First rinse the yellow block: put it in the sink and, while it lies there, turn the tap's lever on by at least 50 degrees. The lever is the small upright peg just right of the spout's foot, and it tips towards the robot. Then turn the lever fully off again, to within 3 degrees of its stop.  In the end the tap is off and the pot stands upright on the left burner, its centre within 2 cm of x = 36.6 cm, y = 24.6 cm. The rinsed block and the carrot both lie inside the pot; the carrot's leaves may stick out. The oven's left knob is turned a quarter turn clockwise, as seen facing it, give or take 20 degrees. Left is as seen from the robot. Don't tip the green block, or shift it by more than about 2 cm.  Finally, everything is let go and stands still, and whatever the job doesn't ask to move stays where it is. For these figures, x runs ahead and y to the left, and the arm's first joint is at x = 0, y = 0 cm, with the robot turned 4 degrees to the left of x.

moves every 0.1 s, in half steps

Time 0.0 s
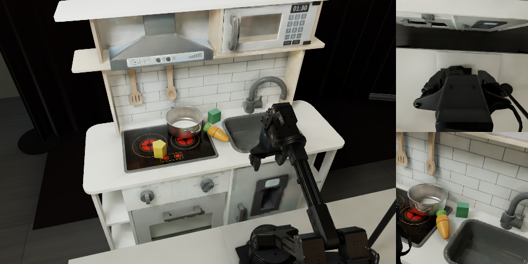C540 R540627373500599511404503471052

R477502520503500500500
R453508539500500503500
R450508539500494503500
R445512542497496500500
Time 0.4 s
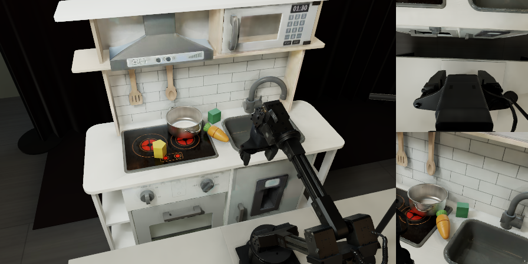C540 R533627378496599517404501473052

R438516544
R433518543496494499500
R432520542496496499500
R429520539497498497500
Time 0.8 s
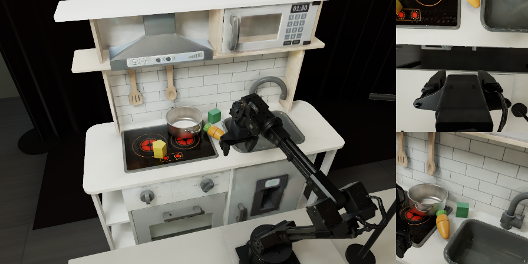C540 R521628387493598520404499473052

R430522537497498497500
R427524535497498497500
R429526533498498496500
R429528533498498496500
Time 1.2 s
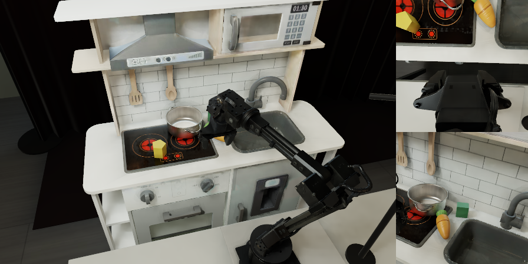C540 R509629394491597524404498473052

R427530532498498496500
R427532532498500496500
R427534529498500493500
R428536528500500494500
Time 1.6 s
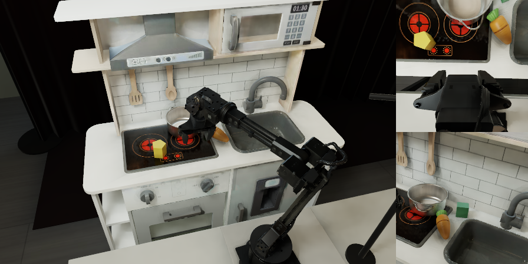C540 R497631400490596528404498474052

R427540526500500494500
R428540528500500494500
R429542526500500494500
R439544521500500494500
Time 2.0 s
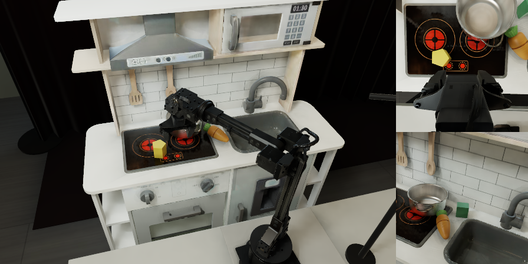C540 R483634406489594532403498474052

R449540516
R457538513497500495500
R469532508
R476532506497502495500
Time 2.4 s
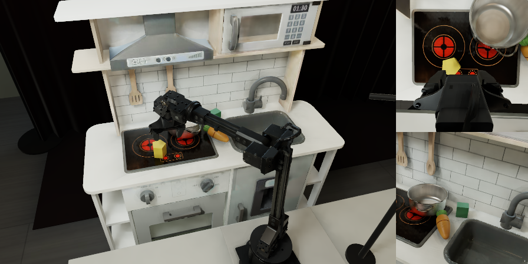C540 R477636409489593534404498474052

R476532506497502495500
R478530504497502495500
R480530504497502495500
R480528504
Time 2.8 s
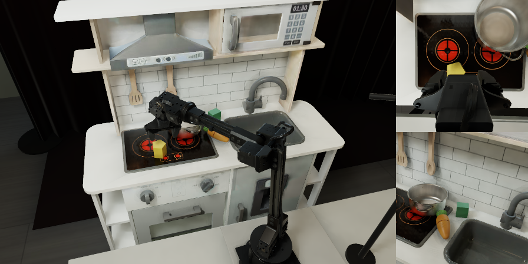C540 R474637410489593535403498474052

R480528504497500495500
R480530504
R485530502497502495500
R492526501497502495500
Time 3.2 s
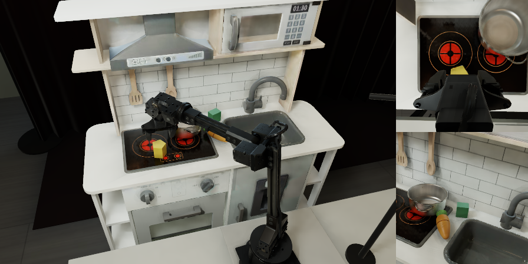C540 R471639411489593536403498474052

R494524498497500495500
R493522499495500496500
R494524498494502495500
R494522498495502496500
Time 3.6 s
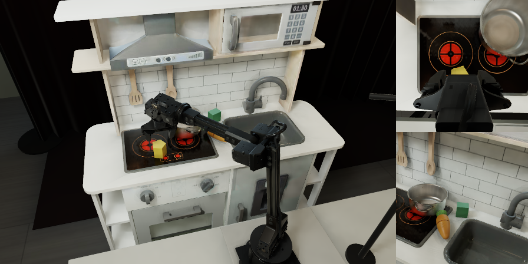C540 R471640412489593535403498475052

R497518497
R498510499
R498506499
R498504499
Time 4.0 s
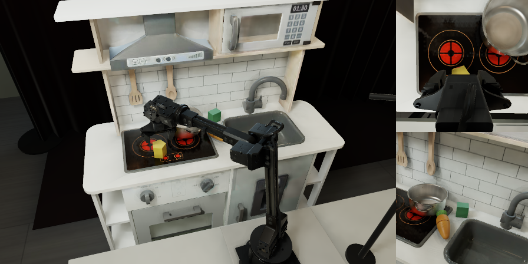C540 R470641411490593535403499475052

hold
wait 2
R501518498500500497500
R503532497498500496500
R503530497
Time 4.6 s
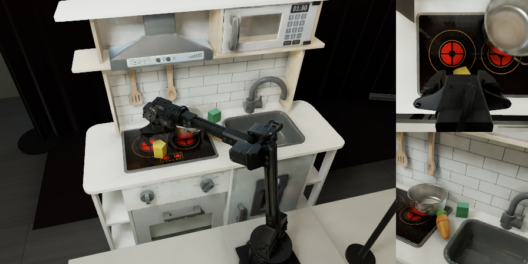C540 R470643412490593535403498475052

R505532497
R506522500
R506516500
R503518500
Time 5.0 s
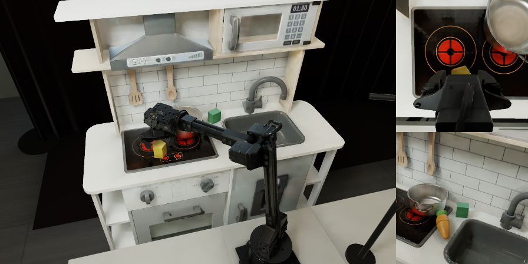C540 R470647411490593535403499475052

R503518500497500497500
R501520498
R501520498
R503518500
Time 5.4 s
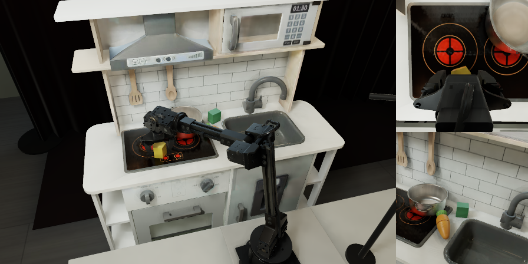C540 R470650411491594534403499475052

R504512498
R503506500
R503504500
hold
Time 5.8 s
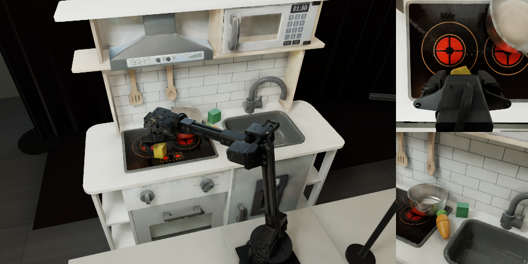C540 R470650411491594534403500475052

R503504500
hold
hold
hold
R502500501500500500460
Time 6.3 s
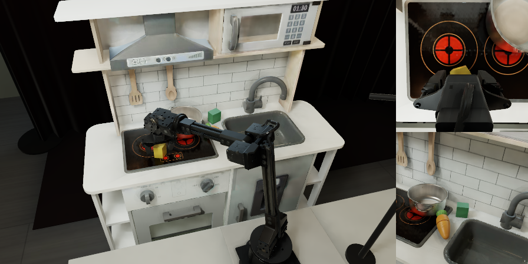C540 R470651411491594533403500475045

R500500500500500500460
R502500501500500500463
R502498501500500500463
R500500500501500498463
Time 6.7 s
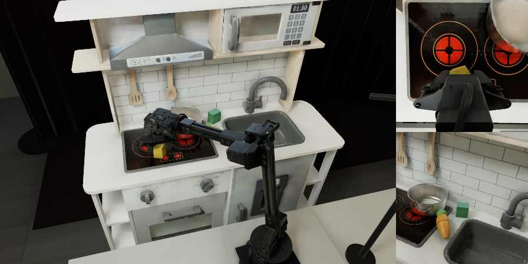C540 R470651411491594533403500475038

R507466504502500501490
R512432508500500506490
R536434507499502504490
R557444507499502504490
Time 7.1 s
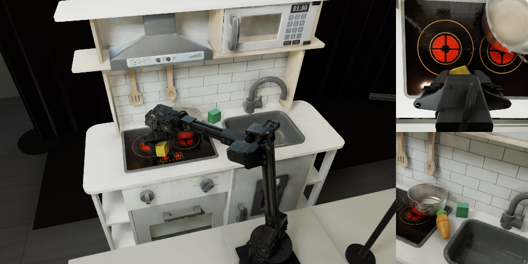C540 R473648412495595531404503473038

R566450507
R568444507503502508490
R571444506503502508490
R577442509503502508490
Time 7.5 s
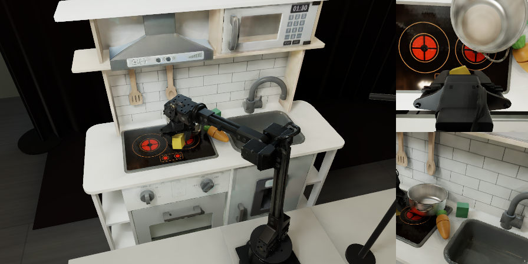C540 R486643414494595530404503473038

R554450505505504507490
R556458506505504507490
R566462510505500507490
R579460513505504507490
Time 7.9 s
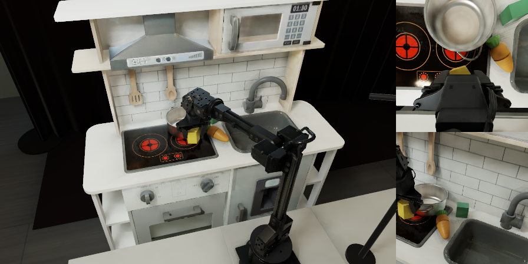C540 R497640417494595529404503472038

R554460508505506507490
R552468511506504508490
R563474516508500507490
R577472522509504508490
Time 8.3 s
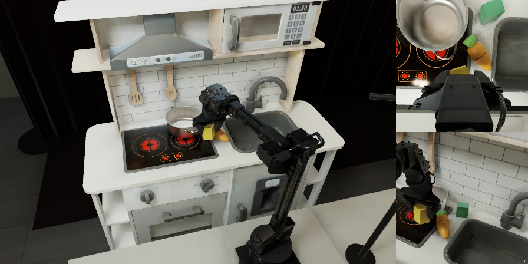C540 R508639420494596528404502473038

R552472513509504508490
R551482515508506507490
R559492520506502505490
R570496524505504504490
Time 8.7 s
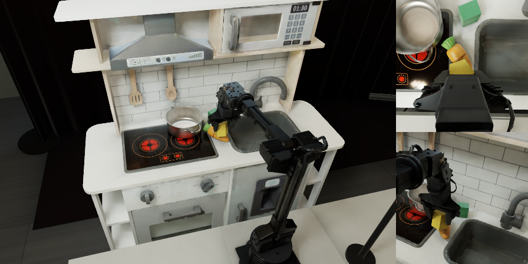C540 R519640424493596529404501473030

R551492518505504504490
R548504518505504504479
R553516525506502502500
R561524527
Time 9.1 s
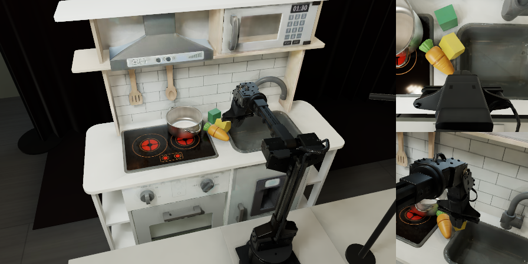C540 R529641429492594533404502474000

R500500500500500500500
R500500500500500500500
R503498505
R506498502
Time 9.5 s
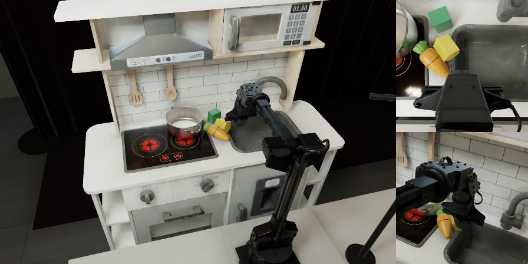C540 R530642429492594534403501474000

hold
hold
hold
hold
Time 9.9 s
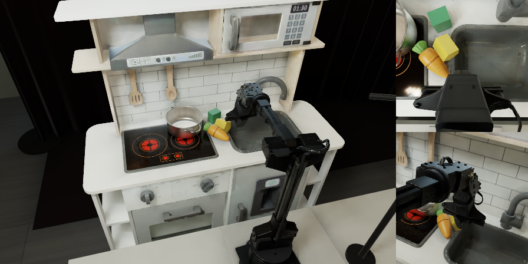C540 R530642429492594534403502474000

hold
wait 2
R489492509501514496540
R479486518501530493540
R472488520502534491540
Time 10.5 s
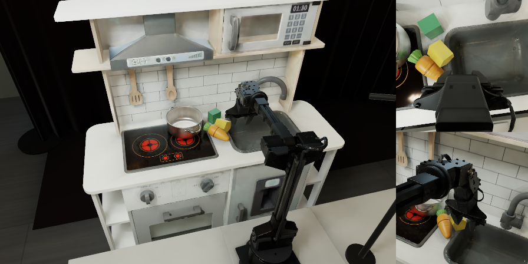C540 R531641431498594535401503488031

R469488521504532490521
R470492519504532490508
R470498519504530490500
R469500518504530490500
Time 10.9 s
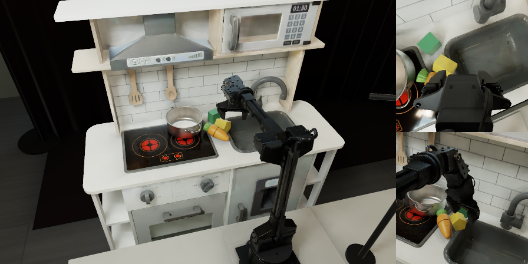C540 R526639436514592537402508517051

R469502518504532490500
R469504518505532491500
R471506515505530491500
R479506509501518493500
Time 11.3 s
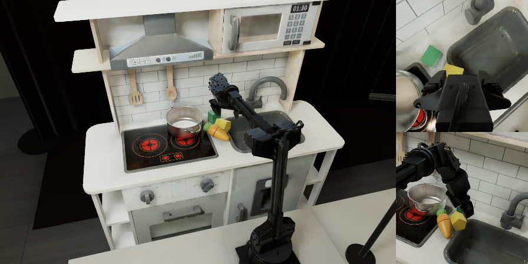C540 R522639439526590534409512539051

R481506507501516493500
R485504508504522493500
R482504508505520494500
R483508507504522493500
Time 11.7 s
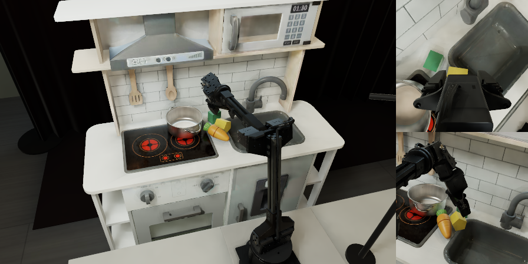C540 R520640441535588532416514553051

R485510505504524493500
R485512505504522493500
R489506504502512494500
R492502501
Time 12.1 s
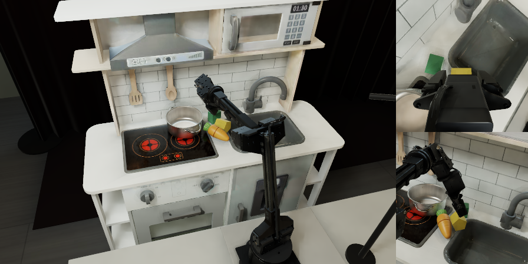C540 R518642442541587528424516563051

R494498500
R497496500
R497496500
R496496499
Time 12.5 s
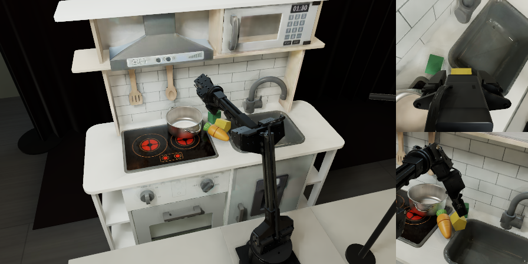C540 R518641442541587528424516563051

R496500499
hold
hold
hold
R507516498
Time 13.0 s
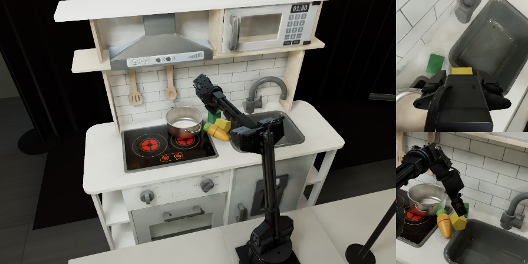C540 R518641442542586529424516563051

R513530498502500501500
R515530498
R514518496
R510510498
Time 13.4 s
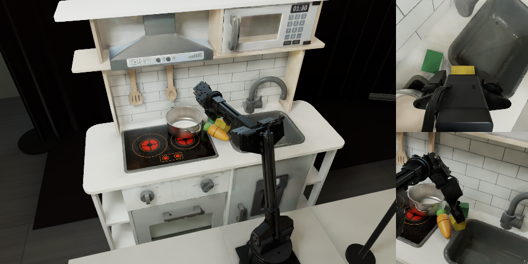C540 R518647441542586528424516563051

R507510498
R507512498
R507510498
R508510499
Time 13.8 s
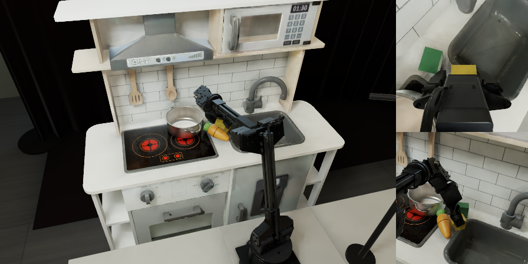C540 R518650441541586529423516562051

R507510498
R507510498
R508506499
R507500501
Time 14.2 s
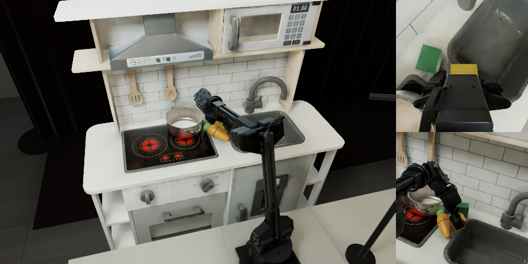C540 R518652441541586529423516562051

R507498501
R507498501
R506496500
R507498501
R507498501
R506496500
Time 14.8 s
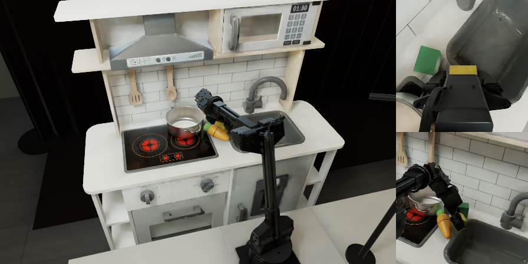C540 R519653441541586529424516563051

hold
hold
hold
hold
R500498500498502499460
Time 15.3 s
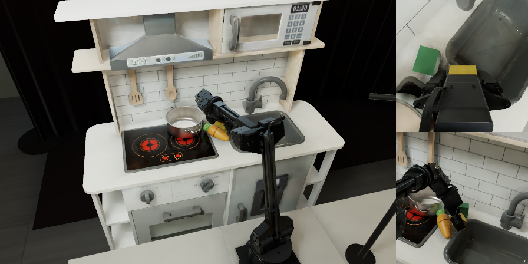C540 R519653441541586529424516563046

R500500500498502499460
R499498502500500500461
R499498502500500500461
R498498499500500500461
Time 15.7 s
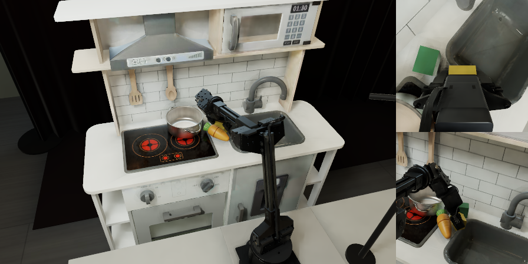C540 R519653441541586529424516563040

R507466498500494500490
R516432500500490503490
R524440503500478506490
R536446507506468508490
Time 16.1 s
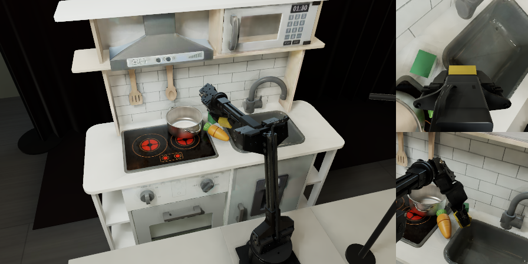C540 R522649441541586528419521554040

R546466503505466512490
R549486498500468516490
R555506495498472517490
R558516495498472517490
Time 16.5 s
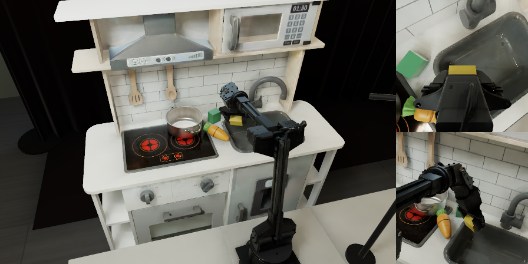C540 R532649442522591536405513527040

R555532489496472517490
R549538490497474519490
R533520492501488511490
R522520493501492508490
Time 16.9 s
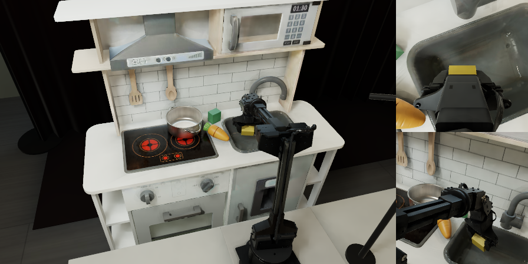C540 R540657441509594534401505511040

R514530493499486510490
R515534492496488510490
R515530495496490507490
R510522495498496506490
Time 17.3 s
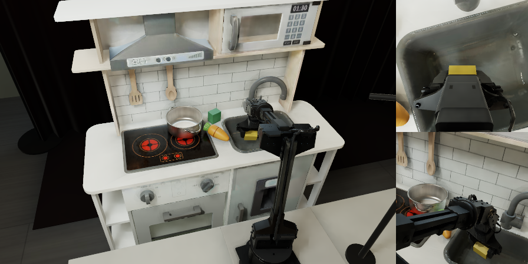C540 R542661439501594534400501502040

R503520497
R498524499
R497524497
R497526497
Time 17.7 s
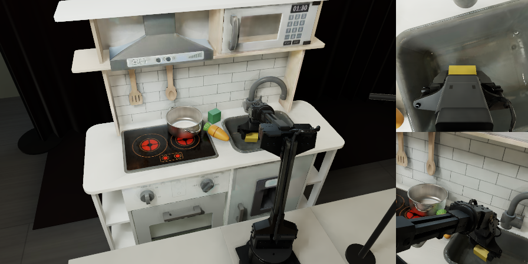C540 R543663439501593536400500502040

R498528499
R497530497
R497530497495498503490
R497526497495498503490
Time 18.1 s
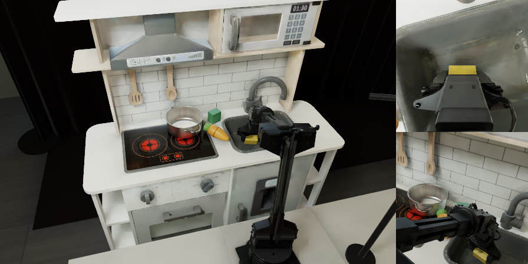C540 R543666439500593536400500501040

R497520497
R497516497
R496516499
R498516499
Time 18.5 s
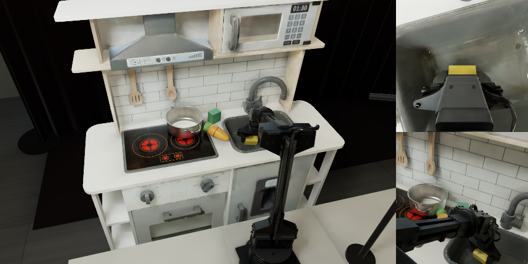C540 R543666439500593536400499501040

R498516499
R498510499
R498506499
R498504499
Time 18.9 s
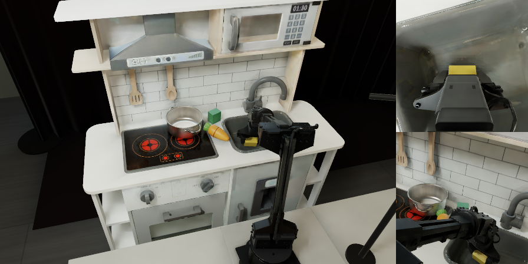C540 R543668439499594534400499501040

hold
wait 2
R499500502500500500514
R500500500500500500510
R498500499500500500508
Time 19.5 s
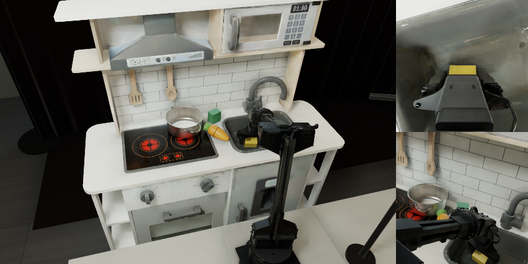C540 R543668439499594534400499501049

hold
hold
hold
R502454504503498500500
R503410508508498499500
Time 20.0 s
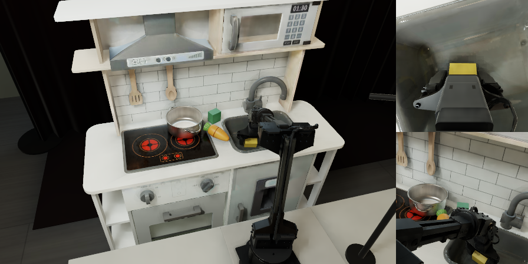C540 R543668438499595531400499500049

R508416518523496501500
R516428530539494504500
R525432535546494505500
R530432539547494504500
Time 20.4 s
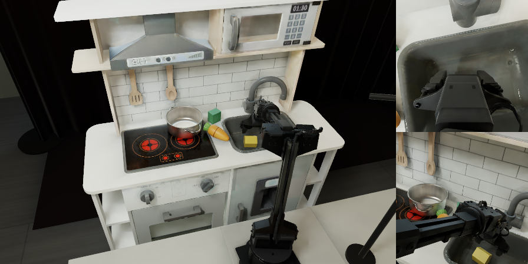C540 R544660444494588546400496494049

R531440540546498503500
R530450542541498501500
R527442545543498500500
R526432549545500500500
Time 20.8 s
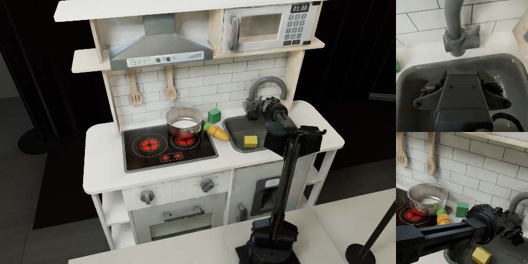C540 R549651454489569571401496489049

R522436548544502498500
R519436548542502497500
R512456529524502497500
R508482509508502499500
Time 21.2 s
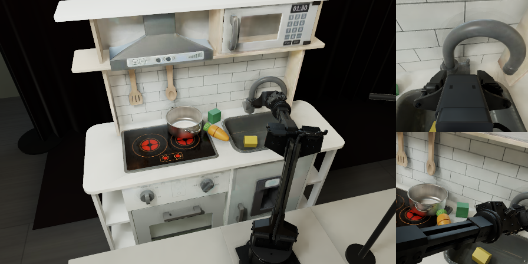C540 R551642460490552585401500488049

R502492504
R503492503
R503494503
R503494503
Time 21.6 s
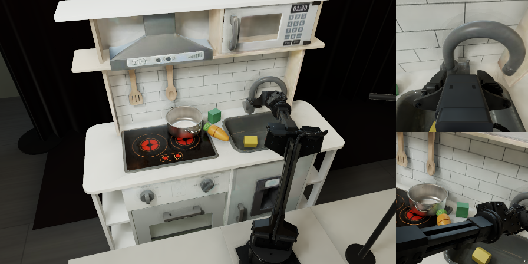C540 R552641460490551585401500488049

R503494503
R502494501
hold
hold
hold
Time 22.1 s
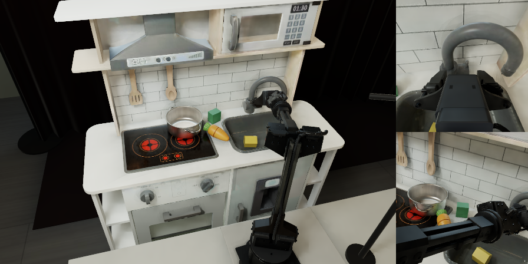C540 R552641460490551586401500489049

R496502505497500500473
R496504507497498500473
R494506513497496500485
R490510518
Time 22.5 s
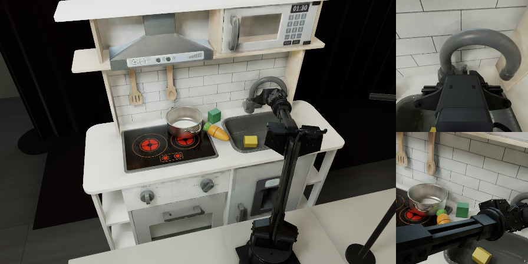C540 R553640463491550586401500490023

R487512524
R489512525497496500500
R490512521497494500500
R491512516494496500500
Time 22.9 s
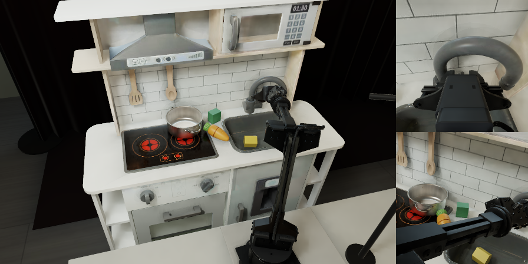C540 R553640467492550586400500490023

R492510515
R492510515
R491510513
R492512512
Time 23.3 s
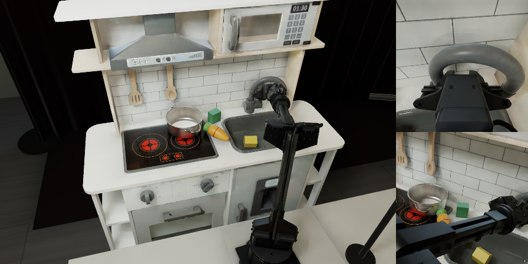C540 R554641470492550586400500491023

R491510511
R492506506
R489510501
R487508499
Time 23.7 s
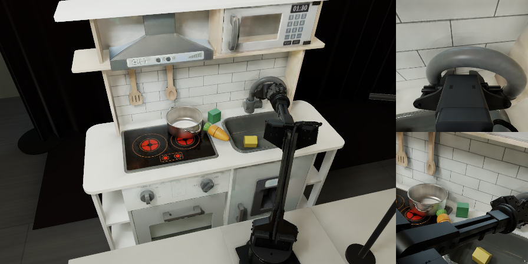C540 R554641472492550586400500491023

R490506499
R490506499
R490506499
R493504499
R496504499
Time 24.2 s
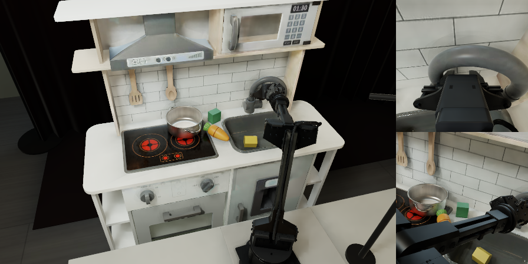C540 R553642472491551586401500490023

R497502500
hold
hold
hold
R498502499500500500495
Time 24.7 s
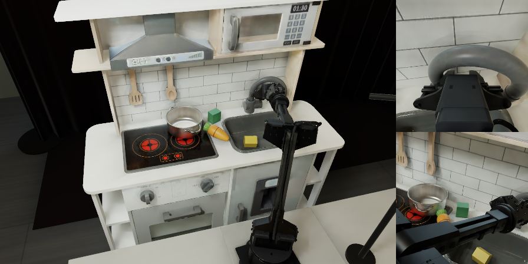C540 R553642472491551585401500489022

R497500500500498500495
R500500500500500500495
R501500498500500500495
R500498500501500498495
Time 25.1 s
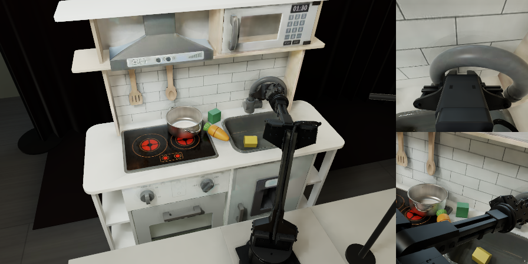C540 R553642472490551585401500489015

R502500501500500500495
R503500500500500500495
R501500498502500501495
R502500501500500500495
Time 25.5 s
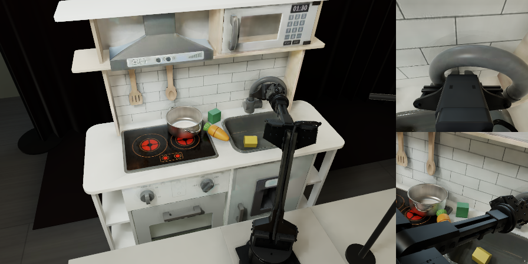C540 R553642472490551585401500489007

R500500500500502500495
R498502499500500500495
R500500500500500500495
R510496485501500498508
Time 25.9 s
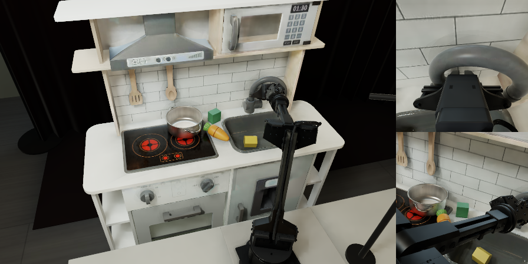C540 R553642472490551585401500489007

R523496470503502497500
R522506469501502496500
R513526466494502498500
R511524470
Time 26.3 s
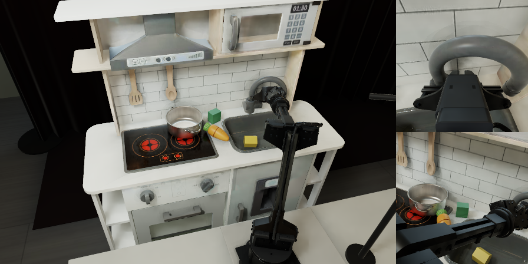C540 R553643470491549587401500489008

R508526473496498499508
R508528473
R510524474
R507518480
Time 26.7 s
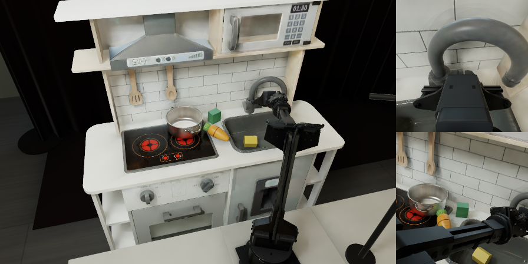C540 R554645467490549587401501488009

R507520482
R509522481
R507526480
R508530478
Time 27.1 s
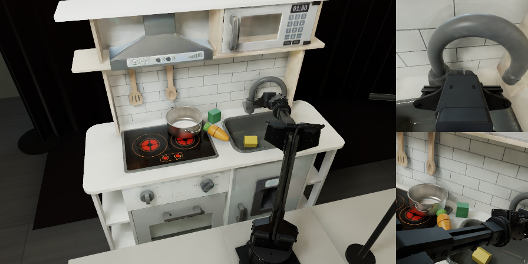C540 R554646467490548587401500488009

R507526480493500499500
R507518482494502498508
R508516485
R506520484
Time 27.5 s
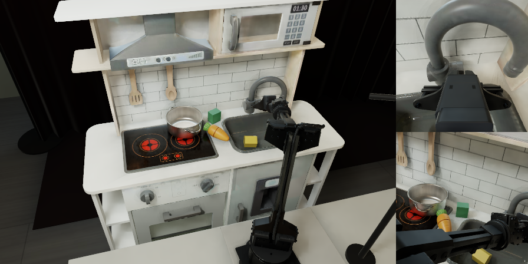C540 R554648466490549586401500489009

R502508489
R505510488
R505508491
R503498497
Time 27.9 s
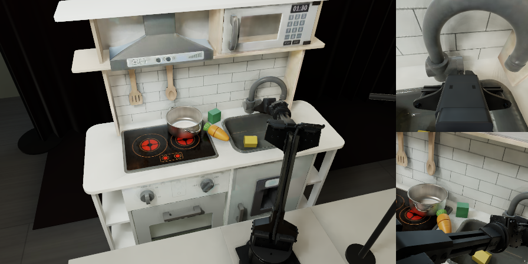C540 R555651464491551585401501489009

R504496498
R503496500
R501496498
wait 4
R493470508505500504500
R487438515509502505500
R487438521509502502500
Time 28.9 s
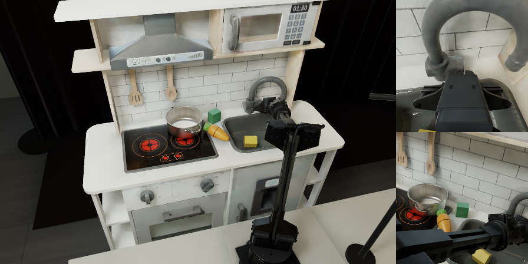C540 R555651464491554584401500489009

R489438525510500501500
R486440528510498504500
R488442535511500502500
R491450535513500501500
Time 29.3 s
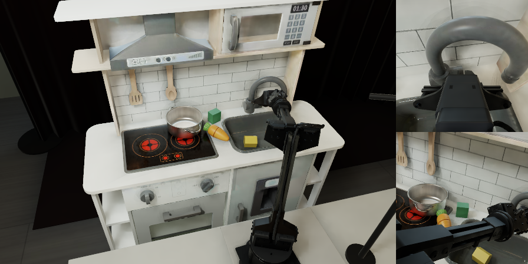C540 R554644467491554584401498490008

R492466525511498499500
R491476519507500501500
R490480523
R489478528507498501500
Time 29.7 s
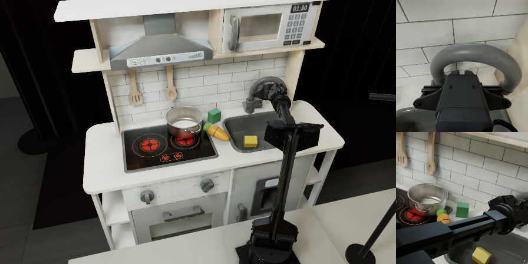C540 R554639469492550586400499491008

R489490528
R488500526
R487500521
R487498515
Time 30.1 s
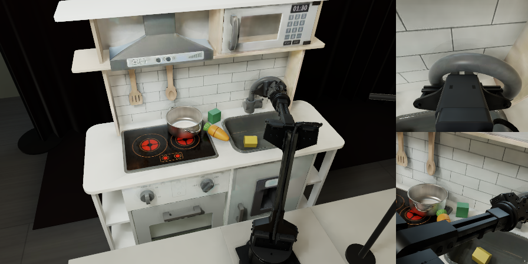C540 R554639472492549587400500491008

R489500512
R489498512
R489498512
R489498512
R491500508
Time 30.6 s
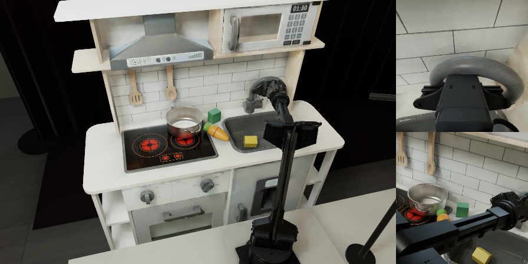C540 R554638473492548587400500490008

R493498505
R495500503
hold
hold
hold
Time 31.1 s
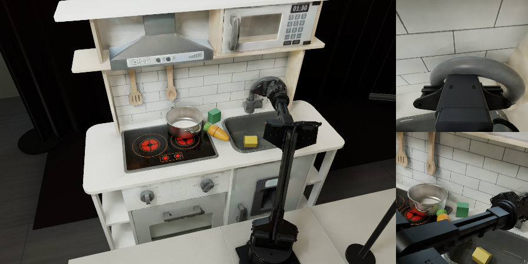C540 R553638473491549587400499490008

R505496488497502497514
R510494477494504498513
R507496474497506497507
R504492477503506497500
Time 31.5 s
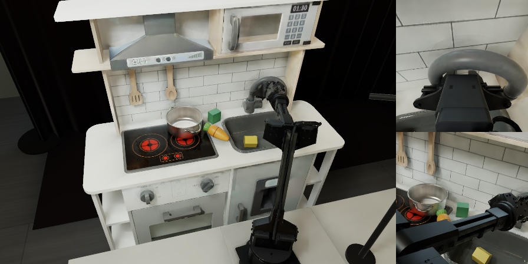C540 R554642471493553585400499492020

R503500479504504498500
R504494480507504498500
R506494481
R506498484501502498500
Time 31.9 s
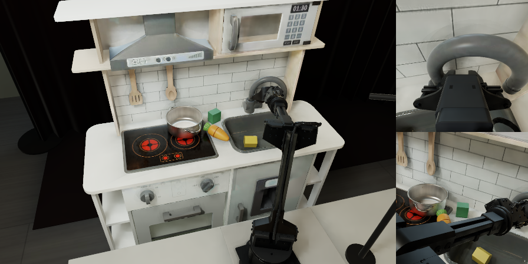C540 R554643470495551586400500494020

R505504486
R505506486498502499500
R503510484
R505510486
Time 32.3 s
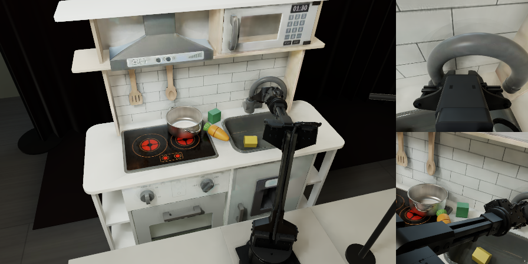C540 R554643470496549587400500495020

R505504486
R505500486
R505502486
R506502487
R506502487
R505500486
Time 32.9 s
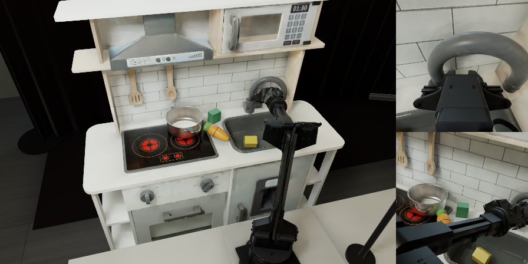C540 R554643470496549587400500495020

R505500488
R504500493
R503500497
hold
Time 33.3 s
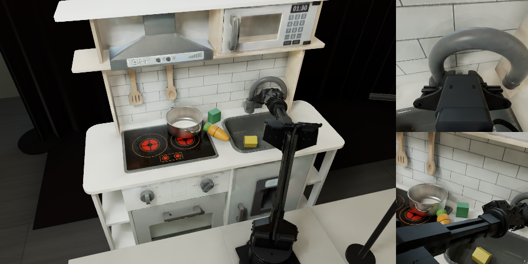C540 R554644469496550587400501495020

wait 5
R500500500497500500495
R500500500497500500495
R500500500500500500494
R502496501501500498494
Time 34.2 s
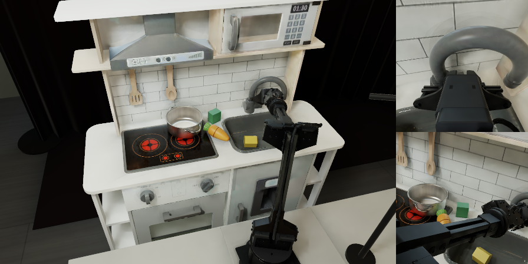C540 R553644468496550586400500495014

R499498502500500500495
R502496501500500500495
R502496501501500498495
R502496501502500501495
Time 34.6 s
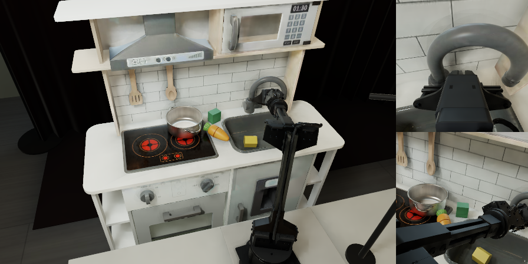C540 R554644468496551586400500495009

R500498503502500501495
R502496501501500498495
R505488507501500498507
R509484514500498503500
R504486517500494500500
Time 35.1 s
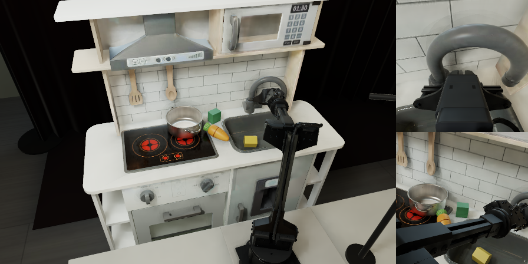C540 R554644468494553585400498494009

R500492518503494497500
R500490521505496497500
R500490524504496498500
R500492527
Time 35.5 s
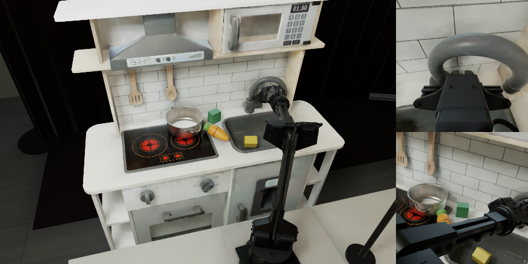C540 R553643470491554584401499489008

R500496527504498501500
R500498521
R501500514
R504500511
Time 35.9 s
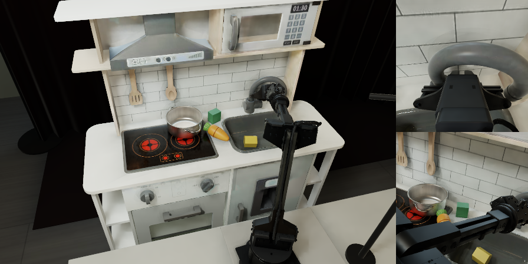C540 R553643471490554584401500488007

R501500511
R504500511
R504500511
R504500511
R502500507
R503500505
R502502504
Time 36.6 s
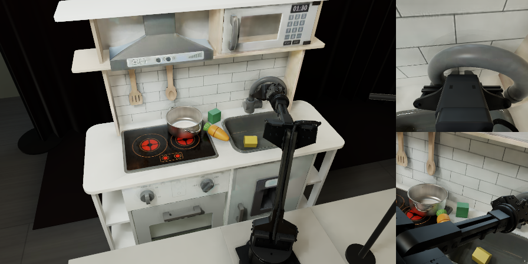C540 R553643472489553584401499488007

R503502505
R502502504
hold
hold
hold
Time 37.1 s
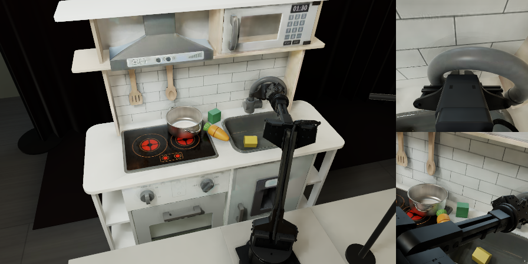C540 R553643473489553584401499488007

R502502501500500500515
R500500500500500500515
R500502500499502502509
hold
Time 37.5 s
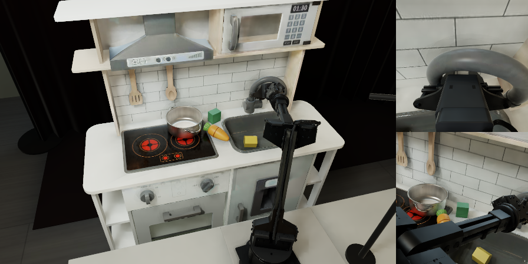C540 R553642473490552585401502487021

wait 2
R507496471
R512486441502502501500
R510478443
R486482437491488495500
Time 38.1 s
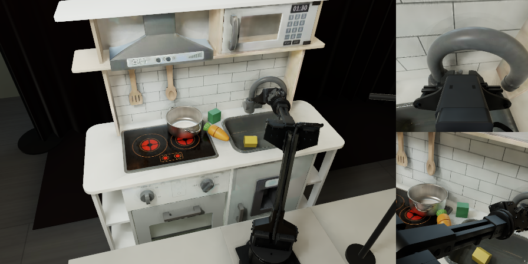C540 R554645467490553584401500488022

R466482436485476492500
R450470435485468490500
R443466440486468488500
R442470442488468487500
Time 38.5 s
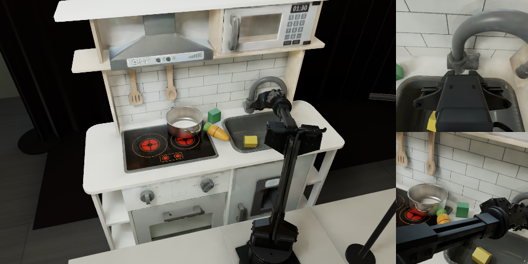C540 R547645458480565573404503471022

R438472443486468488500
R438466446486468488500
R437462450489468488500
R437462450489470488500
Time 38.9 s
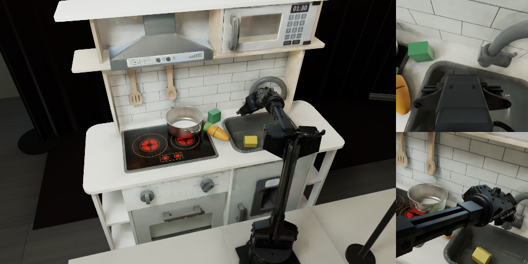C540 R536645449471576558413504451022

R435468446486468488500
R435468446486468488500
R438468449488470489500
R459470462495480493500
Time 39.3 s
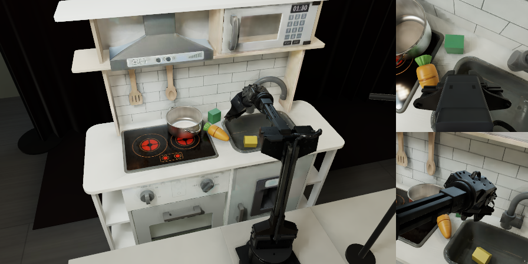C540 R525645442466584542424502435022

R466474465495482493500
R468478464491480492500
R465480464492482493500
R475482471497486495500
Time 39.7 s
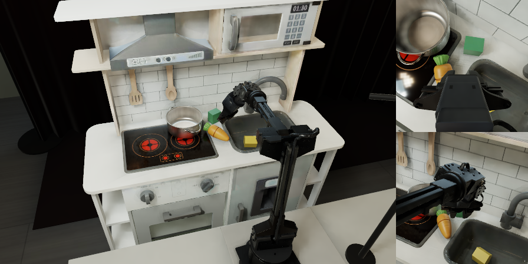C540 R519644438465588533431500428022

R481482473497488495500
R484480476497490495500
R486482477497490495500
R486486477497490495500
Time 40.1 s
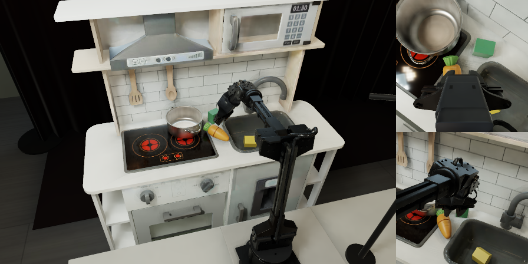C540 R516643436465589528435499424022

R488488477497492495500
R488486477495492496500
R487486478495490496500
R493488483498494496500
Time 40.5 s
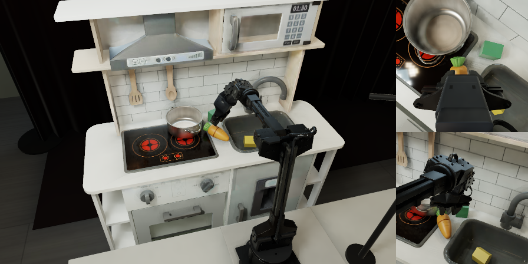C540 R513643434465590525438498422022

R499490486
R502488486
R503490487
R503490487
R503490487
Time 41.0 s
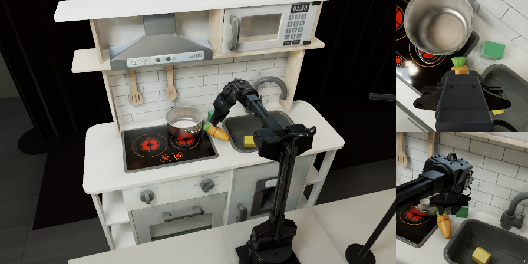C540 R513643434466591524439498421022

R501494490
R501492493
R501492496
R500492497
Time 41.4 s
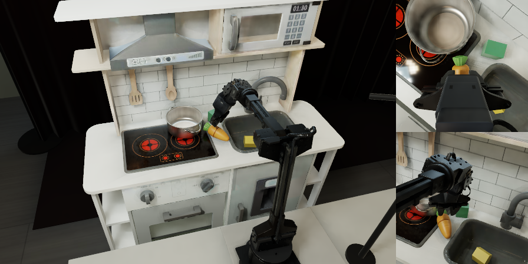C540 R513643433467591523439498421022

R501494498
hold
hold
hold
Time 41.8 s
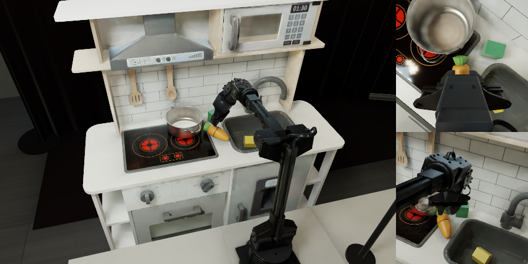C540 R513642433467591524439498421022

hold
hold
R498510499502498501530
R498518499502498501530
R498520499500498503517
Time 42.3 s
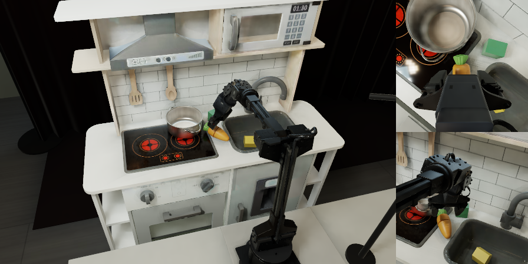C540 R513643432467591523439498421049

R498524499
R500532500
R499534502
R500528503
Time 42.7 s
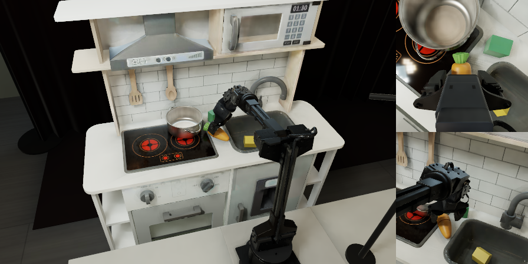C540 R513648432467591524440500420051

R502526501499502502500
R502526501
R499526502
R500526503
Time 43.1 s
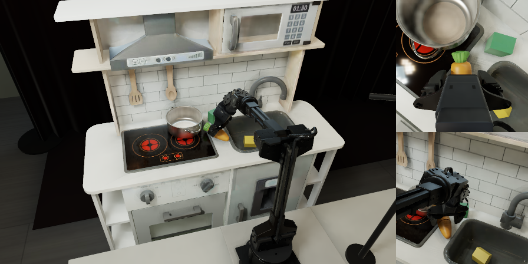C540 R513650432467591525440500420051

R499528502
R500528503
R500524503
R500520503
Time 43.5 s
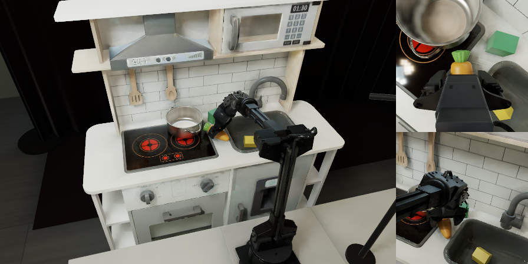C540 R513651432467591526440501420051

R499518502
R497516503
R499516502
R499516502
R499512502
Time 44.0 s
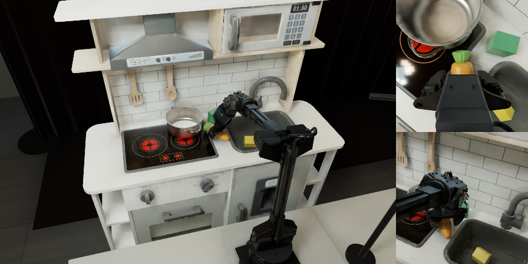C540 R513652432466590526440501420051

R499508502
R500508500
R500508500
R500506500
R500506500
R499504502
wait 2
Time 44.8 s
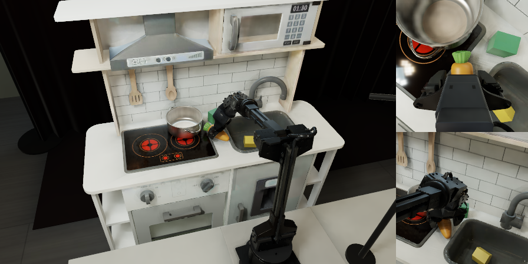C540 R513652432466590526440500420051

hold
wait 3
R500500500502502501460
R500500500502502501460
R501500498500500500464
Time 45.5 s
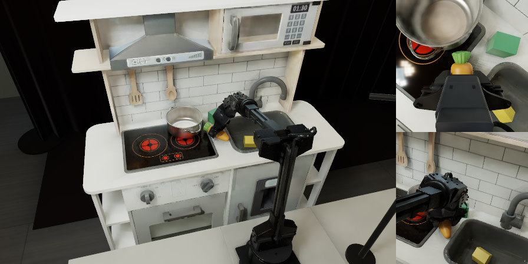C540 R513652432466590526440501420036

R501500498500500500465
R503502500500500500465
R498500499500500500465
R499460502501504498490
R499422504503508500490
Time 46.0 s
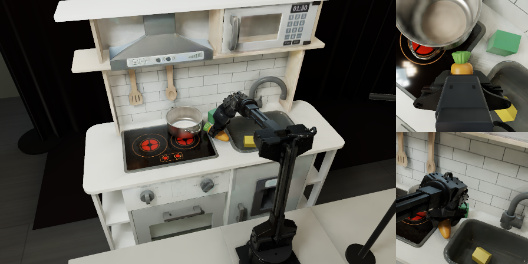C540 R513651432466591524438498422036

R499430510501520498490
R500446521504530495490
R490456518501530496490
R480456520503530497490
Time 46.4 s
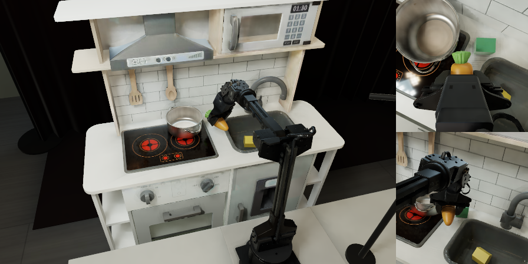C540 R513641435473591531421497438036

R470458519504530495490
R461468517502530494490
R454482513501530496490
R452486509501530496490
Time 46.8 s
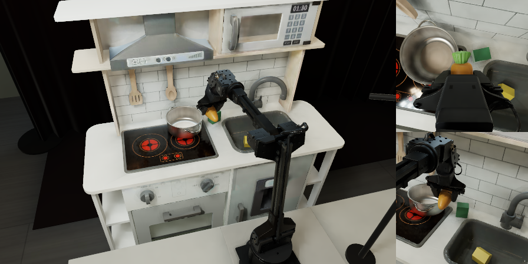C540 R506635439482591537408498460036

R454490505501530496490
R452494503503530497490
R455500500503528497490
R460500500503522497490
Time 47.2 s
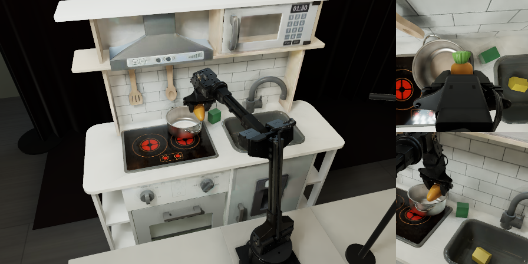C540 R499635439491591540402498481036

R467500501503518497490
R483498501503510497490
R486500501503506497490
R487500502503510497490
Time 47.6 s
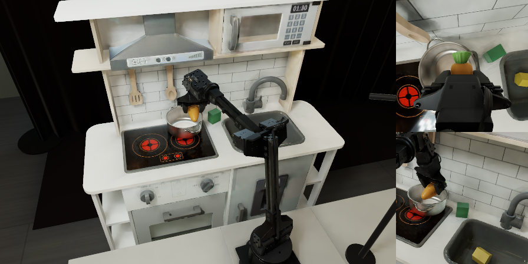C540 R495635439495591541401499490036

R485500502501512498490
R483500501501512498490
R485500502503512497490
R487500502503510497490
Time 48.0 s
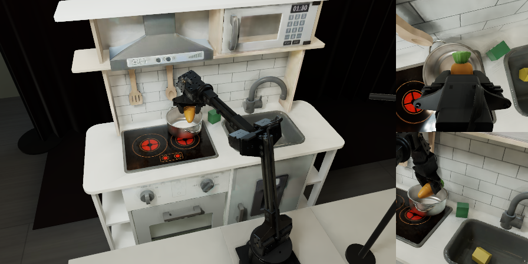C540 R491637440499591542400499499036

R490498502503506497490
R496498502
R499494502
R500494503
R500492503
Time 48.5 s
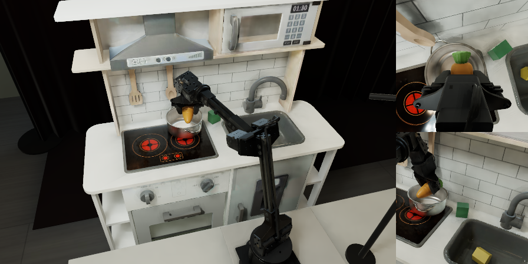C540 R491637440500591542400500501036

R502494501
hold
hold
hold
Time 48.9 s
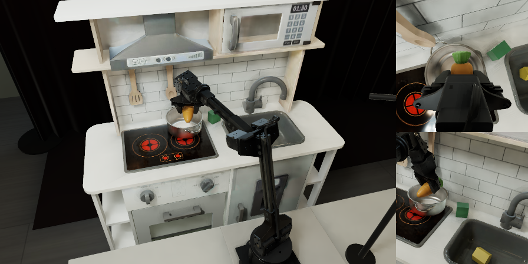C540 R491636440501591542400500501036

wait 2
R500522500
R502538501
R500544500
R504540498
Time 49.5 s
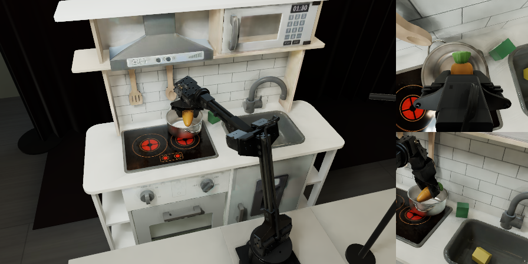C540 R490641440501590543400500502036

R504524498
R503522500
R503522500
R503522500
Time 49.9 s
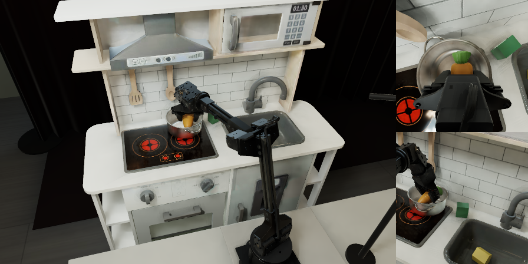C540 R491645440501590543400500502036

R503520500
R503522500
R504522501
R504520501
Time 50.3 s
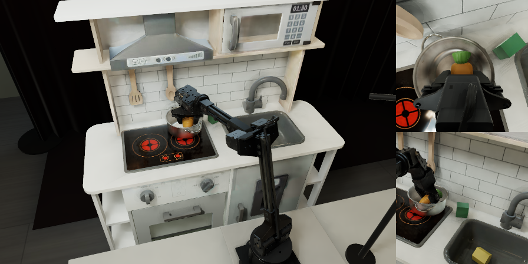C540 R490648440501590543400500501036

R503514500
R504508501
R503508500
R503506500
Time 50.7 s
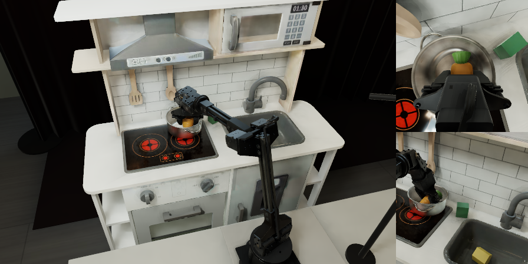C540 R490648440501590543400500502036

R504506501
R503504500
hold
hold
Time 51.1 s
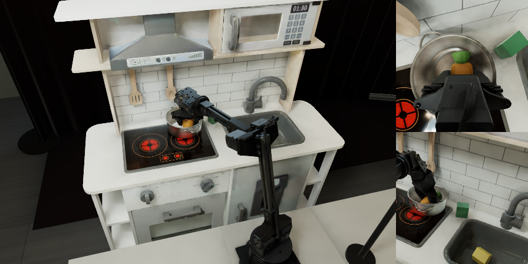C540 R490649440501590543400500501036

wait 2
R502500501499500502514
R500500500500500500508
R500500500500500500505
hold
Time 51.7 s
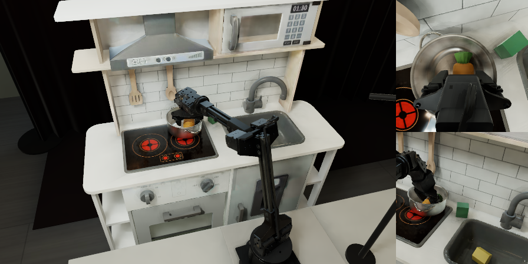C540 R490649440501590543400500501044

hold
hold
R493456499499498502500
R487412499499496502500
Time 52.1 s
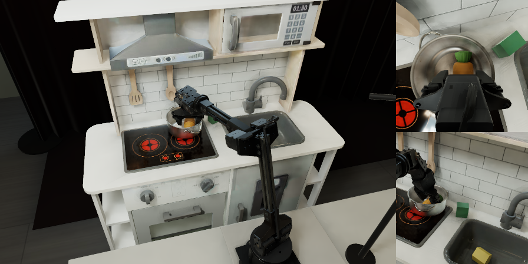C540 R491645440502591542400502501044

R509424502
R531462501502500504500
R538472499
R534474498500504503500
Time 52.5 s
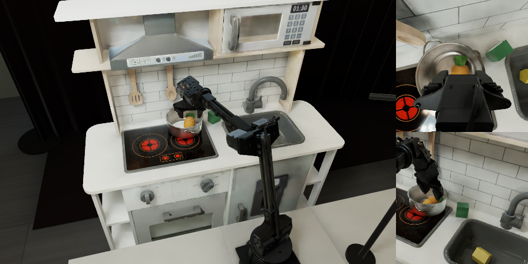C540 R493642441502591541400503500044

R531472498503504505500
R528472495505500507500
R525472495505500507500
R523474498506502505500
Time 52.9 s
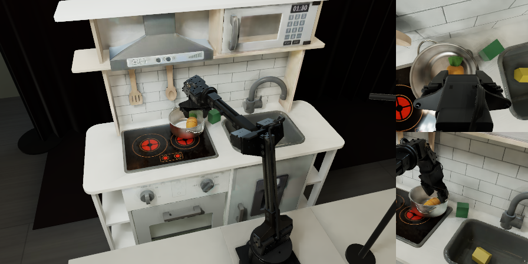C540 R497642441502592540400502500044

R523474498506502505500
R523476498506500505500
R523478498506500505500
R520478496505502504500
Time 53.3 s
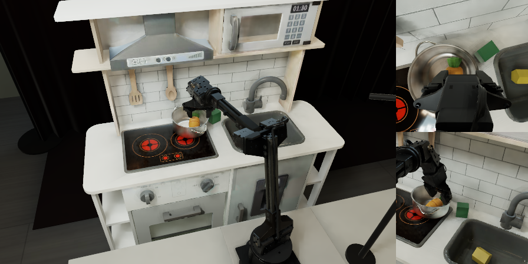C540 R500642441502591541400502500044

R513478498
R508476497
R507478495
R507478495503500505500
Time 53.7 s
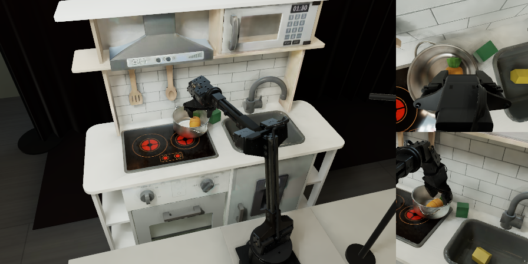C540 R500642441502591541400502500044

R508476497
R507480498
R503486497
R498490496
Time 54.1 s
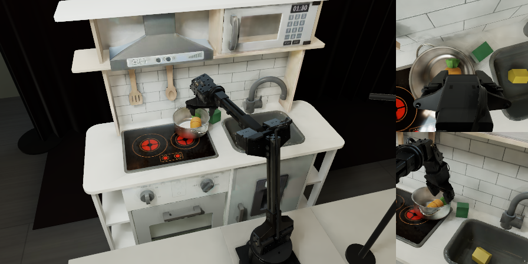C540 R502640441501591542400500501044

R497492497
hold
hold
hold
R507498498500500500479
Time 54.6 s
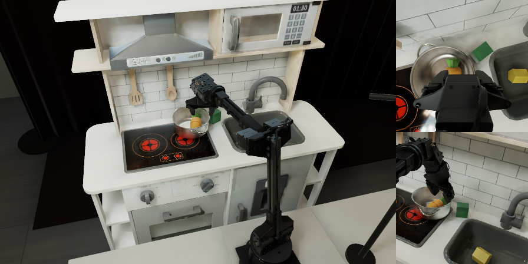C540 R502639441500591542400500501039

R515498498501500498479
R518500497500500500489
R520498501
R519496503
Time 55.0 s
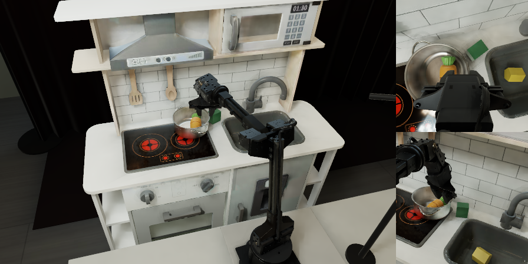C540 R505639440501591541400501500023

R518496500
R516498500
R510498501
R506498502
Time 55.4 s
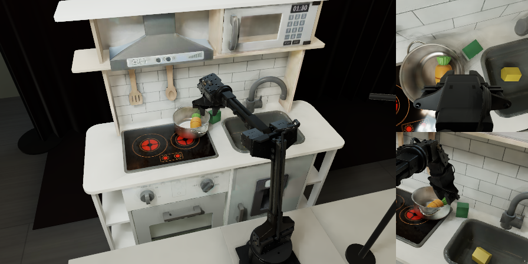C540 R507639440501591541400501500023

hold
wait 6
R502518501
R500530503498502499500
R503532500
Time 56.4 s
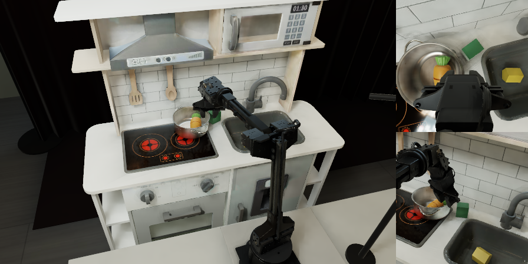C540 R507641440500591542400500500023

R503528503
R503528503498504496500
R503520503497504497500
R503520503
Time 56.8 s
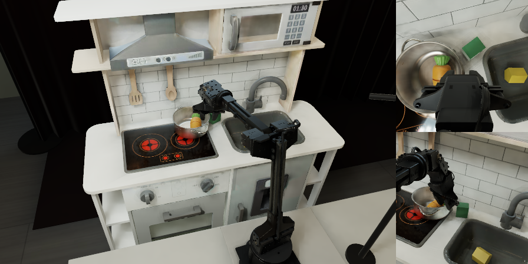C540 R507644440499591542400499500023

R503524503
R503528503
R502528501
R502528501
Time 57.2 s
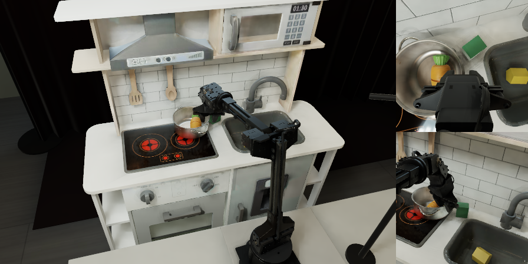C540 R507646440499590543400499500023

R503522503497502495500
R502518501
R503516503
R503516503
R503516503
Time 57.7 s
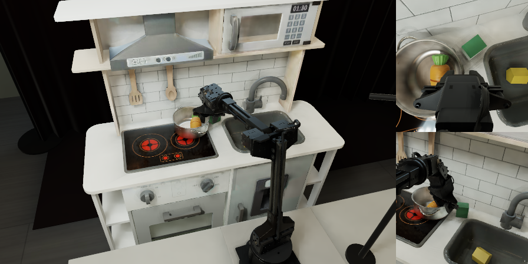C540 R507646440500590543400499501023

R502516501
R502510501
R499508502
R500506500
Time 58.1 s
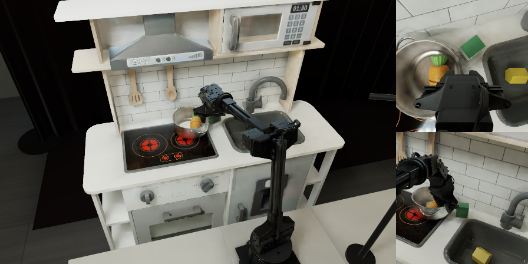C540 R507646440500590543400500501023

R500506500
R499504502
R499506502
R498506499
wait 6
R502500501500500500477
R500500500500500500477
R500500500500500500491
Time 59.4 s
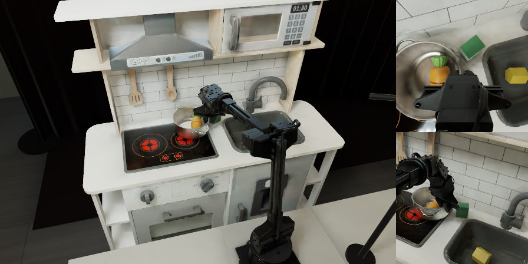C540 R507646440501590543400500502008

R500500500500500500493
R500500500500500500493
R500500500500500500493
R495466496502498501493
R489430491503496505493
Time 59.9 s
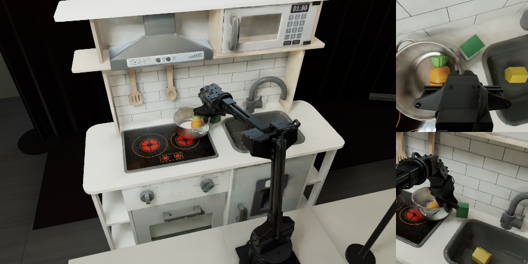C540 R508646440501591542400500502008

R486448464498496506493
R481466446498498509493
R462468440501498508493
R443460440505498507493
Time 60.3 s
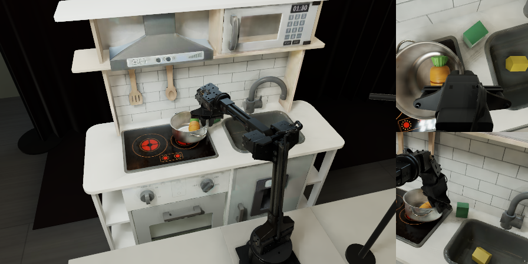C540 R504645433502593536400501502008

R430466452507496504493
R422470464510496504493
R429474472507498504493
R427478471507496504493
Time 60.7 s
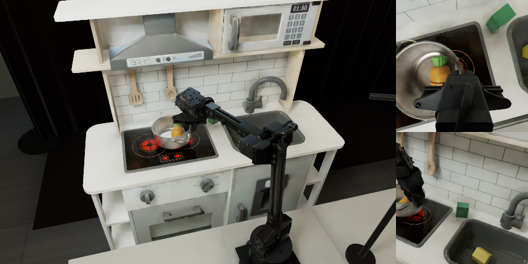C540 R491643426501592538400500502008

R427482474509498502493
R433494473506498500493
R455496482
R464496487
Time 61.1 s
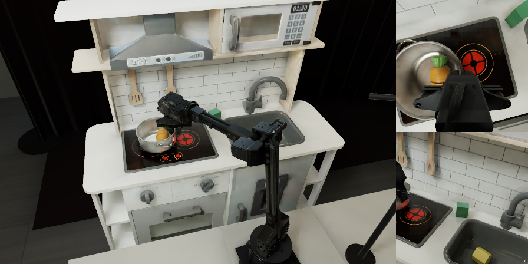C540 R481643422501592540400501501008

R465496488
R465496488504500501493
R475494489
R487498494
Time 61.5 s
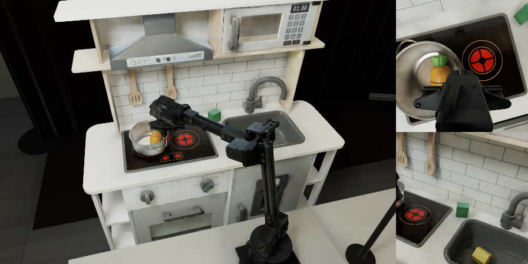C540 R477644420502591541400502501008

R493502499
R496508499
R497508497
R496508499
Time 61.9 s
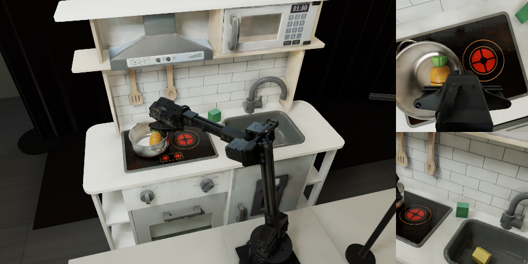C540 R476645420502591542400501502008

R496508499
R497510497
R498506496
R498502496
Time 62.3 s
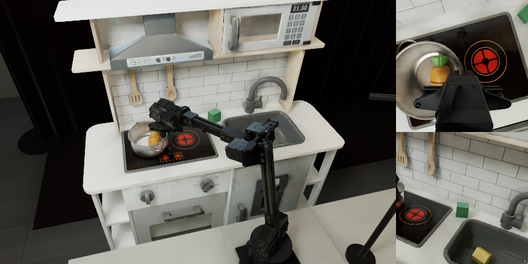C540 R476646421500590543400499502008

R498502496
R500502497
R500504497
R498502496
R500504494
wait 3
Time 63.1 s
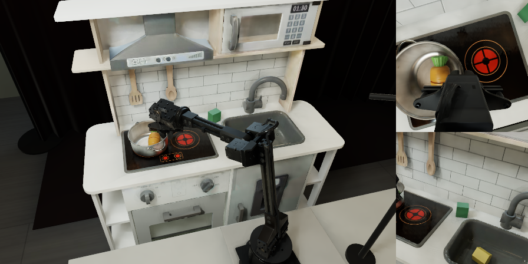C540 R475646421500590543400498503008

hold
R500500500500498500515
R501500498498498499515
R497498500500498500511
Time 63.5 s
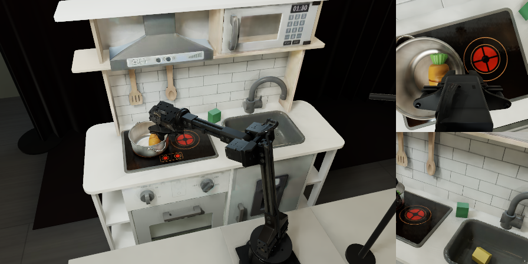C540 R476648420501591542400501502021

R496490505
R499494504
R499496504
hold
R507458504502502504500
R515414508502502507500
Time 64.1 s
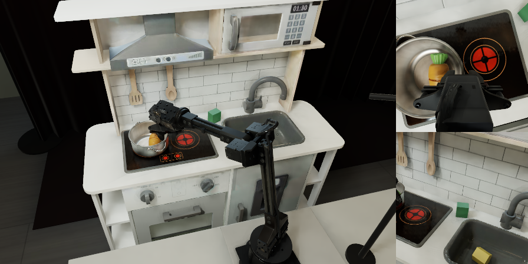C540 R476645420502591542400502500022

R538422514499502507500
R559452517496500507500
R556466515499504507500
R559464517503506508500
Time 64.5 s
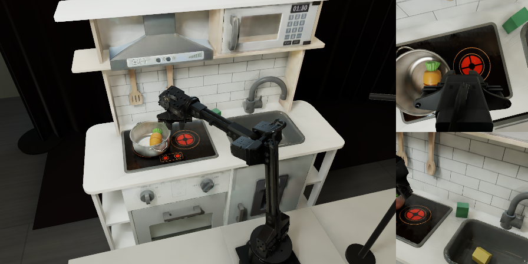C540 R482639423501592540400502499022

R568476519502502507500
R578478526502504510500
R554472518506506511500
R553480515506506508500
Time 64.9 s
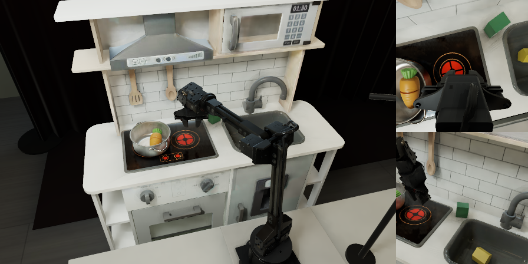C540 R494640427501593537400502498022

R563488516502504507500
R576492519502506507500
R559486514505506507500
R556488512505506507500
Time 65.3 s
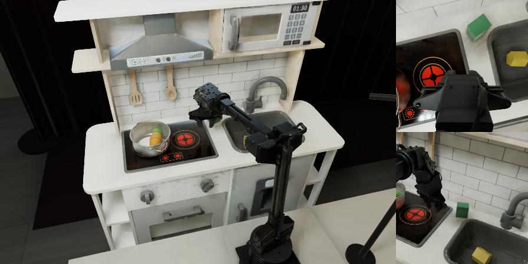C540 R505643431500594535400501498022

R565494514505504507500
R575498515505506504500
R555490510506506505500
R550498509503506505500
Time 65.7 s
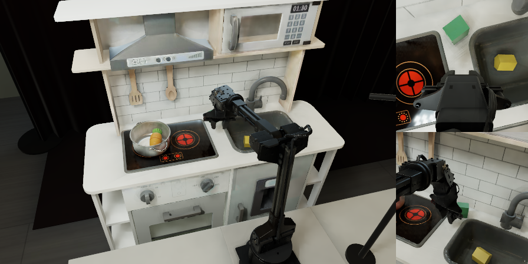C540 R516647433500594534400501498022

R558508513502502504500
R569514515500506503500
R555510510502508504500
R553514509503506503500
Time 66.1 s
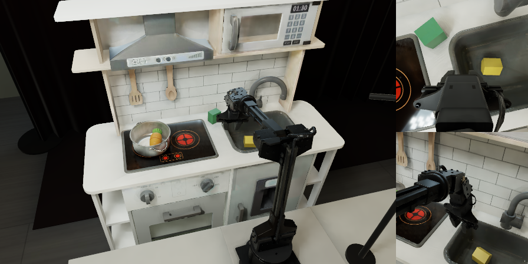C540 R526650436500594534400500499022

R556516509
R559514509
R549510508500506503500
R534508503
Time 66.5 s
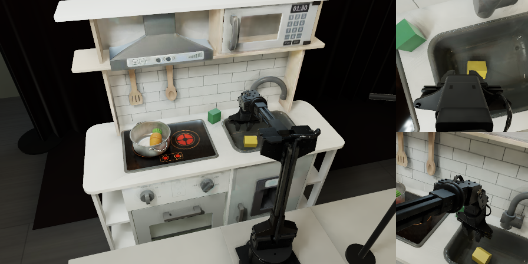C540 R535652437500594535400501499022

R526510504
R523514504
R523514501
R520514501
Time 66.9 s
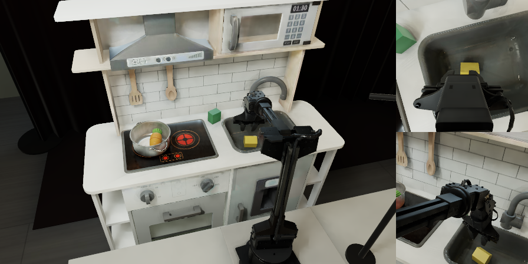C540 R539653438500593536400501500022

R517514502
R517512502
R517514502
R517512502
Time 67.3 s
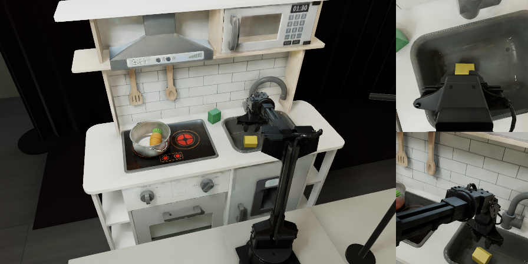C540 R541654439500593536400501500022

R510510501
R506508500
R503506500
R503506500
R503506500
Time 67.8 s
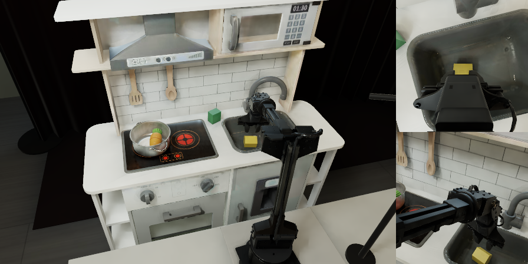C540 R542655439500593535400500500022

R503506500
R503506500
R501504498
hold
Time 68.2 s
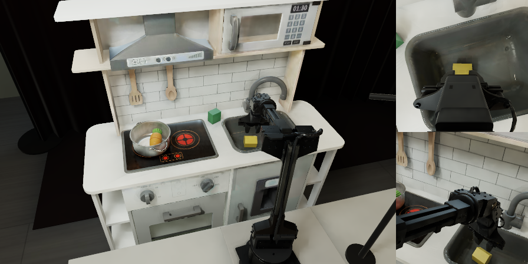C540 R543655439500594535400500501022

hold
hold
R500504500500500500530
R500510500500500500530
R500516500500500500517
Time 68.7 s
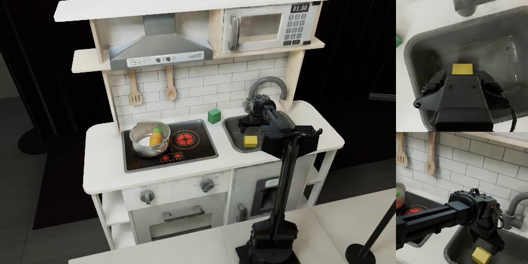C540 R543656439500594535400500501049

R500520500
R501528498
R501530498
R503526497498502499500
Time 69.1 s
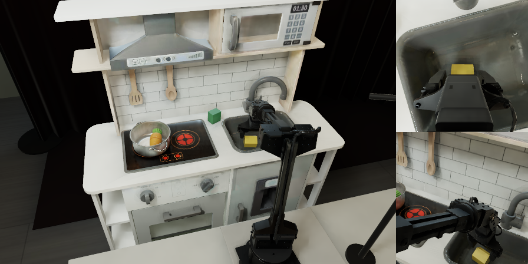C540 R543662439500594535400500501051

R501520498
R501516498
R501516498
R501514498
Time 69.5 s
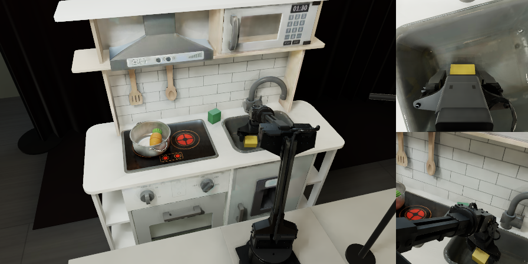C540 R543665439500594535400500501051

R501514498
R501514498
R503510500
R503506500
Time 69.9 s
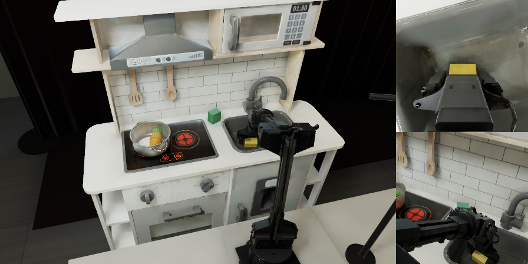C540 R543668439500594535400500501051

R502500501
hold
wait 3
R500498500500502500460
R498500499498502499460
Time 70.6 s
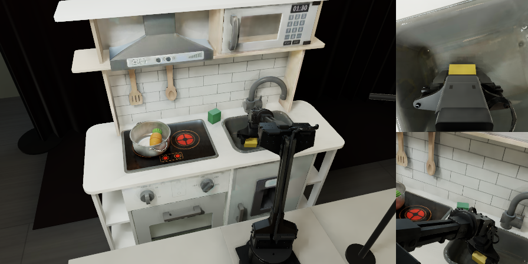C540 R543668439500594535400499502040

R500498500500500500461
R500500500500498500461
R498500499498500499461
R489460504503494500490
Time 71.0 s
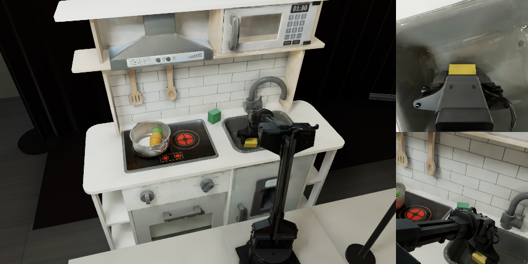C540 R543668439500594534400499502040

R478420507507488501490
R457406500507478501490
R445400502510468501490
R428392498511462502490
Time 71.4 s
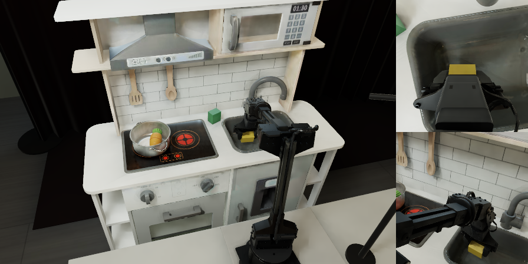C540 R537659438497596529401501487040

R423396494514460502490
R417408489513460503490
R415414485510462504490
R412436485507462504490
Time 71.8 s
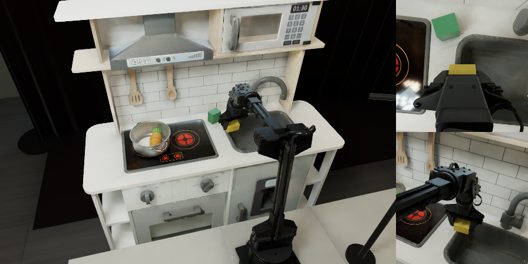C540 R525649436491596528406501465040

R414454486505464504490
R437464487505474504490
R438468486505474504490
R431468482503470503490
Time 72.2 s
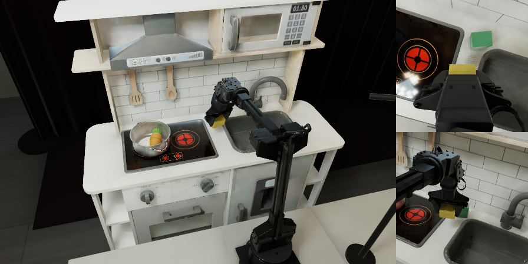C540 R511642434484595527416501446040

R434468485505474504490
R432476483503472503490
R425480480500468503490
R432486483500474503490
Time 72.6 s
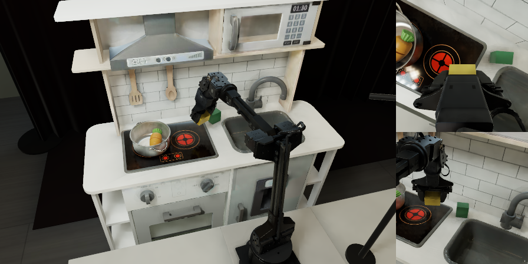C540 R499637432478594526427502432040

R431488482499472502490
R423490478499468502490
R434490482500474503490
R432492478499472502490
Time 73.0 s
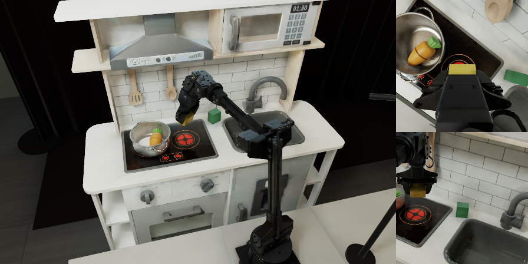C540 R488636429475594521439502420040

R426492475499468502490
R435494478497474503490
R433496476499472502490
R427498474499468502490
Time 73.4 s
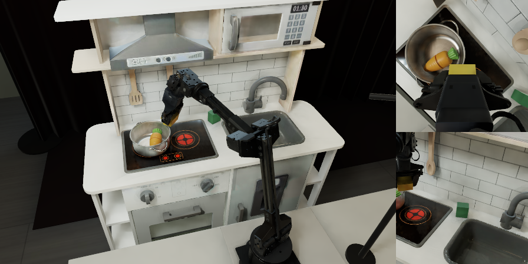C540 R478634427472594517452502412040

R439498476497474503490
R443502477497474503490
R445502481499474502490
R449502482499478502490
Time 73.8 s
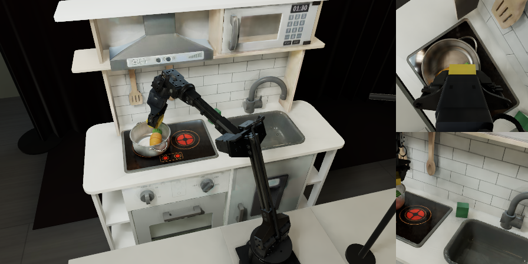C540 R466635424468594511469501405040

R458504482499482502490
R466502484499484502490
R469500487497486503490
R475500489499488504490
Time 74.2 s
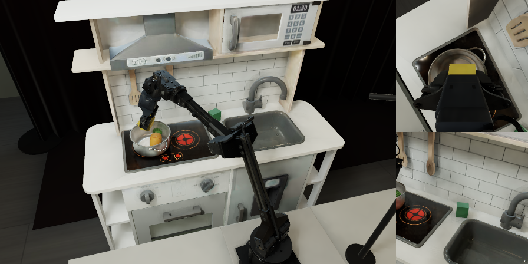C540 R461636422467594508477500403040

R478500489500488503490
R479498490499488502490
R478498489499490502490
R478502489499490502490
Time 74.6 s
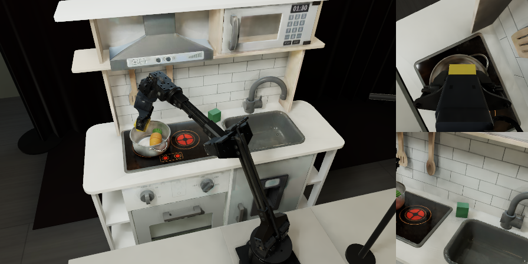C540 R458636422467594507482501402040

R482498490500490503490
R488498492499494502490
R494494492
R494494492
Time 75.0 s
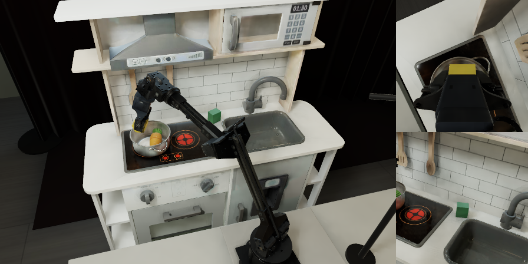C540 R457637422467594506484501401040

R494494492
R494494492
R497496495
R497498497
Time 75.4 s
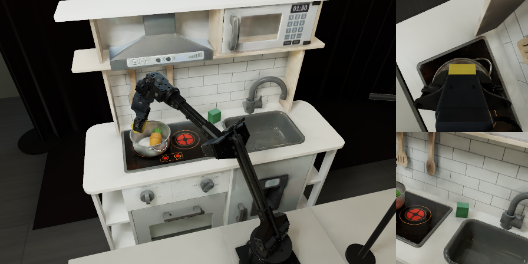C540 R456636421466594505485500401040

hold
hold
hold
hold
R501514498503500503490
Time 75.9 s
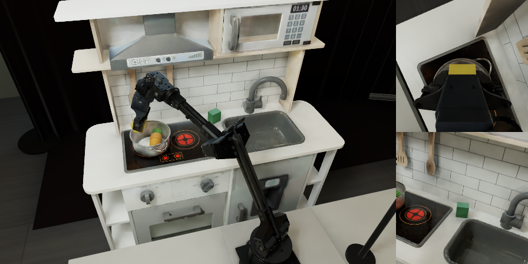C540 R456636421466594505485500401040

R503528500505502504490
R505530497
R504514498
R503500497505500507490
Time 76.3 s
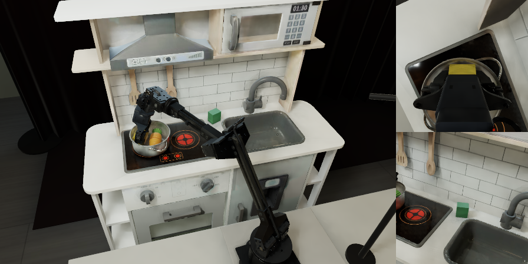C540 R456649421468595503486498401040

R503490500505500507490
R503480497506500505490
R501478498508502507490
R503482500506502505490
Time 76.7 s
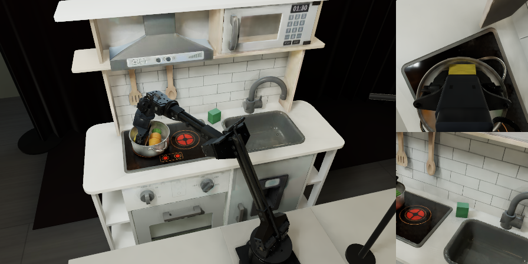C540 R455651421468595502486498401040

R503482500506500505490
R504488498506500505490
R503488500506502505490
R504486498
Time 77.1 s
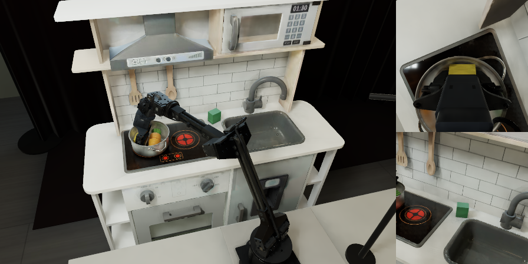C540 R455652421467594504486499401040

R504486498
R504484498
R503484497
R504486498
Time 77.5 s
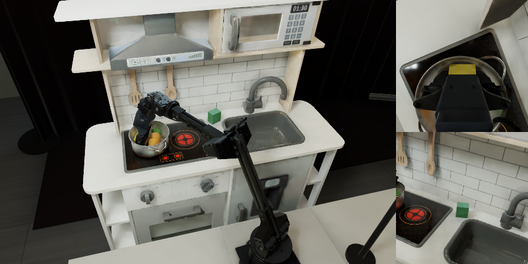C540 R455652421466594504485499401040

R503486497
R503486500
R501488498
R502492501
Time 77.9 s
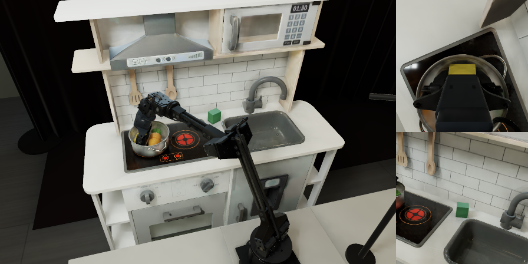C540 R456652421466594504485499401040

R502490501
R502494501
R499494502
R499494502
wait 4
R500494500500500500514
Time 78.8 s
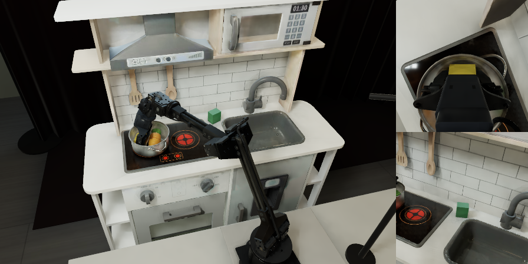C540 R456651421466594504485499401040

R500488500500500500513
R510466506500502500511
R521448513501504498500
R519428509503506500500
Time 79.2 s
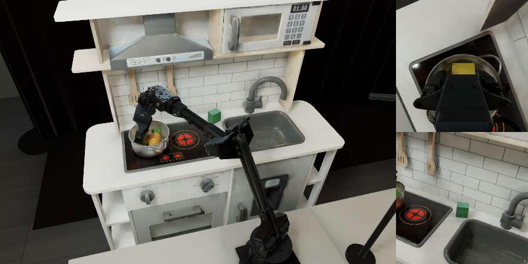C540 R456644420466594504486499401051

R516422500504504498500
R506448481515500495500
R496474462525500490500
R495482445530498487500
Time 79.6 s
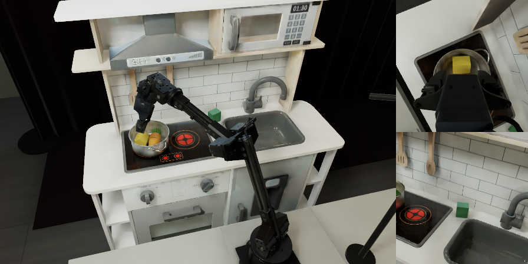C540 R459634417471594517483513402051

R485486429532494485500
R489492424533494486500
R492498424536494486500
R498502424535494488500
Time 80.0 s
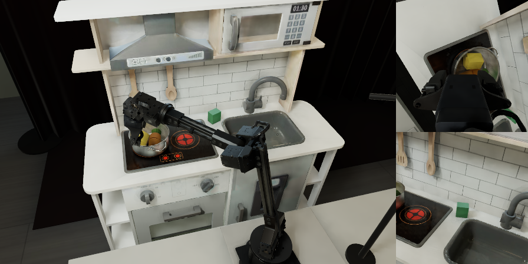C540 R458633406481591537486535407051

R497508421535492491500
R503516423535492491500
R503522423535490491500
R506526429536488492500
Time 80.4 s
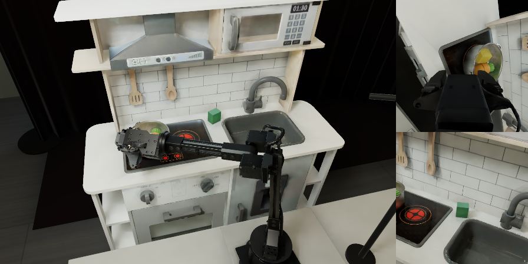C540 R459637391487577562493561421051

R508532433535488493500
R512544441535490491500
R509554450535490488500
R506544466522492490500
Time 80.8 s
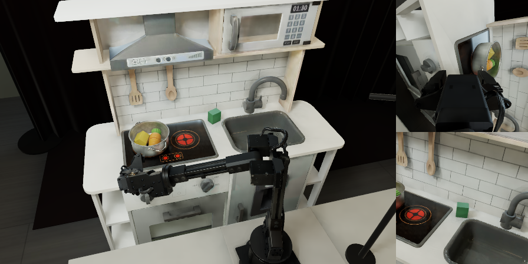C540 R462643382486562577498578437051

R507546471525492493500
R510558474535494493500
R512574471539492489500
R510586474540492487500
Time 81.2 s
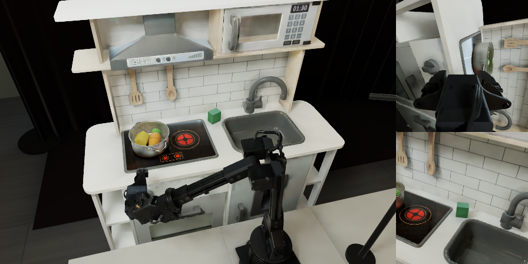C540 R463650376480541589495590458051

R507596482539492486500
R508598488540490485500
R511598496539492486500
R511596499537492488500
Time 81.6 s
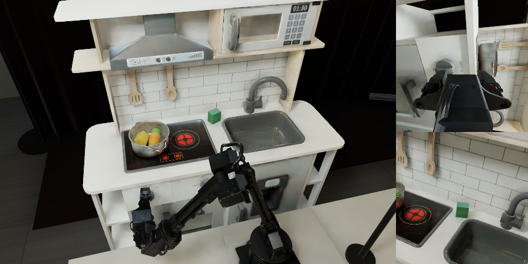C540 R464663375477516596495598482051

R510574501524494484500
R505554518515498486500
R499536531512500495500
R501534530509502492500
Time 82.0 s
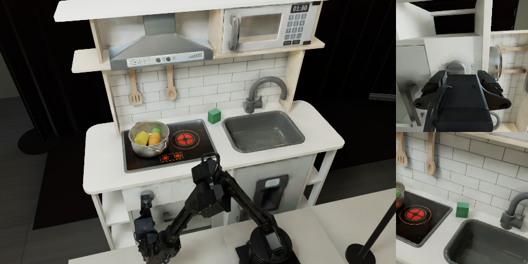C540 R463670376473508596497600491051

R502530531505504491500
R502526528504502490500
R500524527501502490500
R500524524499502492500
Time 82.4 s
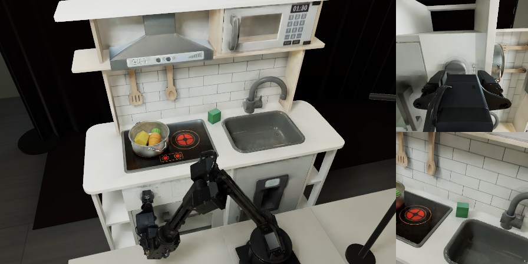C540 R464670380475506597498600493051

R500524521499500492500
R497526521501500490500
R499526523501502490500
R502526525501502490500
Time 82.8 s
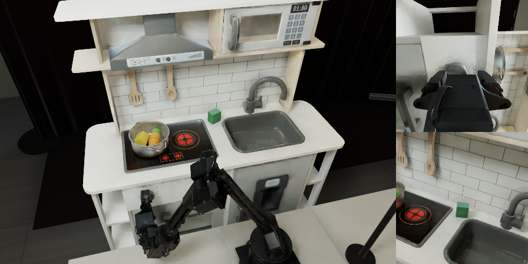C540 R463670381473507596499600493051

R503524524501502493500
R503524524501504493500
R504522522502504491500
R504522522501504493500
R504522522501504493500
R504522522501504493500
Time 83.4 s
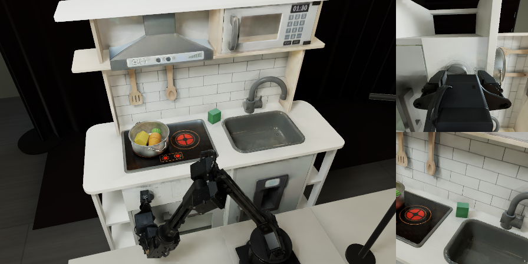C540 R462671380472507596500600493051

R504522522501504493500
R507518519500506494500
R507518522502506494500
R507518519502506494500
R507518519500506494500
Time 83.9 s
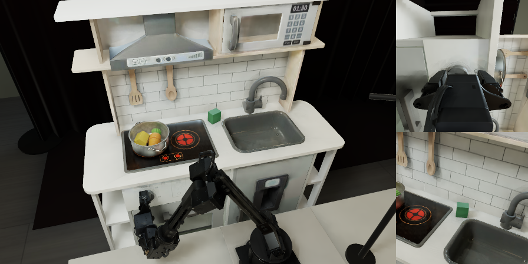C540 R462671380471507595500600493051

R509518521500506494500
R509516521501506496500
R509516521501506496500
R507518519500506494500
R509518521500506494500
R510516519500506494500
R498516499500498494500
R490516481501492496500
R488518477502490494500
R490518481501492493500
R495516485500496494500
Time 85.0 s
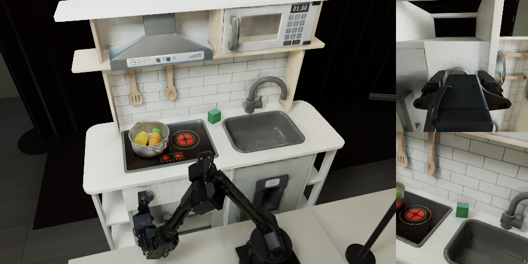C540 R461671380470506595501600494051

R498516490
R504516501500502494500
R508516512500504494500
R506516508500502494500
R508516507500504494500
R509516511500506494500
R509516514500506494500
R511514518500506494500
R513516522500508494500
R516516524500510494500
R514514523501508496500
R514516520500508494500
R514516520500508494500
R514516520501508496500
R514516520500508494500
R513514522500508494500
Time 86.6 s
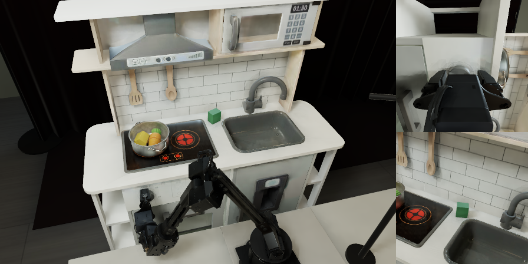C540 R462672383473507596501600493051

R509510514501506496500
R496508486
R495506488
R495504490
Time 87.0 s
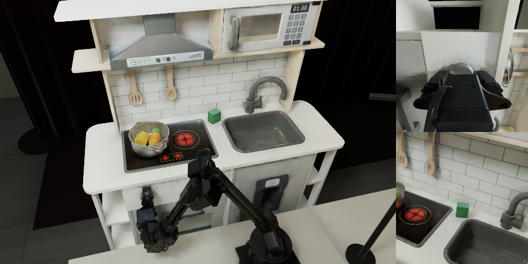C540 R463673386476507597502600493051

R497502492
R497500492
R497500495
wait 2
R500500500500500500460
R501502498500500500460
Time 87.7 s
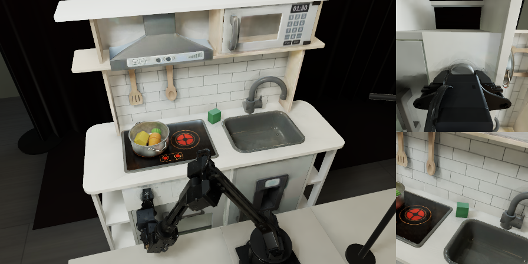C540 R463673386476507597503600493040

R501500498500500500461
R500500500499498502461
R502500501499500502461
R502500501491504535490
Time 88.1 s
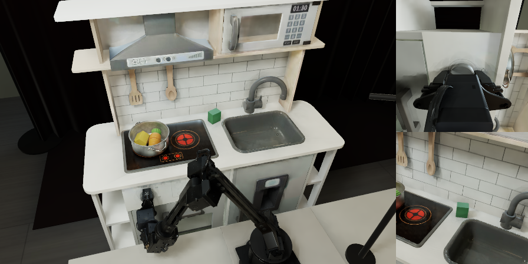C540 R463673386476507597498600492041

R501500498484506571490
R498500499481504579490
R500500500481504579490
R502500501480506581490
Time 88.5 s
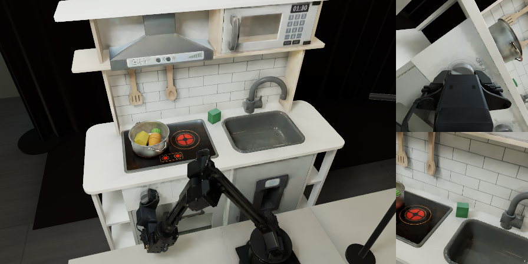C540 R463674386476507597443579480040

R500500500480506578490
R500498500480506578490
R501496498480506581490
R501498498489502546490
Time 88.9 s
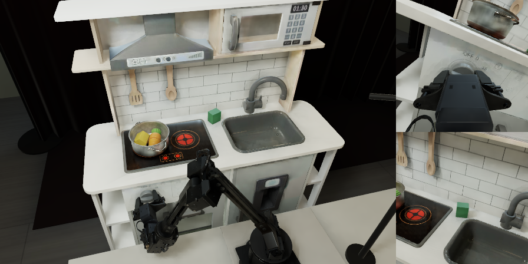C540 R462674385476508597410535475040

R500498500498500511490
R500496500
hold
hold
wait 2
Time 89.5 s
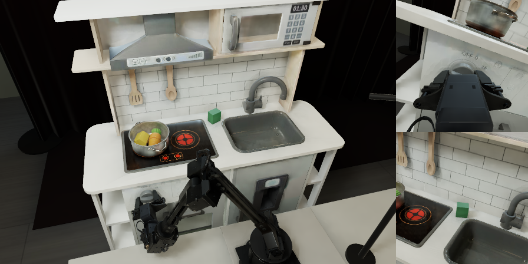C540 R462674385476508597409533475040

R500498500500500500514
R500498500500500500513
R500498500502500501511
hold
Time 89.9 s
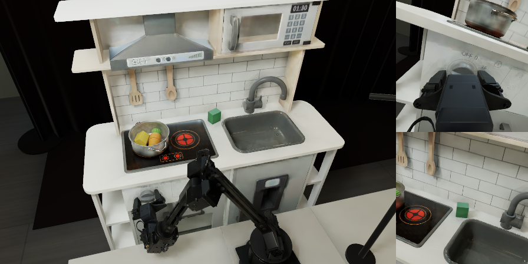C540 R462674385476508597409532475051

hold
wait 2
R507492480
R512486465
R510482458500498503500
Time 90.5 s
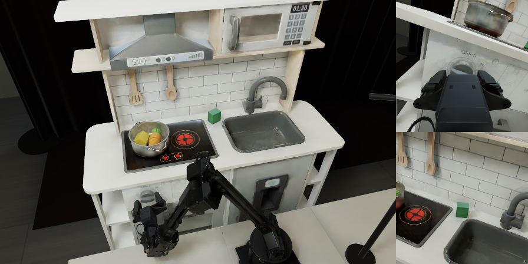C540 R463674382477507597409533476051

R508486467
R506466468
R508444467
R503452476500498506500
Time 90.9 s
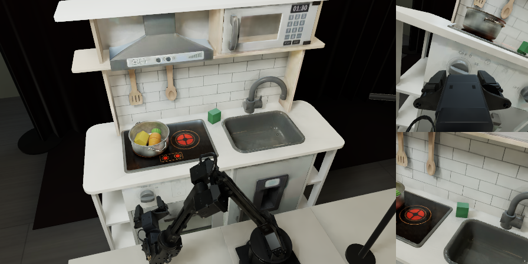C540 R465670377476506597409534475051

R498472487499498507500
R500484494
R501486498
R501486498
R500486497
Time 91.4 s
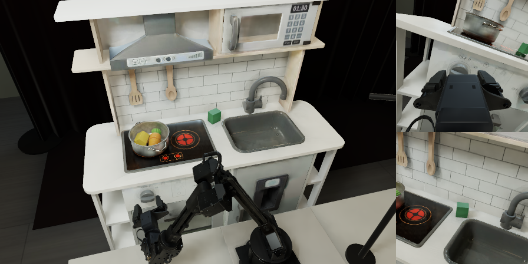C540 R465668376476506597409532475051

R501490498
R501494498
hold
hold
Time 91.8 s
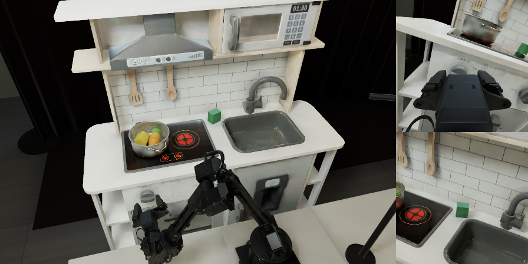C540 R465667375476506597408532475051

hold
hold
hold
hold
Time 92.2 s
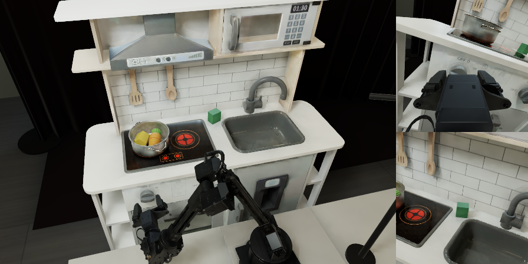C540 R465667375476506597408532475051

hold
hold
hold
hold
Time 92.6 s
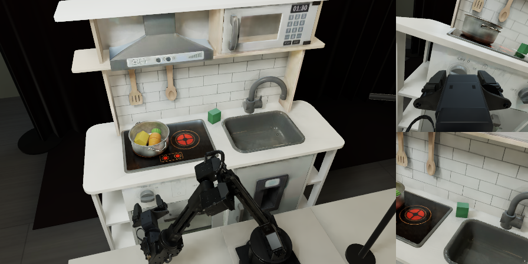C540 R465667375476506597408532475051

hold
hold
hold
hold
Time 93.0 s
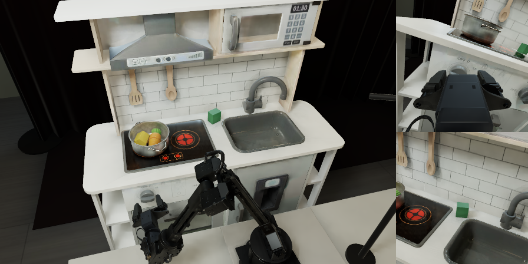C540 R465667375476506597408532475051

done
